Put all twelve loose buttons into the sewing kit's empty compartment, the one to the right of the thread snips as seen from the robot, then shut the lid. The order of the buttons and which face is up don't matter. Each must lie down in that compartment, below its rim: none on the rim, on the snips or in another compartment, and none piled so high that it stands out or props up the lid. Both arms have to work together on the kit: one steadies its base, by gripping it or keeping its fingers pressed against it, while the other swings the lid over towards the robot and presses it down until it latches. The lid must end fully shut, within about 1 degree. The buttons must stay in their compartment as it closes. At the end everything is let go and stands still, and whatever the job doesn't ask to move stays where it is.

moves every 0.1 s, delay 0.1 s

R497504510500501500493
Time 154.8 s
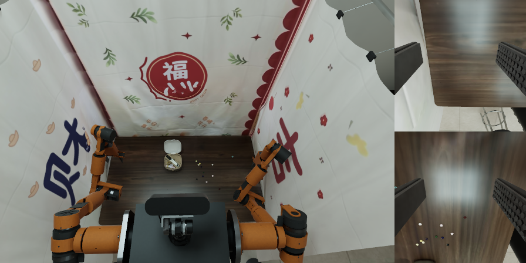C557 R590797369500600498506498400071e561770328 L388794384498600499600502503073e385766333

R494508520501503500493
R488515534501504500486
R484521546500504500491
R482524549500504500487e497490511
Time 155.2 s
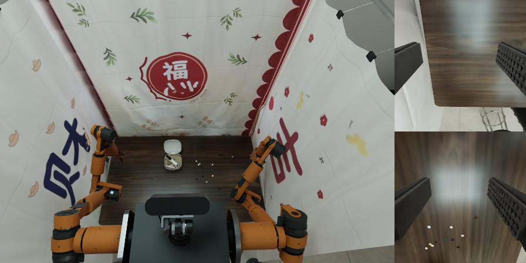C557 R585804382500600497500497400057e558767330 L388794384498600499600502503073e385766333

R483525551501504500492e503491512
R483529550501504500486
R483530550501505500491
R485533546501505500487
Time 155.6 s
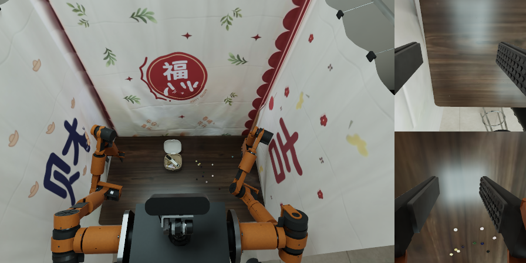C557 R577817403500600498492498400040e558762336 L388794384498600499600502503073e385766333

R486535543501505500492e514489517
R491532534502504500485e517492514
R494530525501503500489
R497521517501503500494
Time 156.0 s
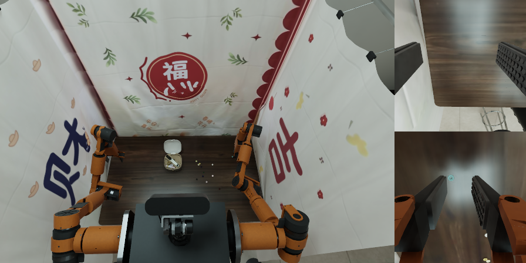C557 R570832417500600499486499401022e561758342 L388794384498600499600502503073e385766333

R499514509501502500500
R500507504
R501501503
R501499502
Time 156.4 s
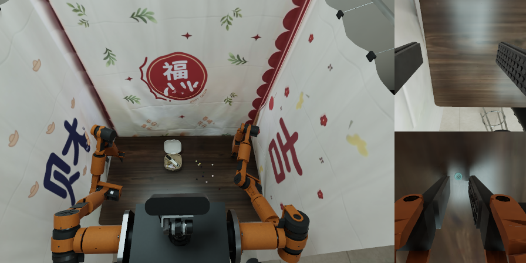C557 R569836419500600499485499401021e562757343 L388794384498600499600502503073e385766333

R501498502
R501499501
hold
R502506500
R503511499500501500500
R502511499
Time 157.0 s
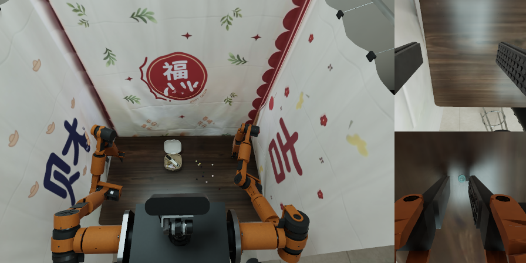C557 R570837420500600500484500401021e563757343 L388794384498600499600502503073e385766333

R501509500
R500504500
hold
hold
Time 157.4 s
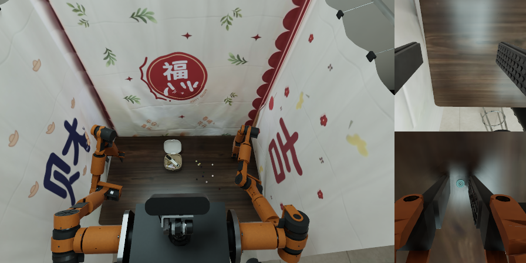C557 R571840419500600499484499401021e564758343 L388794384498600499600502503073e385766333

hold
R499502500
R498503499
R499504499
R500506500
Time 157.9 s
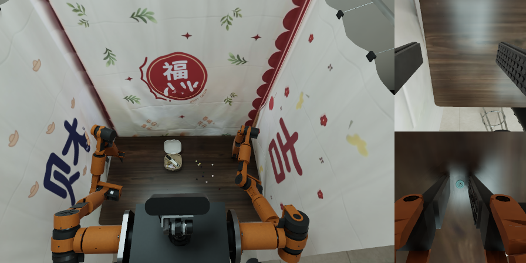C557 R571842419500600499484499401021e564758343 L388794384498600499600502503073e385766333

R500506500
R499506500
R500503500
hold
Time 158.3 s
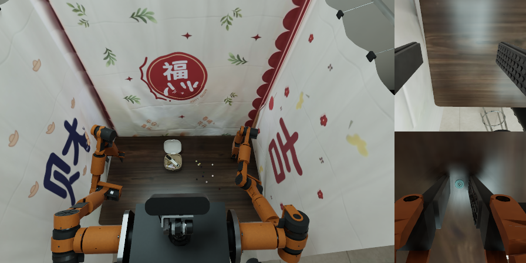C557 R570843419500600499484499401021e564758343 L388794384498600499600502503073e385766333

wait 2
R501499500
R500497500
R500499500500501500493
R500501500500501500493
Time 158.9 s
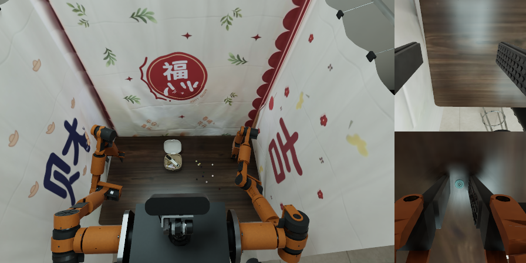C557 R570843419500600500483499401020e564758343 L388794384498600499600502503073e385766333

R500501501500500500490
R500501500500500500494
hold
hold
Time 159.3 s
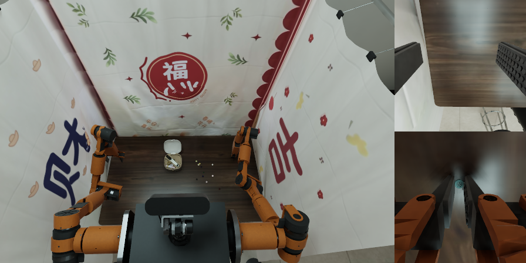C557 R570843420500600500483500402010e564758343 L388794384498600499600502503073e385766333

R495492500501500501500
R490483500502501502500
R471479498503502505500
R453478498505503507500e478508485
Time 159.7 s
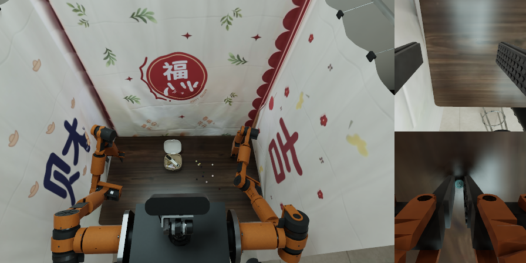C557 R567839419498600502481501402010e561759341 L388794384498600499600502503073e385766333

R443481498507504509500e475510480
R438486497507504510500
R436488497508505511500
R436491497508505511500
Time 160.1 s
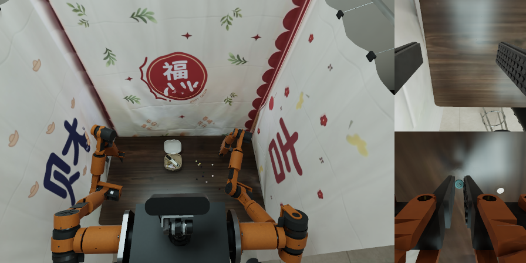C557 R539830418482597514473509404010e549763330 L388794384498600499600502503073e385766333

R436494497508505512500e482512471
R435494497508505512500e487514469
R437496497508505511500
R437496497509505512500
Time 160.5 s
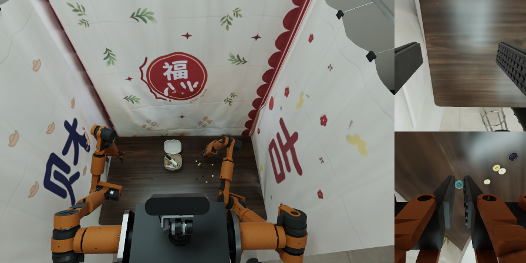C557 R512828416467590527462514408010e540767318 L388794384498600499600502503073e385766333

R435498496508504511500
R437500497507504510500e501513476
R446502496506504509500e503512481
R454502496506503507500
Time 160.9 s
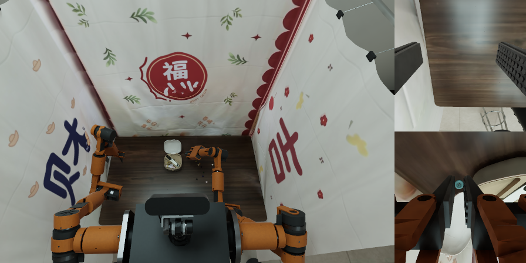C557 R485826415455580540453517413010e536770307 L388794384498600499600502503073e385766333

R469504499503502504500
R481506498501501502500e508505500
R491502500e509506501
R498501500
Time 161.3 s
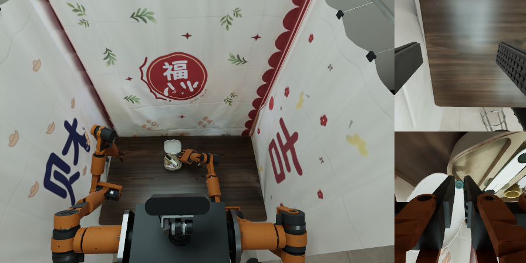C557 R475828414453577543450517415010e537772304 L388794384498600499600502503073e385766333

hold
hold
R500499500500500500512
R500499500500500500512
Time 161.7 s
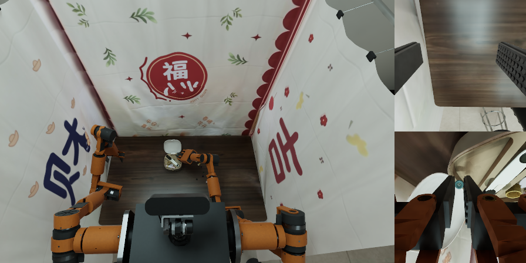C557 R475828414453577543450518415012e539773304 L388794384498600499600502503073e385766333

R509498493497500497510e513506505
R518497486495500495500e518508507
R532498477494500492500
R542500467491500491500
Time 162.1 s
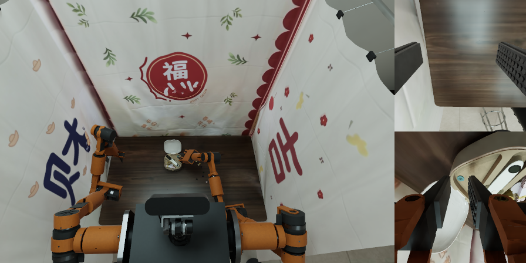C557 R483827408459583538452516414020e543776305 L388794384498600499600502503073e385766333

R547502463490501490500e522512497
R548503462490501490500e527513500
R551503461489500489500
R548503462489501489500
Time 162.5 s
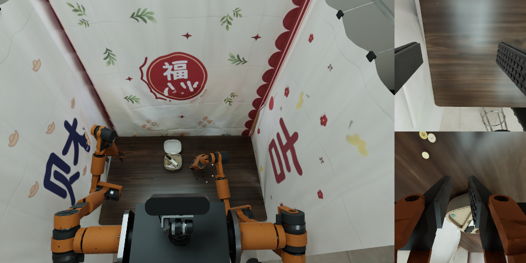C557 R504828392473593525453510412020e551780304 L388794384498600499600502503073e385766333

R549504461489501489500
R549505462489501489500e525508502
R549506462490501490500e528509501
R550507462490500490500
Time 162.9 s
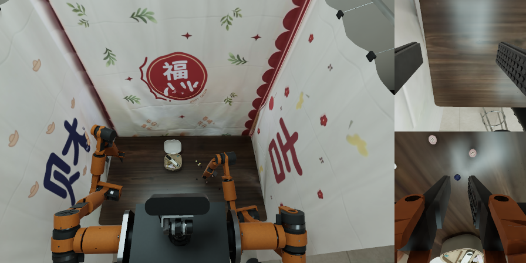C557 R523830378487599512453504412020e558782304 L388794384498600499600502503073e385766333

R545509466492501492500
R540511468493501493500
R529516477495500495500
R519521486
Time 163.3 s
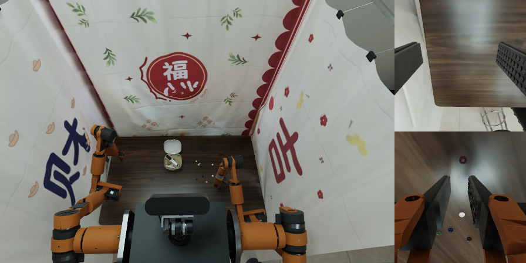C557 R541834364499600501452500412020e567786300 L388794384498600499600502503073e385766333

R509517493
R503513497
R501507499
hold
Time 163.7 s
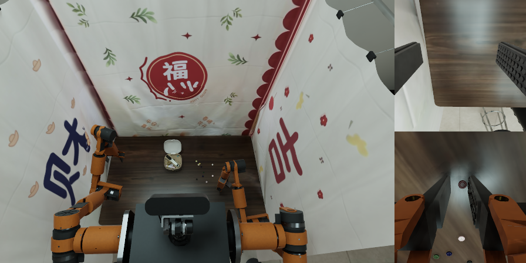C557 R546841362500600500452500412020e570787296 L388794384498600499600502503073e385766333

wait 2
R498501499
R496503499
R497505500
R499506500
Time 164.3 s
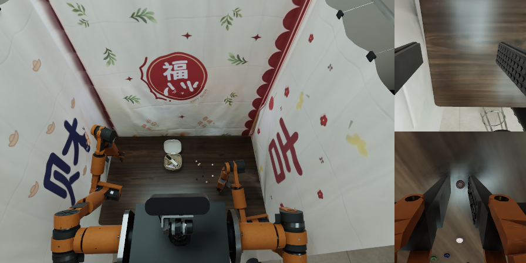C557 R545842362500600500453500412020e570787295 L388794384498600499600502503073e385766333

R500506500
R500505500
R500502500
hold
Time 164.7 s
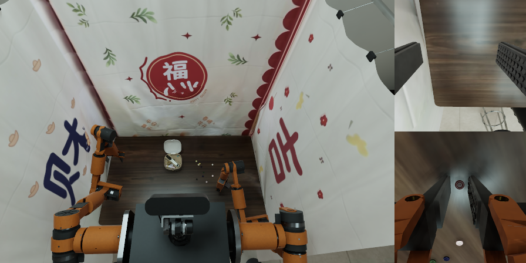C557 R545843362500600500452500412020e570787295 L388794384498600499600502503073e385766333

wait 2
R499501501
R499502501
R500502500
R500502500
R499502501
R499502501
R500502500
R500502500
R499502501
R499502501
R499502500
R500502500
hold
R499502501
R499502501
R499499500
R499497500
R500499500500500500494
R500501500500500500494
R500501500500500500490
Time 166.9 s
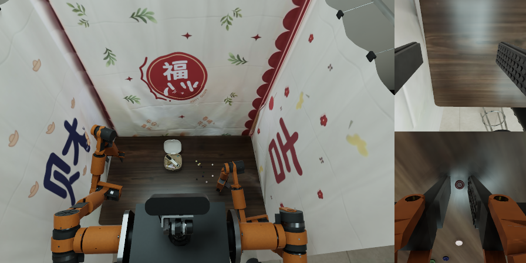C557 R544843361500600500453500412016e570787295 L388794384498600499600502503073e385766333

R500501500500501500493
hold
R501501500
R493494502
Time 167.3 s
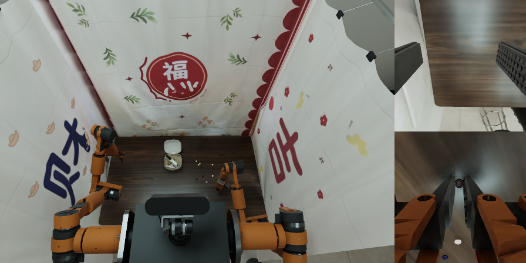C557 R544843361500600500452500412009e569787295 L388794384498600499600502503073e385766333

R485489504
R468490508
R453492513
R450496514
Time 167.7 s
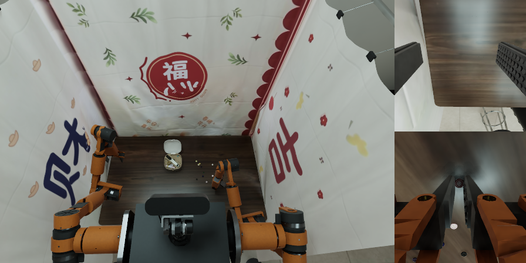C557 R532840364500600499452499412009e561785299 L388794384498600499600502503073e385766333

R451501514
R465504510
R478506506e498496512
R489506503e507500510
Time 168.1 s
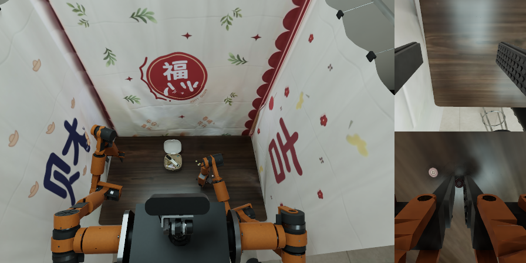C557 R515841367500600499452499412009e552781304 L388794384498600499600502503073e385766333

R498505502
R501504501500500500512
R501502500500500500512
R500501499500500500510e507501504
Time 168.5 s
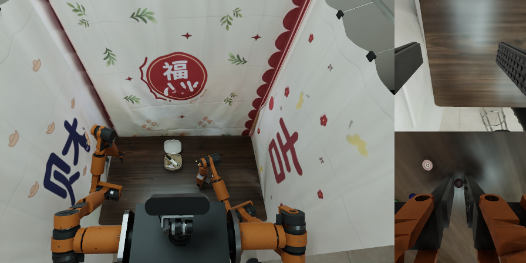C557 R515843368500600499452499412015e554781306 L388794384498600499600502503073e385766333

Re506501504
hold
hold
hold
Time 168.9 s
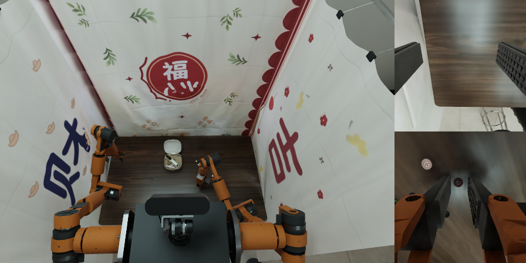C557 R515843368500600500452500412020e556781307 L388794384498600499600502503073e385766333

hold
hold
R500500500500500500495
R500500500500500500495
R500500501500500500490
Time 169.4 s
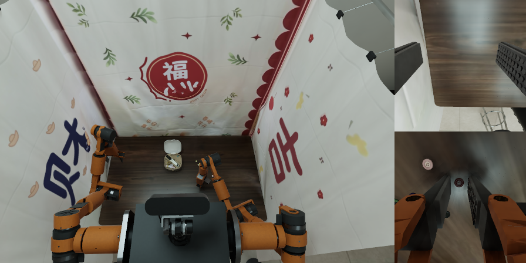C557 R515843368500600500452500412016e556781307 L388794384498600499600502503073e385766333

R500501500500500500493e508501506
Re508501505
hold
R499495501501500501500
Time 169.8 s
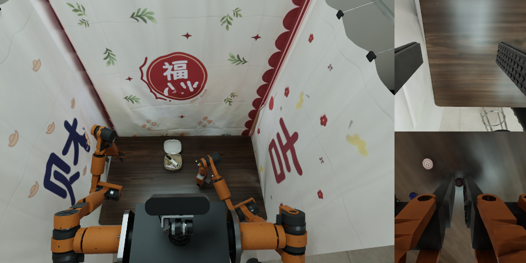C557 R515843368500600500452500412009e557781308 L388794384498600499600502503073e385766333

R498489502
R494484507503499503500
R490480513506499506500
R483480520507500507500
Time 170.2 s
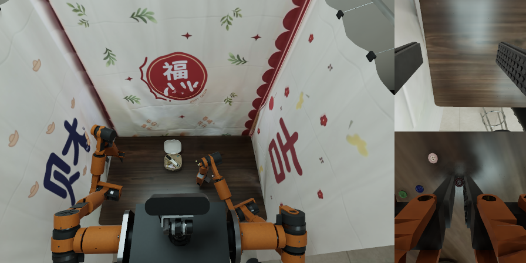C557 R512837371495600505453502412009e558781309 L388794384498600499600502503073e385766333

R477480526507500507500e500495512
R475484530508499508500e501495513
R473487532509499508500
R473490531508499508500
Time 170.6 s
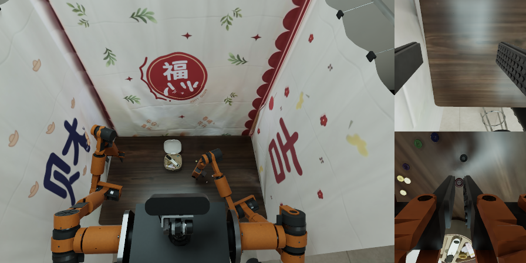C557 R502831383484597516453507412009e557779312 L388794384498600499600502503073e385766333

R472491531509499509500
R472493532509500509500
R472496531508499508500e502497509
R474498529508499508500e504498509
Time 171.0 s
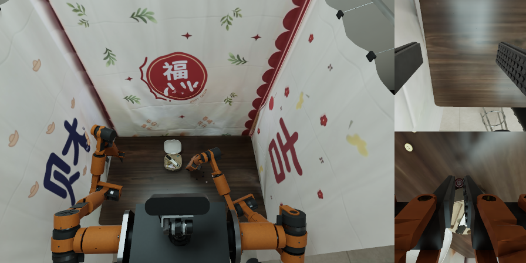C557 R491828395472592527453511413009e556778313 L388794384498600499600502503073e385766333

R479499527507500507500
R483501521506500506500
R485502516506499506500
R490503512504499504500
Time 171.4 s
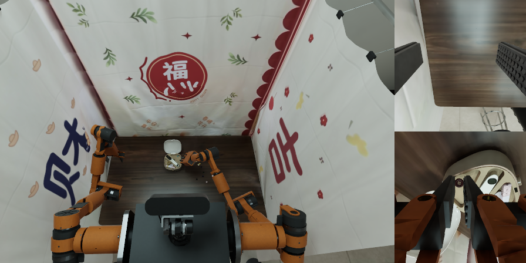C557 R481827405462585536452515414009e557778315 L388794384498600499600502503073e385766333

R494505506e507499507
R497502503e507499506
R500500502
hold
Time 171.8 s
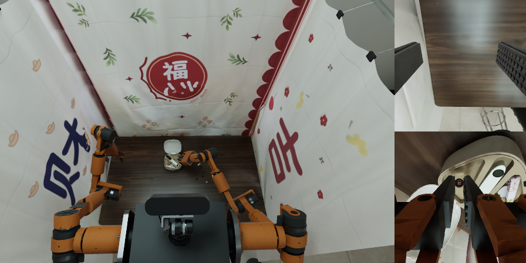C557 R478829407459583537452515413009e558778317 L388794384498600499600502503073e385766333

hold
R500499500501500500513
R500498500501500500513
R514498499496498496509
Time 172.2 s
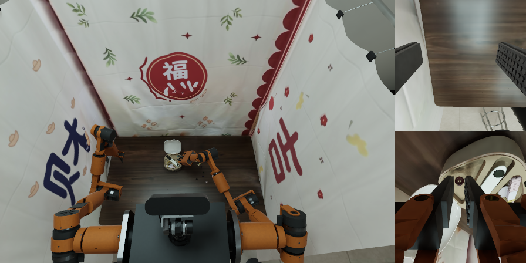C557 R478829407459583537452515413019e559777318 L388794384498600499600502503073e385766333

R526497498493495491500
R545498497492493488500
R561500495490492486500e525489528
R568503496489492485500
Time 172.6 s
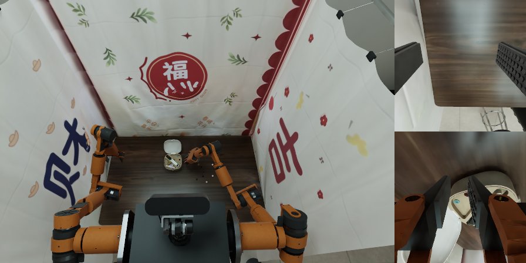C557 R493828406469592525462512408020e562774325 L388794384498600499600502503073e385766333

R569504497489491484500
R566508495490492485500
R564510496490493486500
R549518497492494489500e507493510
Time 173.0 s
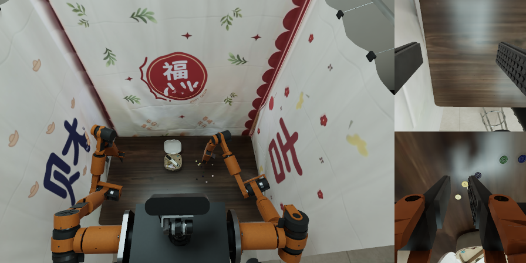C557 R525833404492600505479503402020e571768336 L388794384498600499600502503073e385766333

R533524498494495491500e500497504
R516522498497498495500
R504518500
R501512500
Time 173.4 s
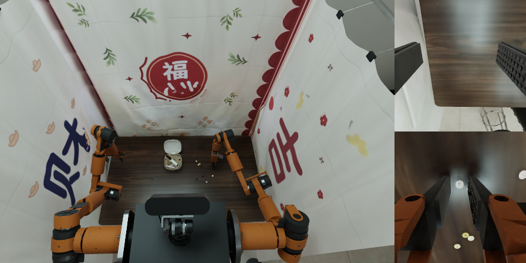C557 R535841404501600499482500402020e573767338 L388794384498600499600502503073e385766333

R500507500
R500503500
hold
hold
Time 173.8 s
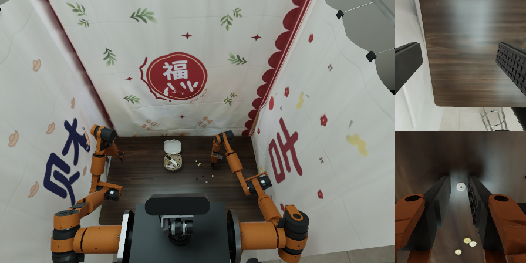C557 R535843404501600499482499402020e573767338 L388794384498600499600502503073e385766333

hold
R500500501501500500494
R500499500500500500494
R499500500500500500490
R500501500500500500494
hold
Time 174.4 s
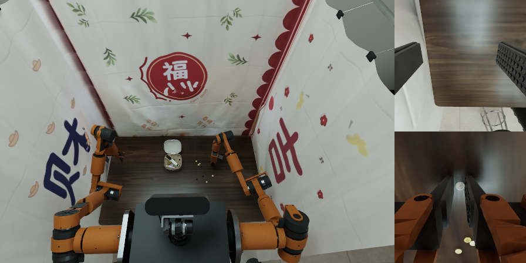C557 R535843404500600500483500401011e573767338 L388794384498600499600502503073e385766333

hold
R496492501501501502500
R493484501502502503500
R477478503502504506500
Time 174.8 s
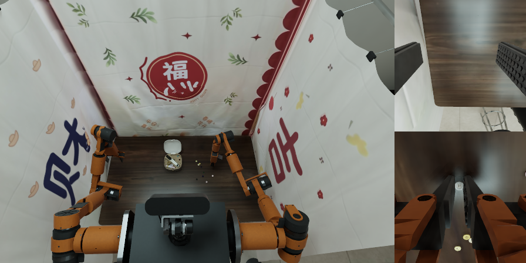C557 R534841404499600500482500402009e573767338 L388794384498600499600502503073e385766333

R462475506503505509500
R452479507504506510500
R446484508505507511500
R443488508505507512500
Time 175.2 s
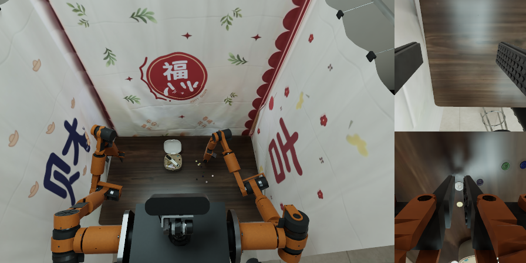C557 R514831407484598507471502404009e566767336 L388794384498600499600502503073e385766333

R441491508505507513500e472501489
R442494507504506512500e472500488
R443496507504506511500
R451499506504506510500
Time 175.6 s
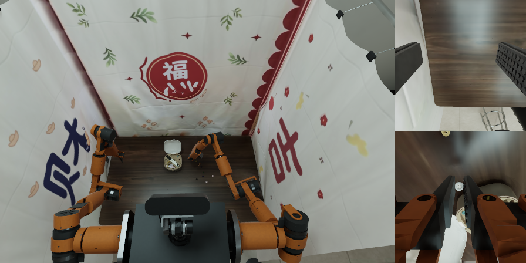C557 R492828409469594515462502407009e557767332 L388794384498600499600502503073e385766333

R460502505504505509500
R473504504503504506500
R483505501501502504500
R492502500e502500502
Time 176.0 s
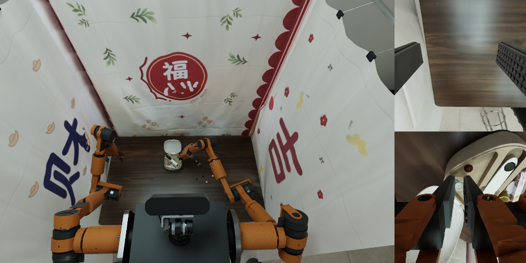C557 R477830411459589522455502410009e552768329 L388794384498600499600502503073e385766333

Re504500503
hold
hold
hold
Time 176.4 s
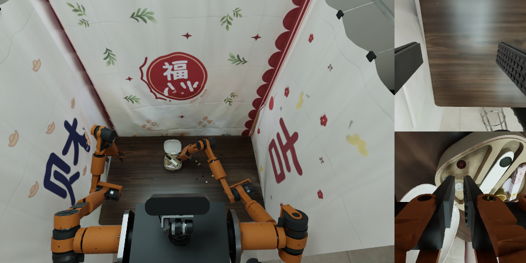C557 R475830410458588521456500410009e552768329 L388794384498600499600502503073e385766333

R500499501500500500512
R500499500500500500512
R509496495499498496510
R518493491497496493500
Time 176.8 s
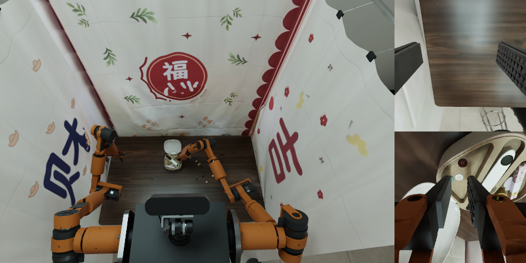C557 R476830410459589521457501410019e553768329 L388794384498600499600502503073e385766333

R535496483496494491500e518502507
R550500476496493489500e526509502
R557503473496493487500
R557504471495493487500
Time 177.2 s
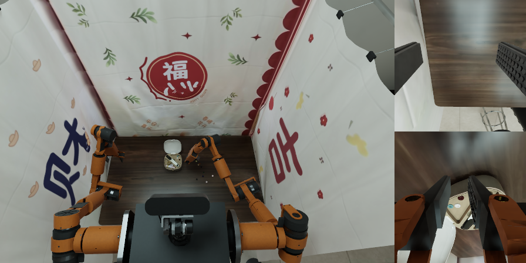C557 R496828401474596512466502406020e561770331 L388794384498600499600502503073e385766333

R558506471495492487500
R559507472495492487500
R556509473495494488500
R552511474495494489500
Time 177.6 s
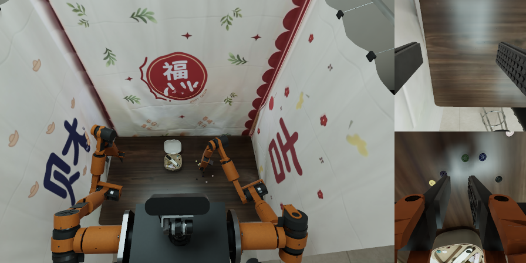C557 R518831391489599504477501403020e570773329 L388794384498600499600502503073e385766333

R539517481497496492500e515511486
R527523487498498495500e509511484
R514521492
R503516497
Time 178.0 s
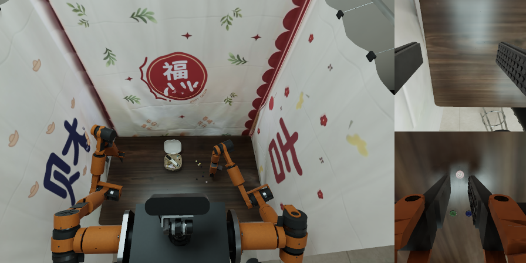C557 R533839383500600499482499402020e576777325 L388794384498600499600502503073e385766333

R500511500
R500507500
R500502500
hold
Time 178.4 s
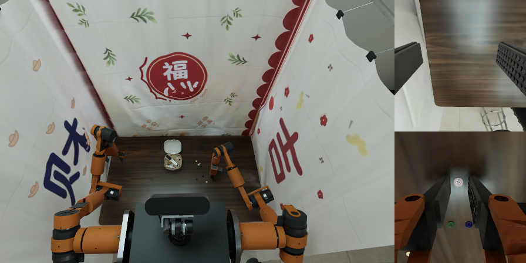C557 R533843383500600499482499402020e577778323 L388794384498600499600502503073e385766333

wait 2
R500500500500500500494
R500501500500500500494
R500501500500500500490
R500501501501500500494
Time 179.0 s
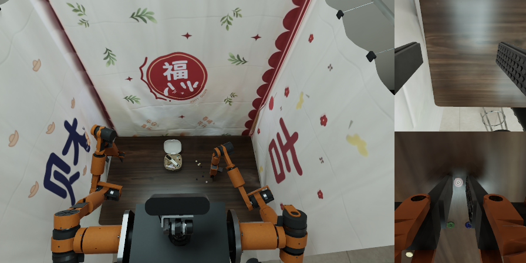C557 R533843384500600500482500402012e577778323 L388794384498600499600502503073e385766333

hold
hold
R499495500500500501500
R497489501501501502500
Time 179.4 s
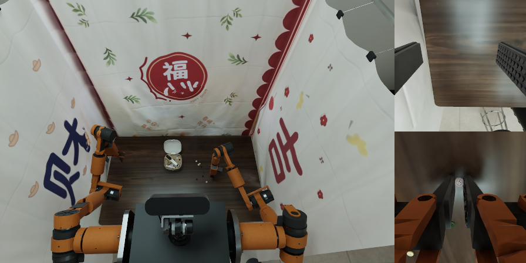C557 R533843383500600500482500402009e577778323 L388794384498600499600502503073e385766333

R488483505503503504500
R480479509505503506500
R471480513506504508500
R462482516506505509500
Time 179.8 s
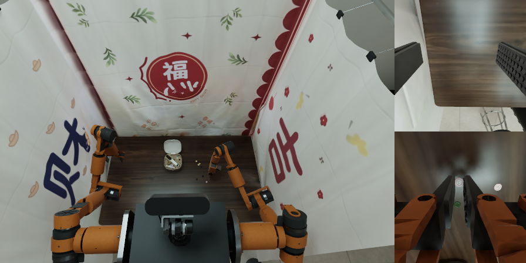C557 R526835387492599506477504403009e574778323 L388794384498600499600502503073e385766333

R459486517506505509500
R458489518507505509500e476500493
R457491518507505510500e476501490
R456493517507506511500
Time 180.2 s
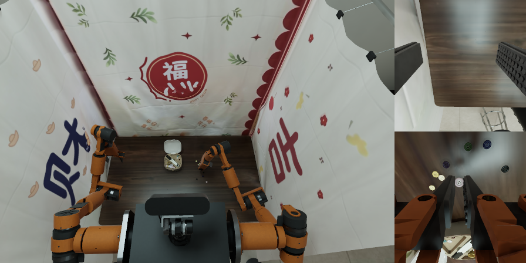C557 R507829394478596517469510406009e566777321 L388794384498600499600502503073e385766333

R456495517507506510500
R457496518507505509500
R460498517507505509500
R462500515506505509500
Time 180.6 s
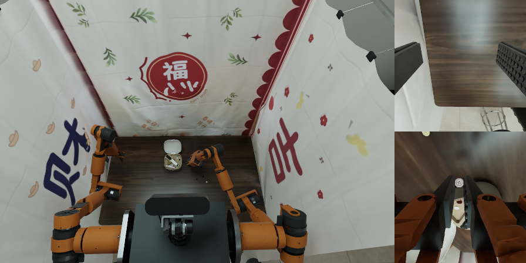C557 R491827401467590528460514409009e559777317 L388794384498600499600502503073e385766333

R469501512505504507500
R475502511505504506500
R483503507503502504500e504501500
R490505504502501502500e508501505
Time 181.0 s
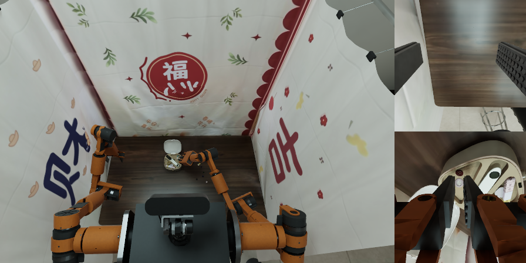C557 R476828405459584536453515413009e555777315 L388794384498600499600502503073e385766333

R497504502
hold
hold
hold
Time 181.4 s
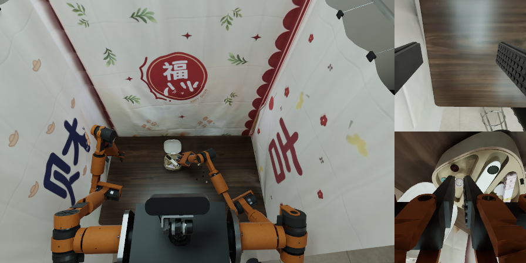C557 R476829406460583538452516414009e556778315 L388794384498600499600502503073e385766333

R500499500500500500513
R500499500500500500513
R509498494497498497510
R517496488494496493500
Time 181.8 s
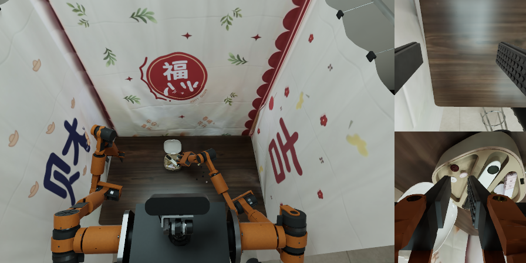C557 R478829405461585536453515413020e557777316 L388794384498600499600502503073e385766333

R530498478493494490500
R540500470492493488500e520501509
R547503466490493487500e522501509
R548504466490492487500
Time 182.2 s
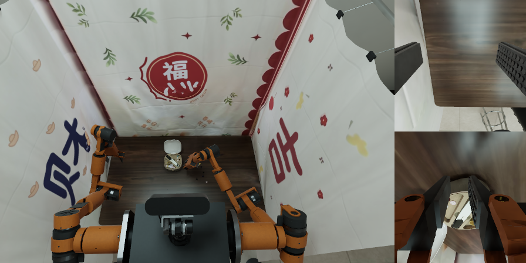C557 R494829393473594521465511407020e563777320 L388794384498600499600502503073e385766333

R548505465490492487500
R548506465490492486500
R545509468491493487500
R541511471492494489500
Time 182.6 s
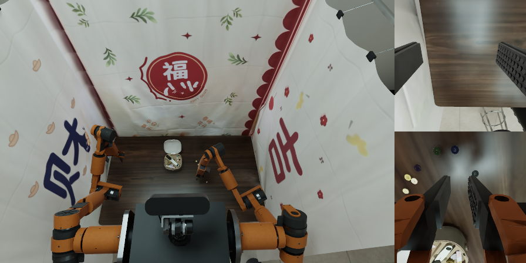C557 R514832379492599506478504403020e569778321 L388794384498600499600502503073e385766333

R529518479494496492500
R517524487497497495500e502507488
R508520493498499498500e499506489
R502515498
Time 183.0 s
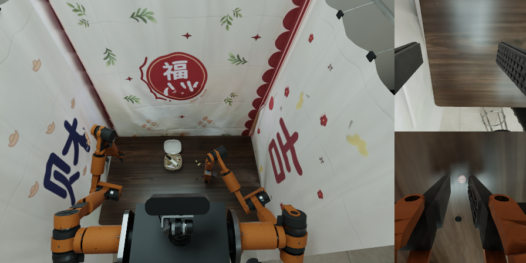C557 R524841373501600499483499402020e573780319 L388794384498600499600502503073e385766333

R500510500
R500506500
R500502500
hold
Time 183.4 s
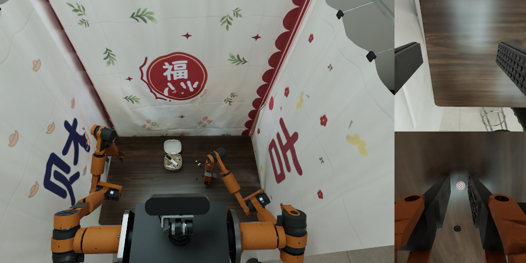C557 R524843373500600499482499402020e573780318 L388794384498600499600502503073e385766333

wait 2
R500500500500499500494
R500501500500499500494
R500501500501500500490
R500501500500500500494
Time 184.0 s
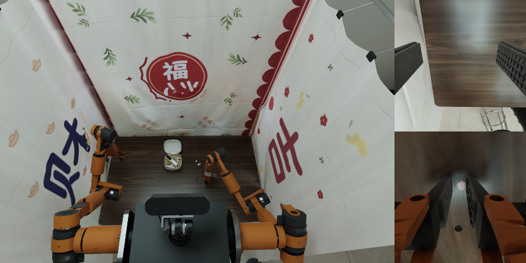C557 R524843373500600500483500401013e573780318 L388794384498600499600502503073e385766333

hold
hold
R499495501501500501500
R498490501502501502500
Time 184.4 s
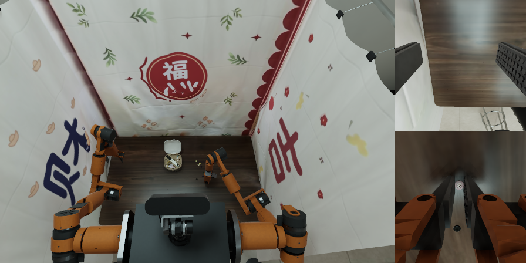C557 R524843373500600500483500402010e573781318 L388794384498600499600502503073e385766333

R492485505503503504500
R487480510504504506500
R479480515505504507500
R472481520506504508500
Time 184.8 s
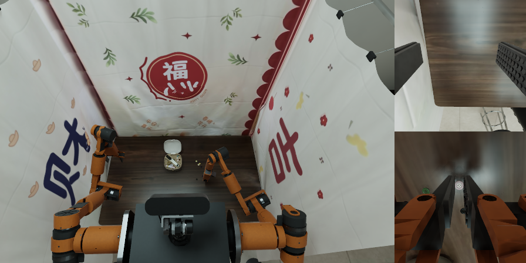C557 R519836377492600506477504403010e572780318 L388794384498600499600502503073e385766333

R468484523507505509500
R467487524507505510500
R466490524507505510500
R466492525508506510500e484500493
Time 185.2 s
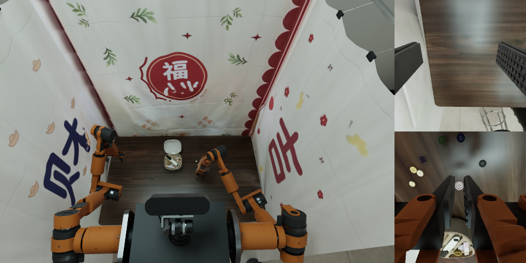C557 R506830386480597516470509405010e567780318 L388794384498600499600502503073e385766333

R465494525508506510500e484500493
R465496524507505510500
R469498521506504509500
R473499520506505508500
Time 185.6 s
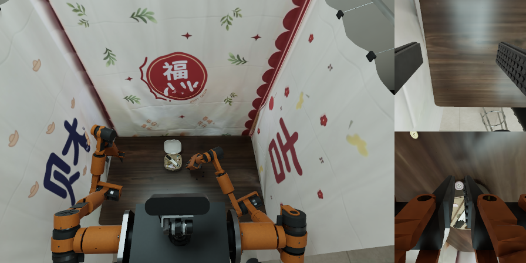C557 R489827398466589530459514410010e561779315 L388794384498600499600502503073e385766333

R477501517506504507500
R481503513505503506500
R488504508502502504500
R493504504501501502500e505500503
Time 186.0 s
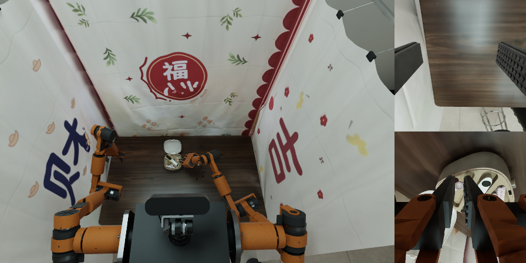C557 R481829403460584537453516413010e559780313 L388794384498600499600502503073e385766333

R497502502e506501503
hold
hold
hold
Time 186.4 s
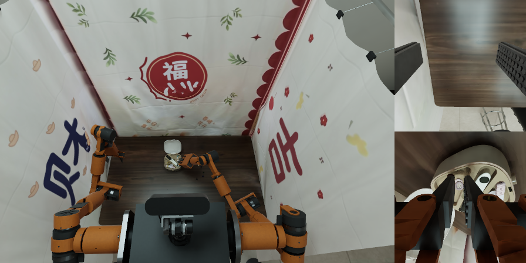C557 R479829403459583537452516413010e559780313 L388794384498600499600502503073e385766333

hold
R500500500500500500512
R500499500500500500512
R512497498495499495509
R524496496491498490500
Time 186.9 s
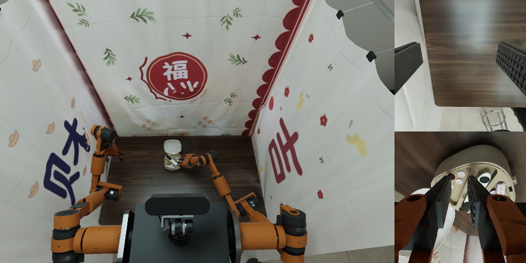C557 R481829403462586534453514413019e560778316 L388794384498600499600502503073e385766333

R543498495488497486500
R558502491486496483500
R560505492485496483500
R557510492485496483500
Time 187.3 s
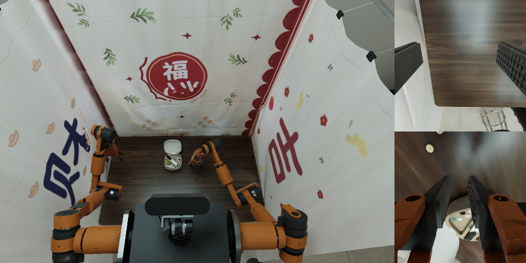C557 R500830400479596518460508409019e561773327 L388794384498600499600502503073e385766333

R540518495487496485500
R523524498490497488500
R511519499495499493500
R501513500
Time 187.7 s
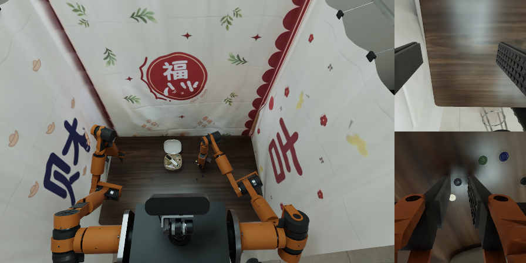C557 R516838398500600500465500406019e561766336 L388794384498600499600502503073e385766333

R500507500
hold
hold
hold
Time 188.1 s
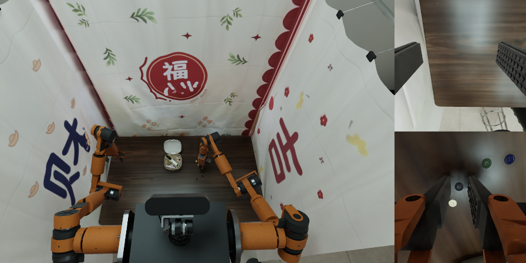C557 R516841398501600500465500406019e561765337 L388794384498600499600502503073e385766333

R499503500
R499505500
R499506500
R500506500
R500503500
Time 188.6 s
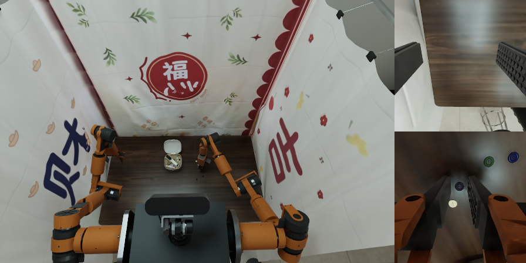C557 R516843399500600500466500406019e560765336 L388794384498600499600502503073e385766333

hold
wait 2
R500500500500500500495
R500501500500500500495
R500501500500500500490
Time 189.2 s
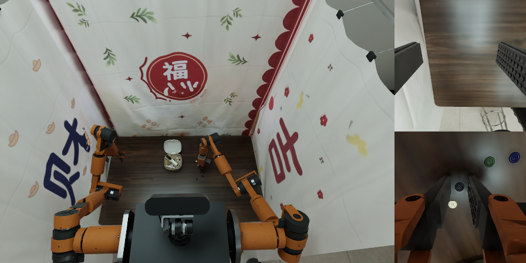C557 R516843399500600500466500406018e560765336 L388794384498600499600502503073e385766333

R500501501500500500493
R500501501500500500495
hold
R497492501501501502500
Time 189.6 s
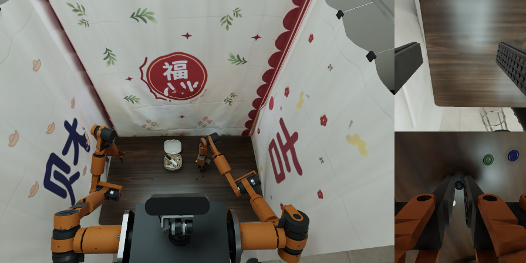C557 R515843399500600500467500406010e560765336 L388794384498600499600502503073e385766333

R495484502502501504500
R481478506503502506500
R467473510504503508500
R456477512504503510500
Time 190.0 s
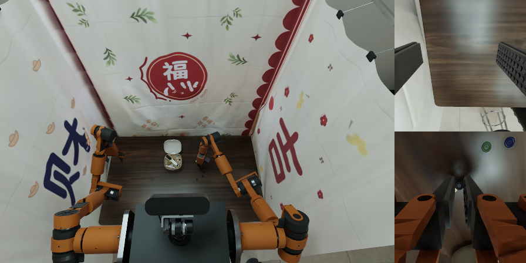C557 R511837400494600503464500407010e560765336 L388794384498600499600502503073e385766333

R449482515505503510500
R446487516505503510500
R446492516505503511500
R455496513505503510500
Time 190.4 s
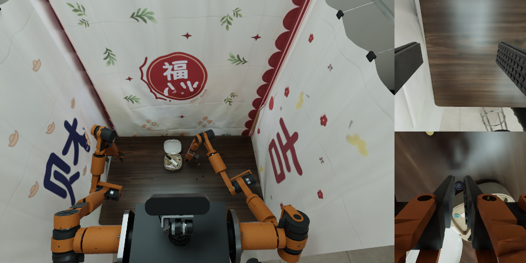C557 R485829407477597512458501409010e551761336 L388794384498600499600502503073e385766333

R461500511505503509500
R475504507503501506500
R486506503501501503500
R493503502
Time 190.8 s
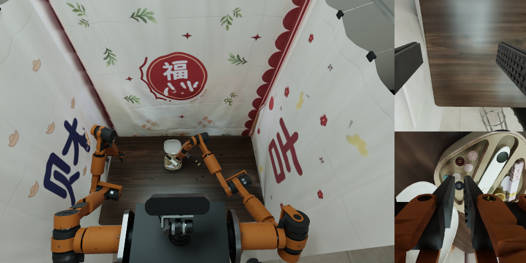C557 R474830410468593517456501410010e547760335 L388794384498600499600502503073e385766333

R498500500
hold
hold
hold
R500500500500500500512
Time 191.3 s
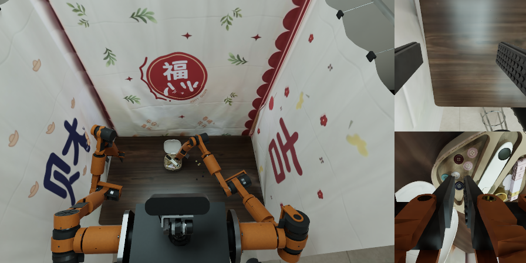C557 R473831410468593517455501411010e547760335 L388794384498600499600502503073e385766333

R500499500500500500512
R508497492499497497510
R516496484498494494500
R527498473497493491500
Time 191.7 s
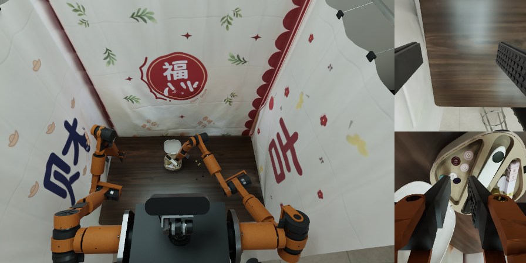C557 R475829407471595514459501409020e548762334 L388794384498600499600502503073e385766333

R538501462496492489500
R542504457495491489500e522518491
R544506455495491488500e524518491
R542509458495491488500
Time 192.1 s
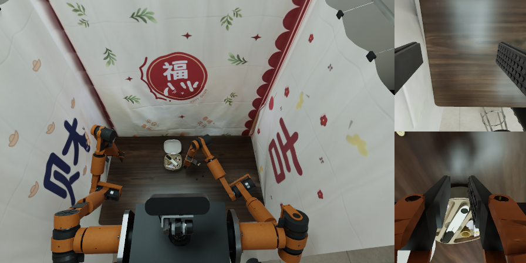C557 R493830390486599506472502404020e555768331 L388794384498600499600502503073e385766333

R540512461496491489500
R528519472497494492500
R517525482497496494500
R508521492499497497500
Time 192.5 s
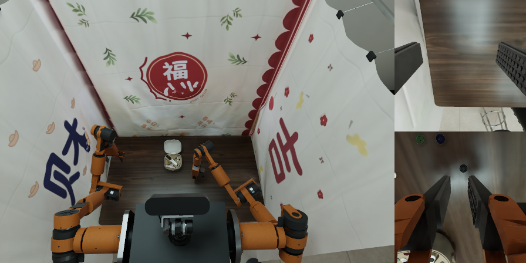C557 R505836378498600500481500402020e561773327 L388794384498600499600502503073e385766333

R502516498
R501511500
R501507500
R500503500
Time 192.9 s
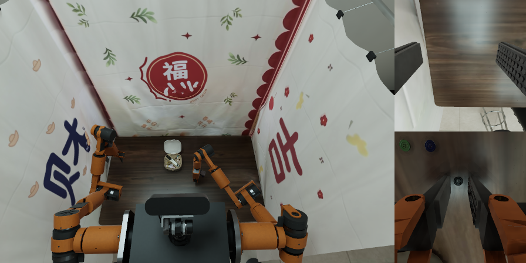C557 R507843377500600500483500401020e562775325 L388794384498600499600502503073e385766333

hold
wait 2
R500500500500500500494
R500501500500500500494
R500501500500500500490
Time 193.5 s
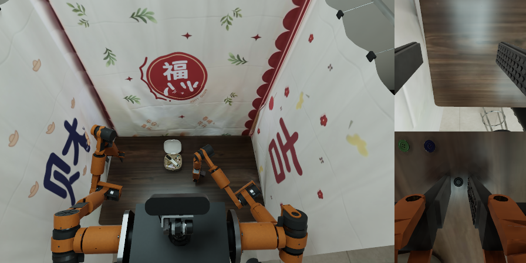C557 R507843377500600500483500401018e562775325 L388794384498600499600502503073e385766333

R500501500500500500494
hold
hold
R498492502501502502500
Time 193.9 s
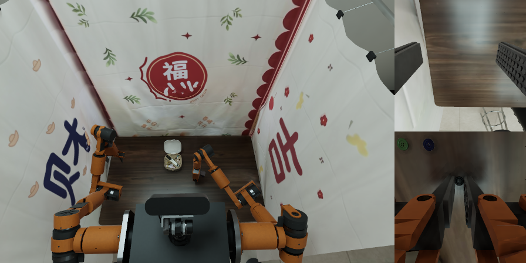C557 R506843377499600500483500401010e562775324 L388794384498600499600502503073e385766333

R497483504503503504500
R486476515506505508500
R475471525508507511500
R467476532510507513500
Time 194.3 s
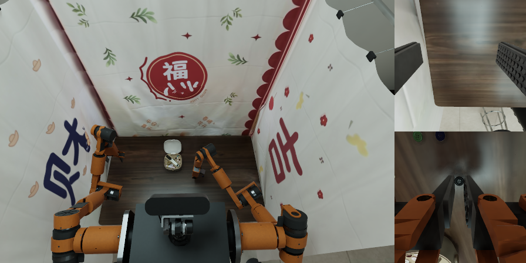C557 R502834383490599508475505403010e562775324 L388794384498600499600502503073e385766333

R462482537511508515500e496499500
R460487539511508515500
R459491540511508515500
R465496534509508513500
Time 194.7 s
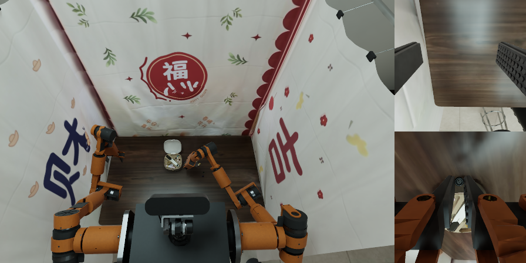C557 R484828400469591527461514409010e560775323 L388794384498600499600502503073e385766333

R472500527508507512500
R481504518506505509500
R489507509503503505500
R495504504
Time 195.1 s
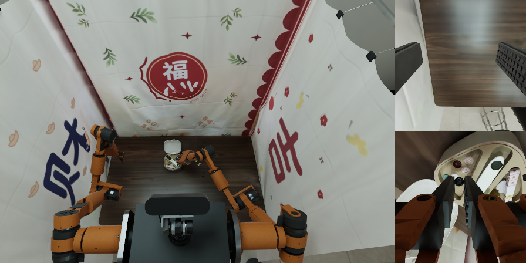C557 R475829408460584537452516414010e558776320 L388794384498600499600502503073e385766333

R499501501
hold
hold
R499500500500500500512
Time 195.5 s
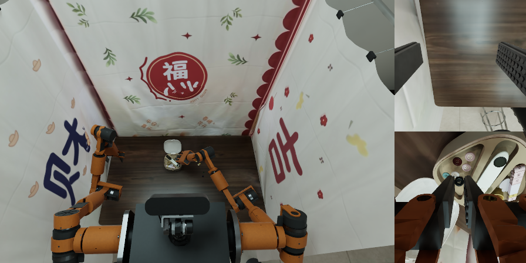C557 R474829408459583538452516414010e558776321 L388794384498600499600502503073e385766333

R500499500500500500512
R509496500496497494509
R519494500492493489500
R536497503490491485500
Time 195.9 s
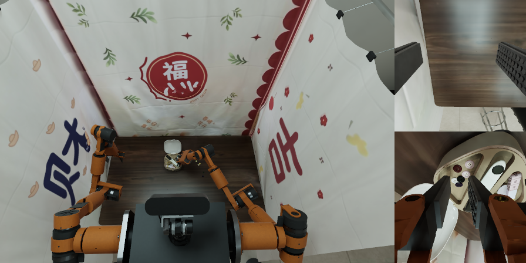C557 R477829408463587532456514411020e558773324 L388794384498600499600502503073e385766333

R551503503488490482500
R554509503487490482500
R553513503486490482500
R536519503488491484500
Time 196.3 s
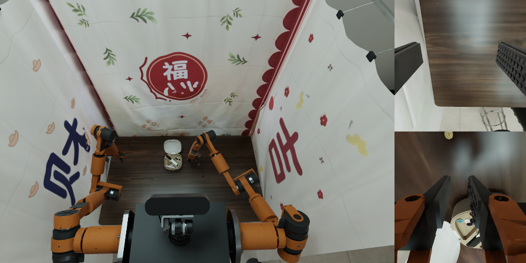C557 R498832409485598511474507404020e557762339 L388794384498600499600502503073e385766333

R520523503491493487500
R508518502496496493500
R503515500
R499510500
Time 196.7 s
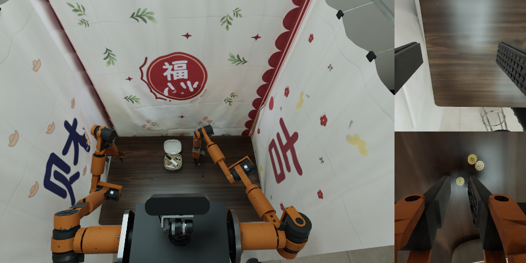C557 R507842410501600500483500402020e551749347 L388794384498600499600502503073e385766333

R499506500
R499503500
hold
hold
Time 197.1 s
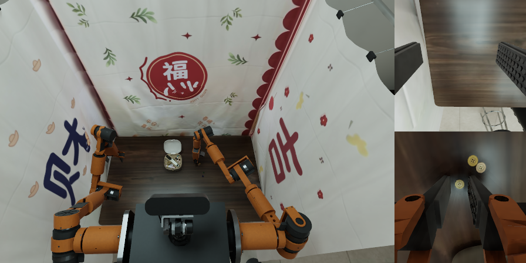C557 R507843410501600500483500402020e550749347 L388794384498600499600502503073e385766333

hold
R500500501500500500494
R500500501500500500494
R499501501500500500490
R500502500500500500494
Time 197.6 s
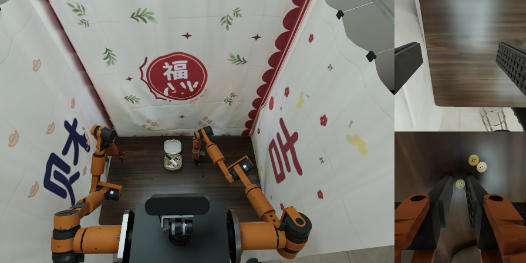C557 R507843410501600500483500402012e550749347 L388794384498600499600502503073e385766333

hold
hold
R495490500501502503500
R491479501502504507500
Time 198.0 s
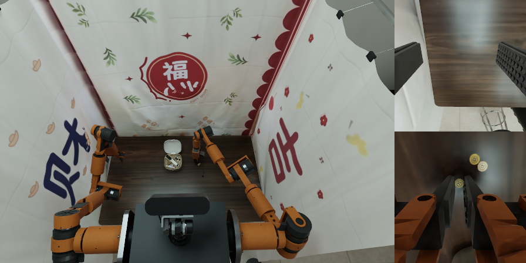C557 R505842410499600501482500402010e551750347 L388794384498600499600502503073e385766333

R474474503504506511500
R457470506506508514500
R445475506506509516500
R440482507506510517500
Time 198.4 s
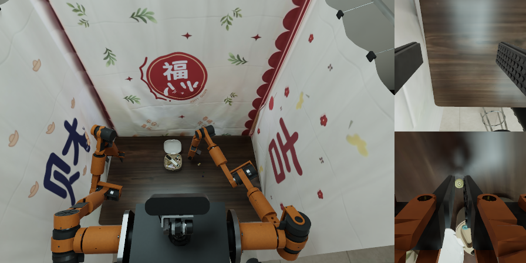C557 R489830412480597509470503405010e552756343 L388794384498600499600502503073e385766333

R444489506506509516500e482510482
R451496505505509514500e484511480
R469505503504507510500
R485512501503503507500
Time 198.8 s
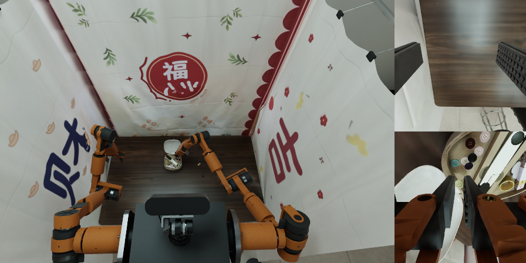C557 R468827414461590520457502410010e548759337 L388794384498600499600502503073e385766333

R494507501501502504500
R500502499
hold
hold
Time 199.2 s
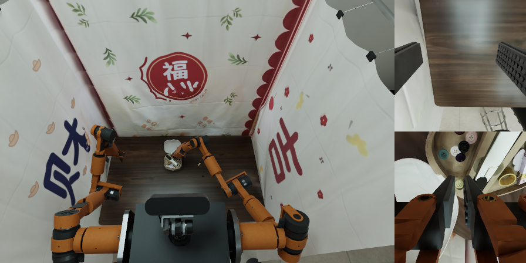C557 R467830414459588521456501410010e548762334 L388794384498600499600502503073e385766333

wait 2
R502500500
R504500501
R503500500
hold
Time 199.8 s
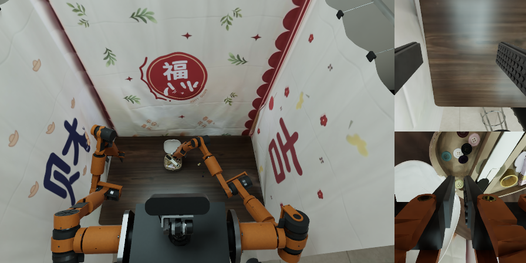C557 R468830414459588522455501411010e548762334 L388794384498600499600502503073e385766333

R500499500500500500512
R500499500500500500512
R508496495500491496510
R516493491501483492500
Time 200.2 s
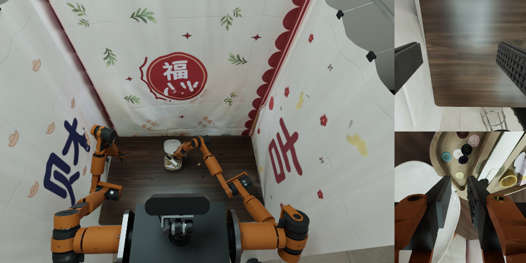C557 R469830412460590519461502408019e550762335 L388794384498600499600502503073e385766333

R531495485501477490500
R545499478501473488500e526504509
R552503475501471486500
R554504473501469485500
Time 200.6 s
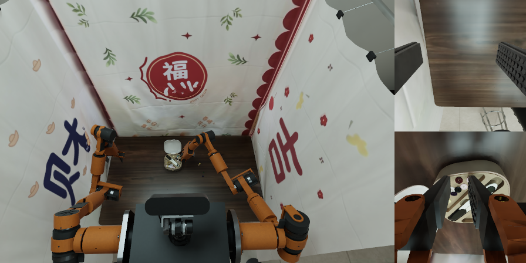C557 R487829404471595507502508400020e558763338 L388794384498600499600502503073e385766333

R555506472500470485500
R555507473501470485500
R549509476501472487500
R544513478500475488500
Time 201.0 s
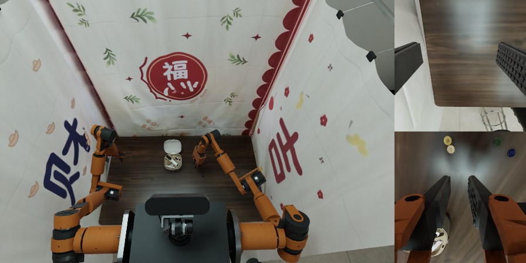C557 R507831395488599501543506410020e567765339 L388794384498600499600502503073e385766333

R531518485500482491500e510511490
R518522491500489495500e503510488
R509518496500495497500
R502512499
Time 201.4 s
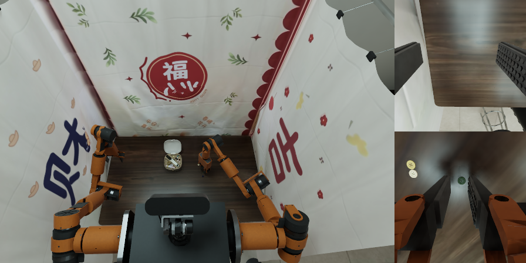C557 R519839389500600499565499424020e573769336 L388794384498600499600502503073e385766333

R500506500
hold
hold
hold
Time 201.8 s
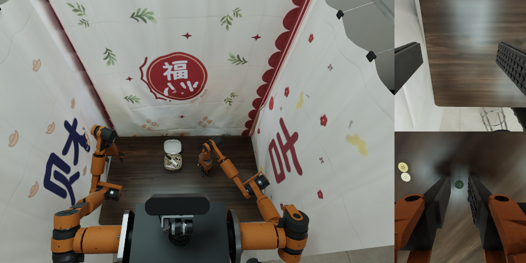C557 R520841389501600499564499424020e573770336 L388794384498600499600502503073e385766333

R500502499
R499505498
R499506499
R500505500
R500502500
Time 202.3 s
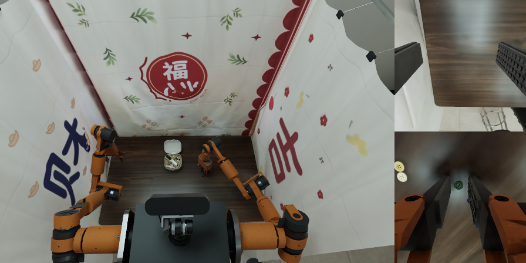C557 R519843389501600500565499424020e573770335 L388794384498600499600502503073e385766333

hold
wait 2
R500500500500500500494
R500499500500500500494
R500500500500500500490
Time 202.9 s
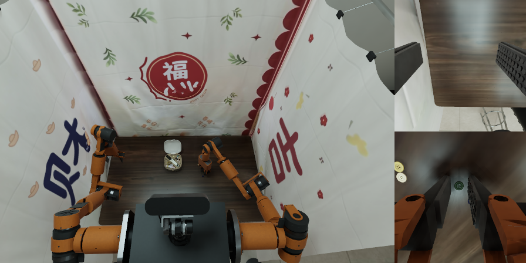C557 R519843389500600500565500424015e573770335 L388794384498600499600502503073e385766333

R500501500500500500494
hold
hold
R499495500500503502500
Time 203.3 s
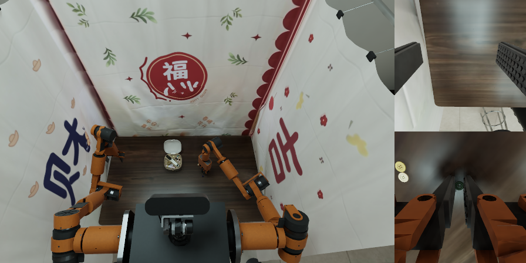C557 R519843389500600500565500424010e573770335 L388794384498600499600502503073e385766333

R498489501501506503500
R499493501501504501500
hold
hold
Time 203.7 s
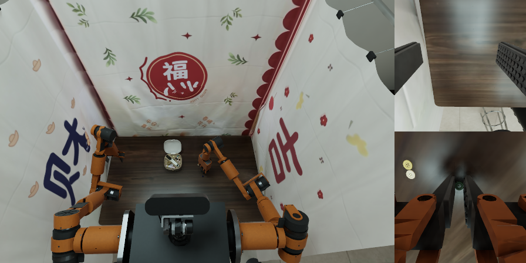C557 R518840389498600501561502421010e573770335 L388794384498600499600502503073e385766333

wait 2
R493490504500509504500
R485480509501517508500
R475480514502520510500
R468480519502522510500
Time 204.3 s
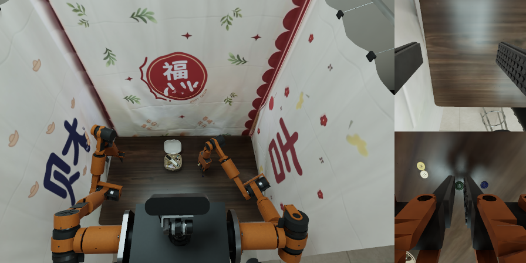C557 R513834393489599503541507409010e571770334 L388794384498600499600502503073e385766333

R465485520502524511500
R462488522503526512500
R461491522503525512500
R461493521503525512500
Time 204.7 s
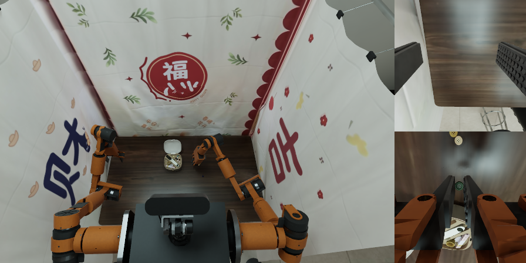C557 R497828402475596514501515401010e563770332 L388794384498600499600502503073e385766333

R464496520502524511500
R467499518502522510500
R474501514502519509500
R479502512502517508500
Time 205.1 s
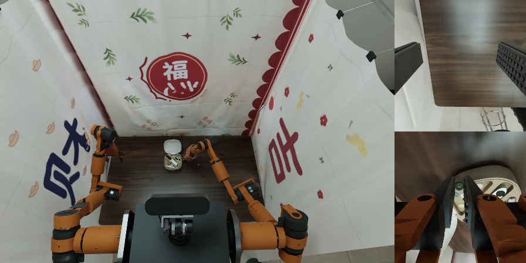C557 R482828410467591527465515408010e556770328 L388794384498600499600502503073e385766333

R486504508501511505500
R492505504501505502500
R496503502501503501500
Re504500502
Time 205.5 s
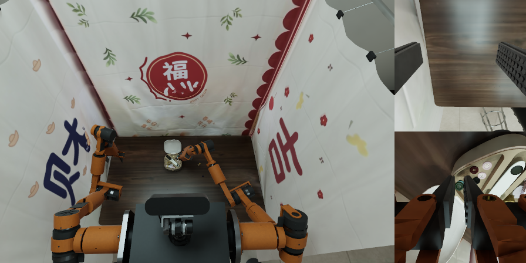C557 R478829412466589532453514413010e553771325 L388794384498600499600502503073e385766333

Re505500504
hold
hold
hold
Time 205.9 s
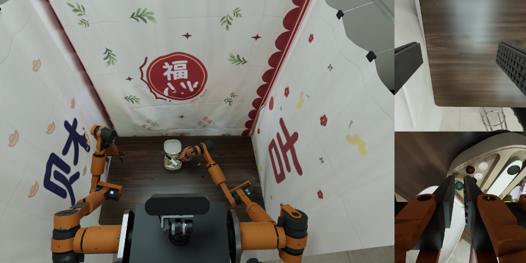C557 R478830411466589532453513413010e553771325 L388794384498600499600502503073e385766333

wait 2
R500499500500500500512
R500499500500500500512
R509498492497497497510
R518496485494495493500
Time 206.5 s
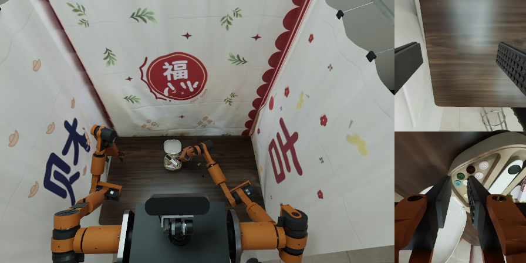C557 R479829410467590530455513412020e554771326 L388794384498600499600502503073e385766333

R533497475493493490500
R545500466492491488500e522505505
R550504462490491487500e524505504
R551506461490491487500
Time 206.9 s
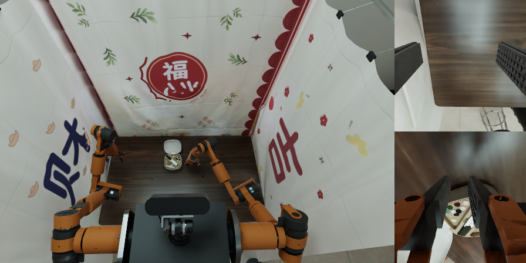C557 R497829397481597515468508405020e560772328 L388794384498600499600502503073e385766333

R548508464491492488500
R545512466491492488500
R531518476493494490500
R520523486495495493500
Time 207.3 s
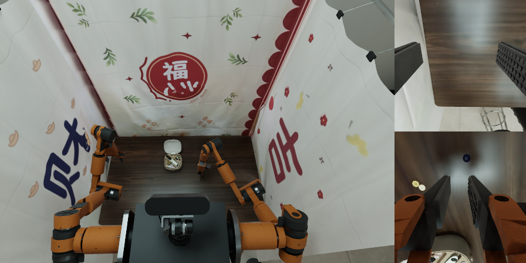C557 R514833385496600503479502402020e566773328 L388794384498600499600502503073e385766333

R509519493498498497500
R502514498
R500507500
hold
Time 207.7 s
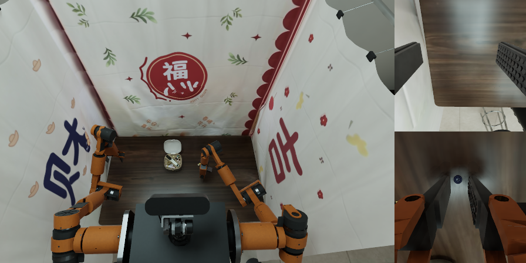C557 R517841382500600500483500402020e568775327 L388794384498600499600502503073e385766333

hold
hold
R502502500
R503503501
R502503502
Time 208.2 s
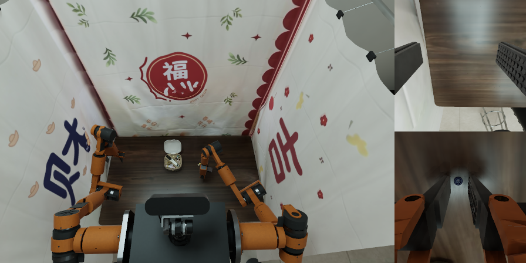C557 R518841382500600500482500402020e568775327 L388794384498600499600502503073e385766333

R500503500
R500503500
R500505500
R500503500
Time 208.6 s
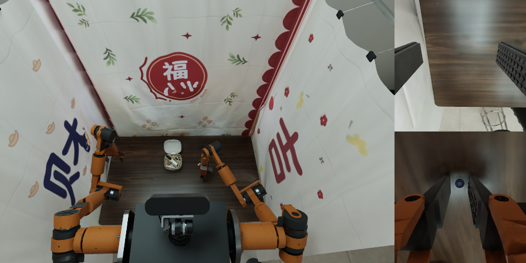C557 R518843383500600500482500402020e568775327 L388794384498600499600502503073e385766333

hold
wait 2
R500500500500499500494
R500501500500499500494
R500501500500500500490
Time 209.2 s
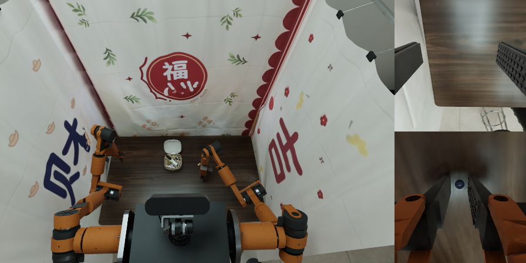C557 R518843383500600500483500401016e568775327 L388794384498600499600502503073e385766333

R500501500500500500494
hold
hold
R498491502501501502500
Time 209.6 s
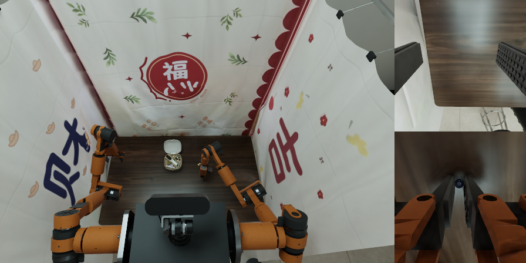C557 R518843383500600500483500401010e568775326 L388794384498600499600502503073e385766333

R495482503503503504500
R482476513506505508500
R469471522509506512500
R460476528510507514500
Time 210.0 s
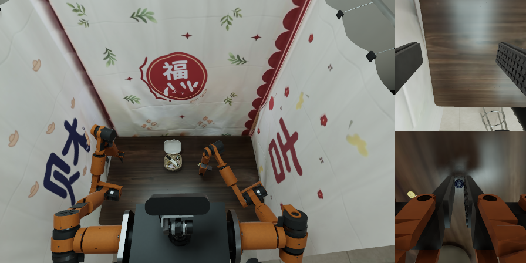C557 R511834388489599509475506403010e568775326 L388794384498600499600502503073e385766333

R453482533510508515500
R451488533510508514500
R451491533511508514500
R458496529510508513500
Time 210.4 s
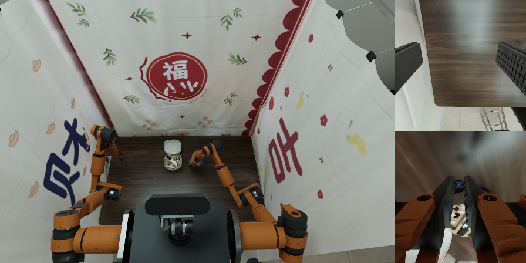C557 R490827402469591527461513409010e562775323 L388794384498600499600502503073e385766333

R465501524509507512500
R476505516506504508500
R486506509504502505500
R494504503502501502500
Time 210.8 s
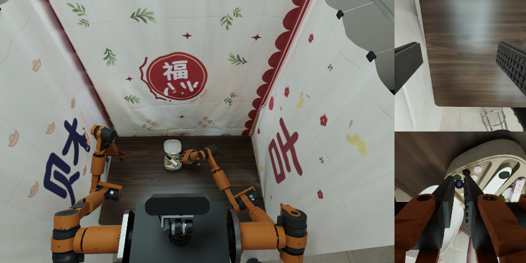C557 R479828409460584537453516413010e559776320 L388794384498600499600502503073e385766333

R498501500
hold
hold
hold
R500500500500500500512
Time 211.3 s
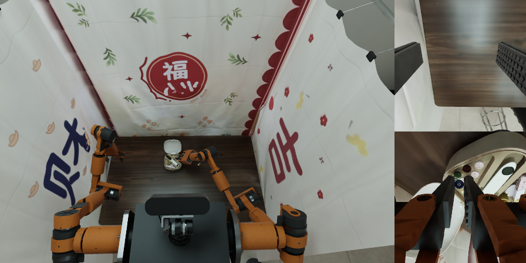C557 R478829410459583538452516414010e559777319 L388794384498600499600502503073e385766333

R500500500500500500512
R507498499499492496509
R514496498498483491500
R525498498497478487500
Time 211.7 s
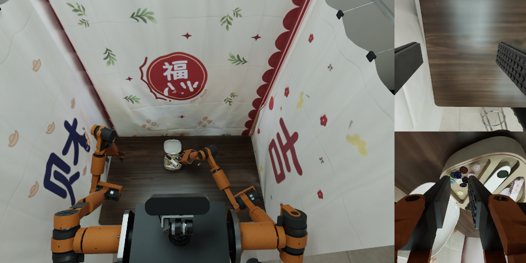C557 R480828409460586532465518408020e560774324 L388794384498600499600502503073e385766333

R535500498497474485500
R542501497496471484500
R545503496496469483500
R544505497497470483500
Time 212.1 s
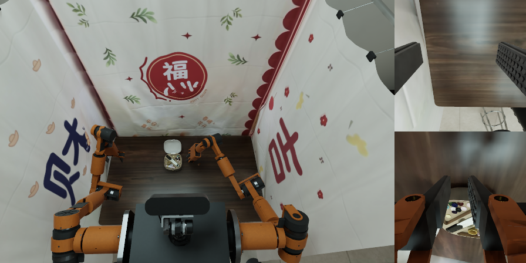C557 R497829407473596512514516402020e566766337 L388794384498600499600502503073e385766333

R543508497497470483500
R533512497497473485500
R525515498497476486500
R514517500498483490500
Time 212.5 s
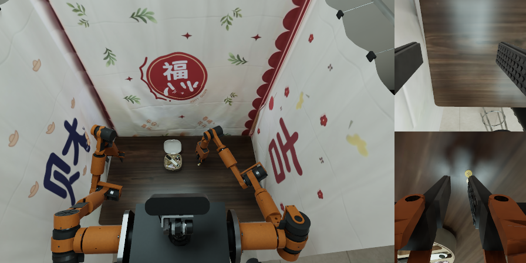C557 R513835406495600501556504418020e566759345 L388794384498600499600502503073e385766333

R504517500499489493500e482494500
R501512500499494497500e486499497
R499508500
R498503500
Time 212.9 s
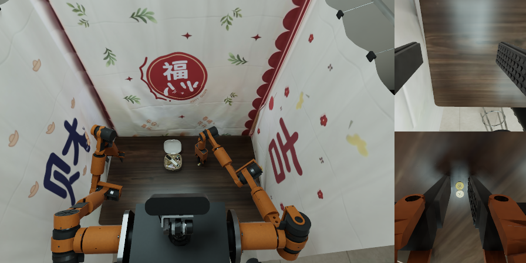C557 R514841406500600499565499424020e562757346 L388794384498600499600502503073e385766333

hold
R500500500
hold
R499503499
R499505499
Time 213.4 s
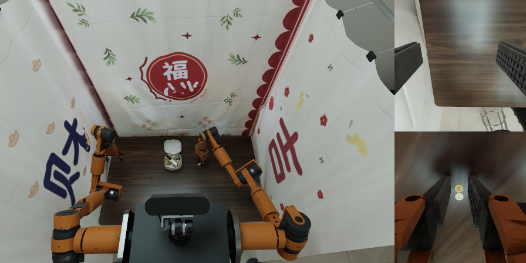C557 R514841406500600499564499424020e561757346 L388794384498600499600502503073e385766333

R500506499
R500505500
R500503500
hold
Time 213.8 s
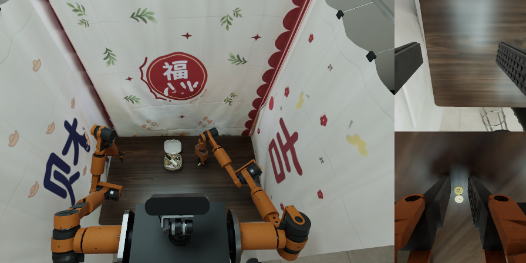C557 R514843406500600499564499423020e561757346 L388794384498600499600502503073e385766333

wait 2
R499500500501500500495
R499501500501500500495
R500502500500500500490
R500502500500500500493
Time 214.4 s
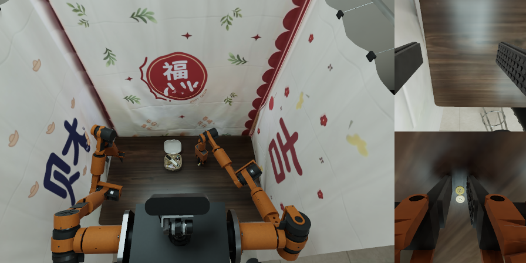C557 R514843406500600500565500424016e561757345 L388794384498600499600502503073e385766333

R500501501500500500495
R500502499
R499494500500503501500
R498490500500506503500
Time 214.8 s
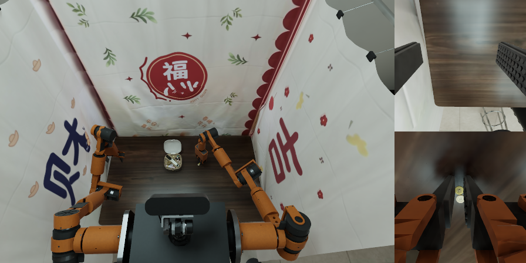C557 R513843406500600500563500423009e561757346 L388794384498600499600502503073e385766333

R491484501499512506500
R486479503499517508500
R475479504500521509500
R467481506500523510500e487502493
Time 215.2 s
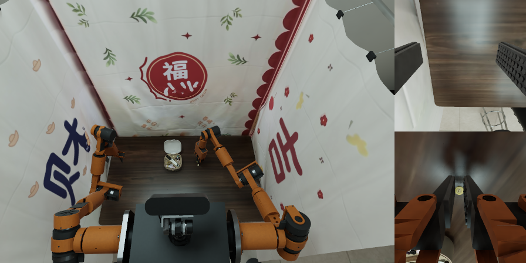C557 R508835407489599500541505409009e561758345 L388794384498600499600502503073e385766333

R463485506499524512500e484502491
R459488506499525512500
R459491507499525512500
R459494507499525512500
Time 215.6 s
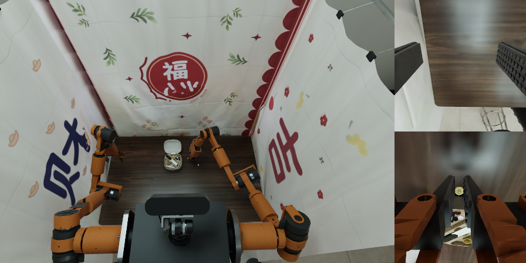C557 R492830409474597505507507400009e557759341 L388794384498600499600502503073e385766333

R462497506500524511500
R466499505500522511500
R472502503499520510500
R478503503499518508500
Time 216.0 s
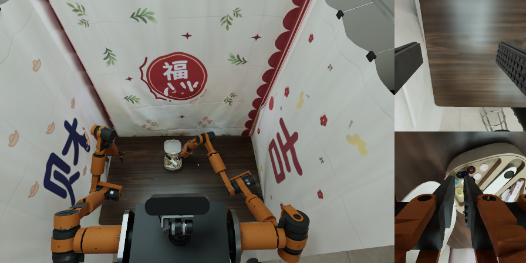C557 R477828412462591516470504405009e551762335 L388794384498600499600502503073e385766333

R486504502500511505500
R492506501500505502500
R496504500
Re505501502
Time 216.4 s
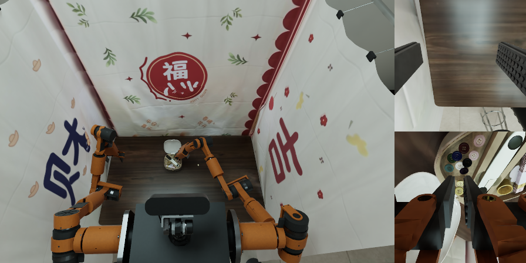C557 R471830412459589521456501410009e549764331 L388794384498600499600502503073e385766333

Re505501502
hold
hold
hold
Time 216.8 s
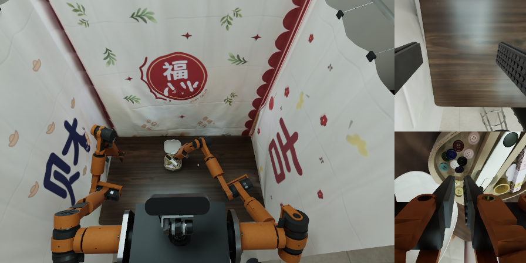C557 R470830412459589521456501410009e549764332 L388794384498600499600502503073e385766333

hold
hold
R500499500500500500512
R500499501500500500512
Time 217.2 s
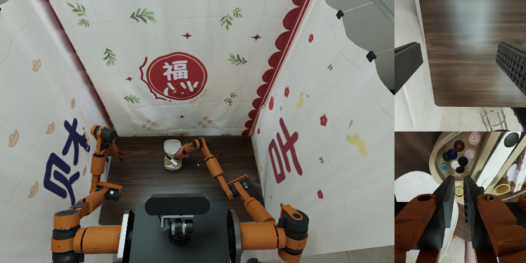C557 R470830412459589521456501410012e549764332 L388794384498600499600502503073e385766333

R510498497499498496509
R520495494497495492500
R535497491495493489500e513493515
R548500487495492487500
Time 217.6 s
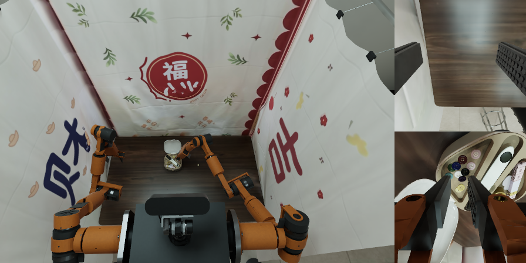C557 R476829410465592516460501408019e551763334 L388794384498600499600502503073e385766333

R555502486495491485500
R557503485494491484500
R551507487494491486500
R546511488495492486500
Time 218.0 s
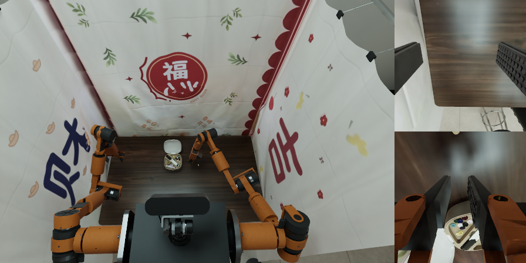C557 R502831404487599504476501403019e557761340 L388794384498600499600502503073e385766333

R526518494496494489500
R509525498497495492500
R502519499499498496500
R499512500
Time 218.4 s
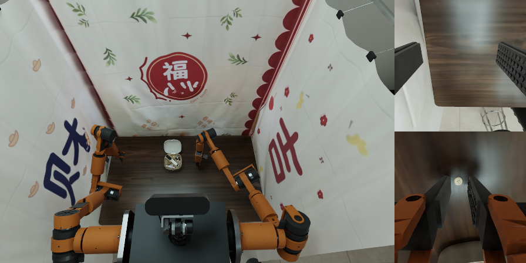C557 R510840402501600499483499401019e557759342 L388794384498600499600502503073e385766333

R500506500
hold
hold
hold
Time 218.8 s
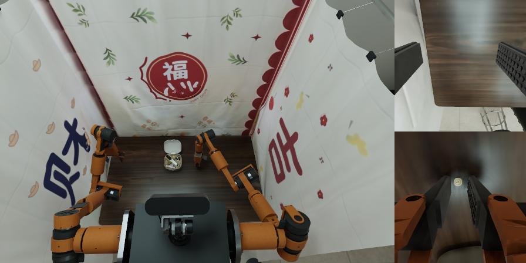C557 R510841402500600500483500401019e557759341 L388794384498600499600502503073e385766333

R501502500
R501505501
R500506501
R500505500
R500502500
hold
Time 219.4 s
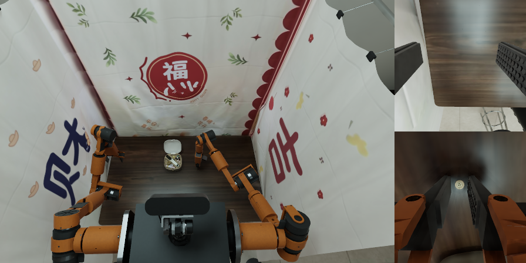C557 R510843403500600500483500402019e557760341 L388794384498600499600502503073e385766333

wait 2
R500500500500500500495
R500499500500500500495
R500500500500500500490
R500501500500500500493
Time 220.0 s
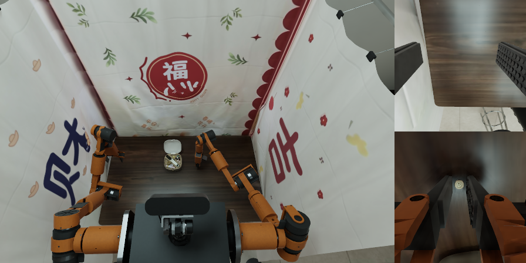C557 R510843402500600500483500401013e557759341 L388794384498600499600502503073e385766333

hold
hold
R497490501501502503500
R493480503502504506500
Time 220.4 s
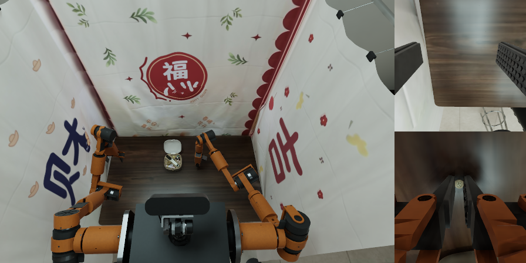C557 R509842403499600501482501402009e557760341 L388794384498600499600502503073e385766333

R476474508504506511500
R459470514505508514500
R448477516506510516500
R441484518507510517500
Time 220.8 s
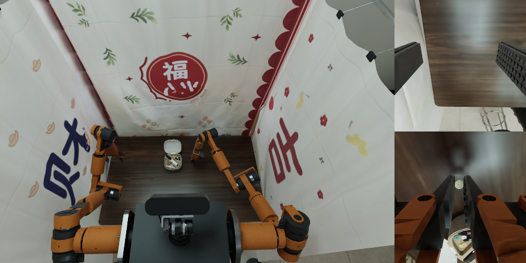C557 R498832407483598508471502404009e557761340 L388794384498600499600502503073e385766333

R447492516506509516500
R453498514505508515500
R468504508503506511500
R482507505502504507500
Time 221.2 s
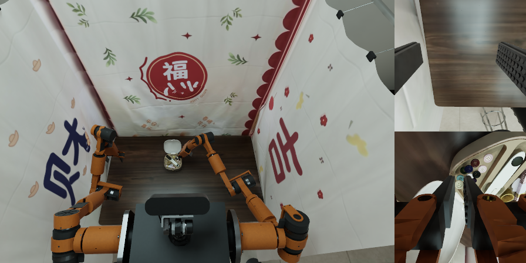C557 R474829414461590520457502410009e552763335 L388794384498600499600502503073e385766333

R492505502501502503500
R498501499
hold
hold
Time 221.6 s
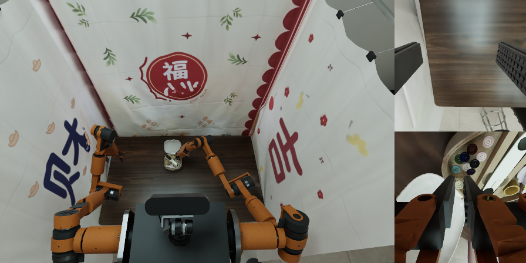C557 R472830414459589521455501411009e551764334 L388794384498600499600502503073e385766333

hold
R500500500500500500513 L507502509
R500499500500500500513 L515503518
R504494490500502500509 L526505532502506499500
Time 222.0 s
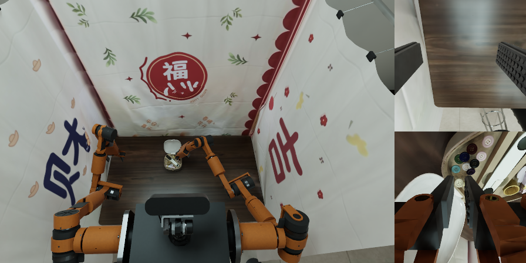C557 R472830414459589522455501411019e552766332 L391795388498600498600502503073e387765335

R509489479500505500500 L535507542504512498500
R518496460500509500514 L540509545506515497488
R525503446500512500514 L542511547506516496488
R520518454499512500522 L542512545506518496482
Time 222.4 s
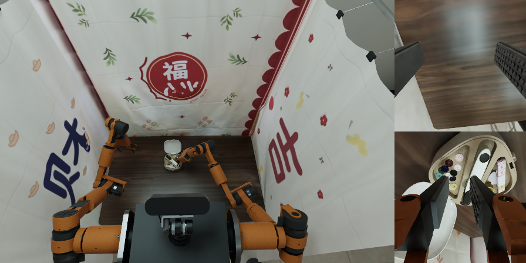C557 R477826402460588526446501416027e554773322 L404798405501600505599500486065e391761340

R513531467499512500515 L544512543507520496491
R503527486500508500510e486509465 L546513541507520496486
R497521500500504500500e479499481 L547514541508520495491
R494509503 L549515538507520495485
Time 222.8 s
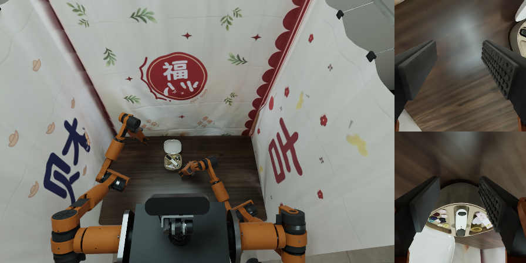C557 R483837392465589531434500425044e555781305 L423804424510598514590497456045e395755346

R494502504 L551514535507519496491
R496500505 L553513530507518496483
R496499504e489496500 L554513526506517496490
R498499502e489496497 L548510518505514497494
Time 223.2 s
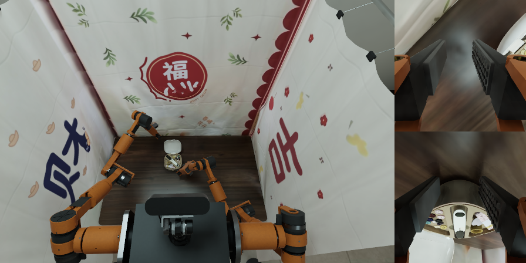C557 R480839393465588531433500425044e552780305 L445811439521596520573498431024e403748351

L542508512504512497500
L531503507503507498500e509486507
L520501503e504490505
L510501500
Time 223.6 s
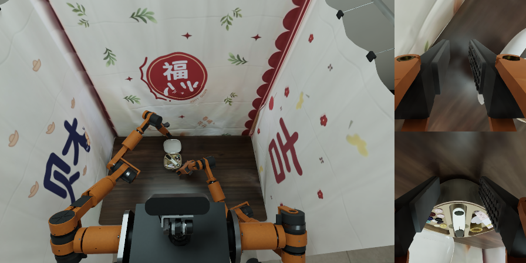C557 R480838394465588531433500426044e550780304 L462814444527594521562500421020e410741355

L502500500
hold
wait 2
L500497487
L500494475
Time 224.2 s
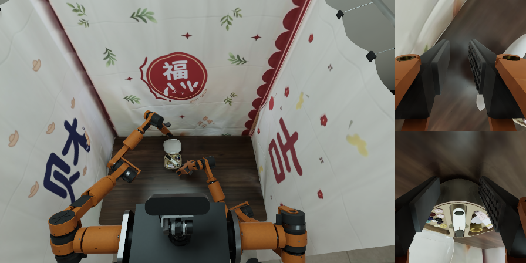C557 R480838394465588531433500426044e550780304 L464812443528594522562500421020e409743354

R499500501 L500494472
L499494473
L502491467e483521487
L503492459e482523484
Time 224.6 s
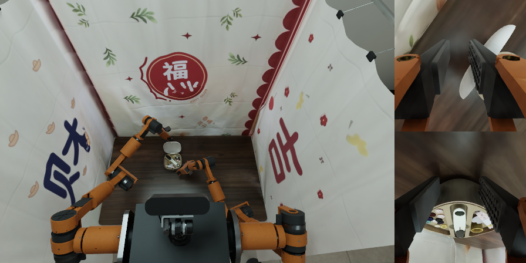C557 R480839394465588531433500426044e549780304 L464809430527594522562500422020e404753347

L504498458
R499500501e494498499 L504504459
Re494498499 L505511460
L504517463
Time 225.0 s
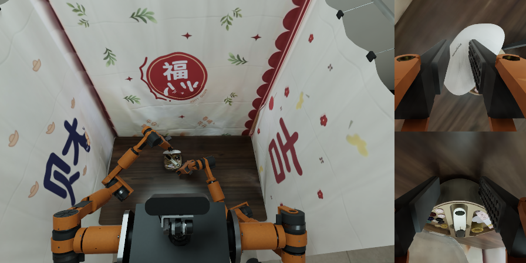C557 R479838394465588531433500425044e549779304 L467810412528594522562500421020e400763339

L505520469
R499500501 L504524474
L503522482
L502520487
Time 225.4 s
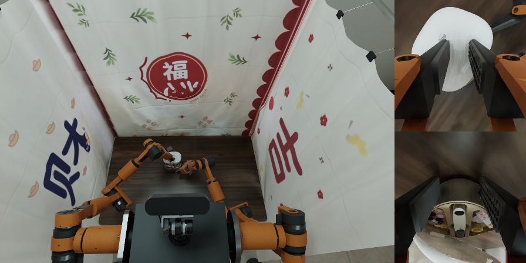C557 R479838394465588531433500426044e548779303 L468818401527594521562500421020e399771331

L502517491
L502514494
R499500501 L502509497
L501507498
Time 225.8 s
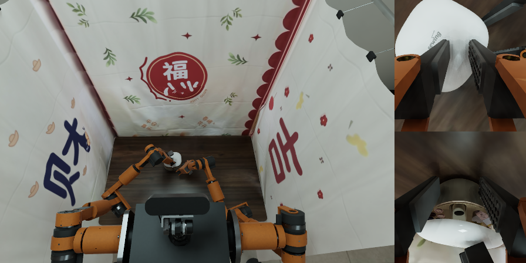C557 R479839394466588531433500426044e548779303 L469824399527594522562500421020e399774327

L500506498
L500505499
R499500501 L500504500
L500502500
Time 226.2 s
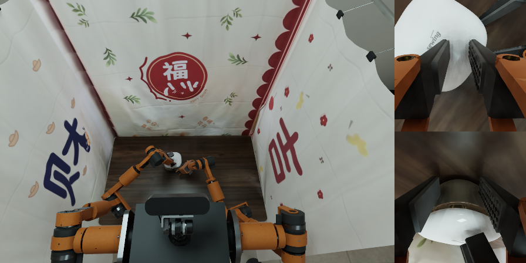C557 R479839394466589531433500426044e548779304 L469826398527594522562500421020e399775326

hold
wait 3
L500502500
R499500500 L500504499
L500503500
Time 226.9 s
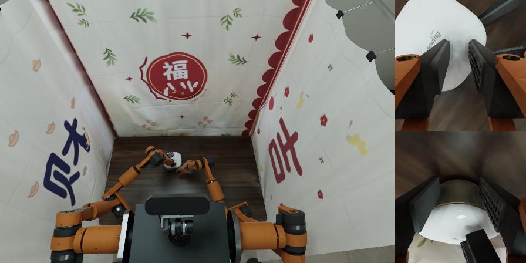C557 R479839395466589531433500426044e548779304 L469827398527594522562500422020e399775325

R500500501 L500503501
L500502500
hold
hold
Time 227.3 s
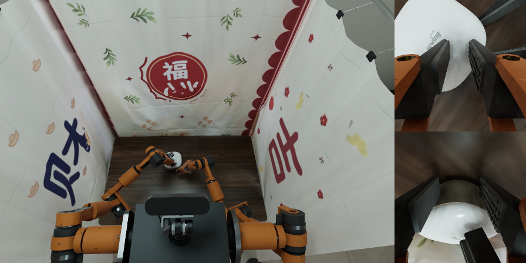C557 R479839395466589531433500426045e548779303 L470827399528593522562500422020e399775326

hold
R503498496 L500497499
R507496493 L500494499
R513492489 L498484501
R517488485 L495474503
R517486485499500499515 L484469511500500500520
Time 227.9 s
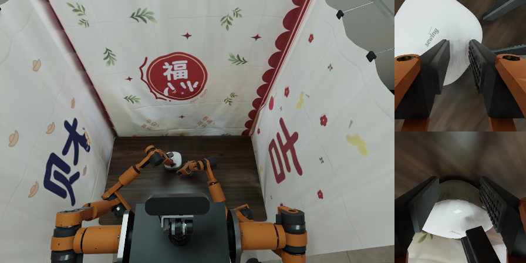C557 R482835391465588532433500425045e549780301 L469824397527594521561500421020e398774327

R515484486499500500515 L475467518500500500520
R512485489500500500511 L474475519500500500532
R510486492 L475484518501500500522
R507490495 L481490513501500500514
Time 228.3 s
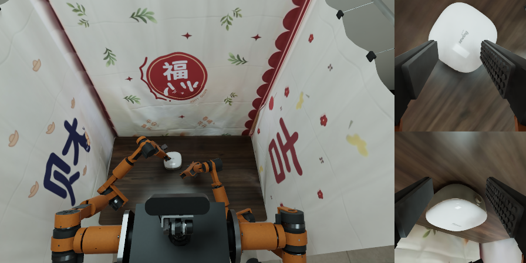C557 R488827386465588531434500425058e551782297 L458811405527594521562500421056e393768333

R504493497e497500496 L487494509
R502498499e496499497 L494497505
R501500500
hold
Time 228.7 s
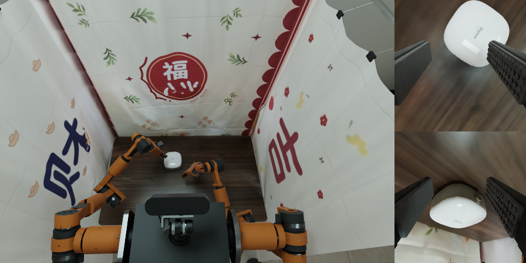C557 R489826385465588531433500425058e551782296 L454810407527594522562500421058e390767334

hold
hold
hold
hold
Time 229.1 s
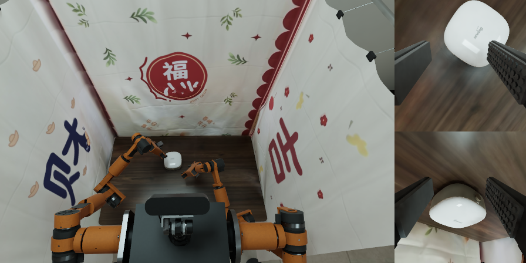C557 R489826385465588531433500425058e551782296 L454810407527594522562500421058e390767334

hold
hold
hold
hold
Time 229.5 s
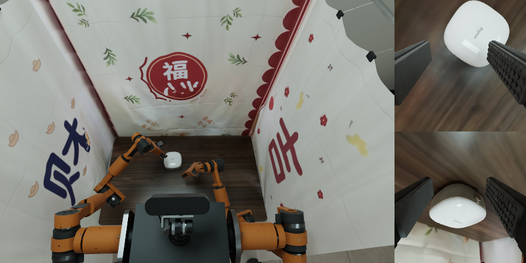C557 R489826385465588531433500425058e551782296 L454810407527594522562500421058e390767334

hold
hold
hold
hold
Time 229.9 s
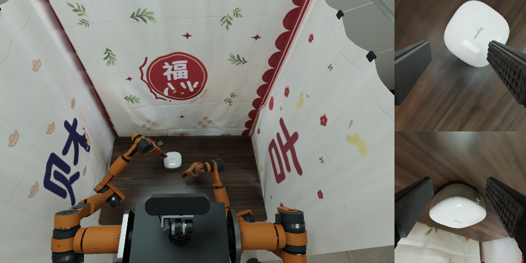C557 R489826385465588531433500425058e551782296 L454810407527594522562500421058e390767334

done
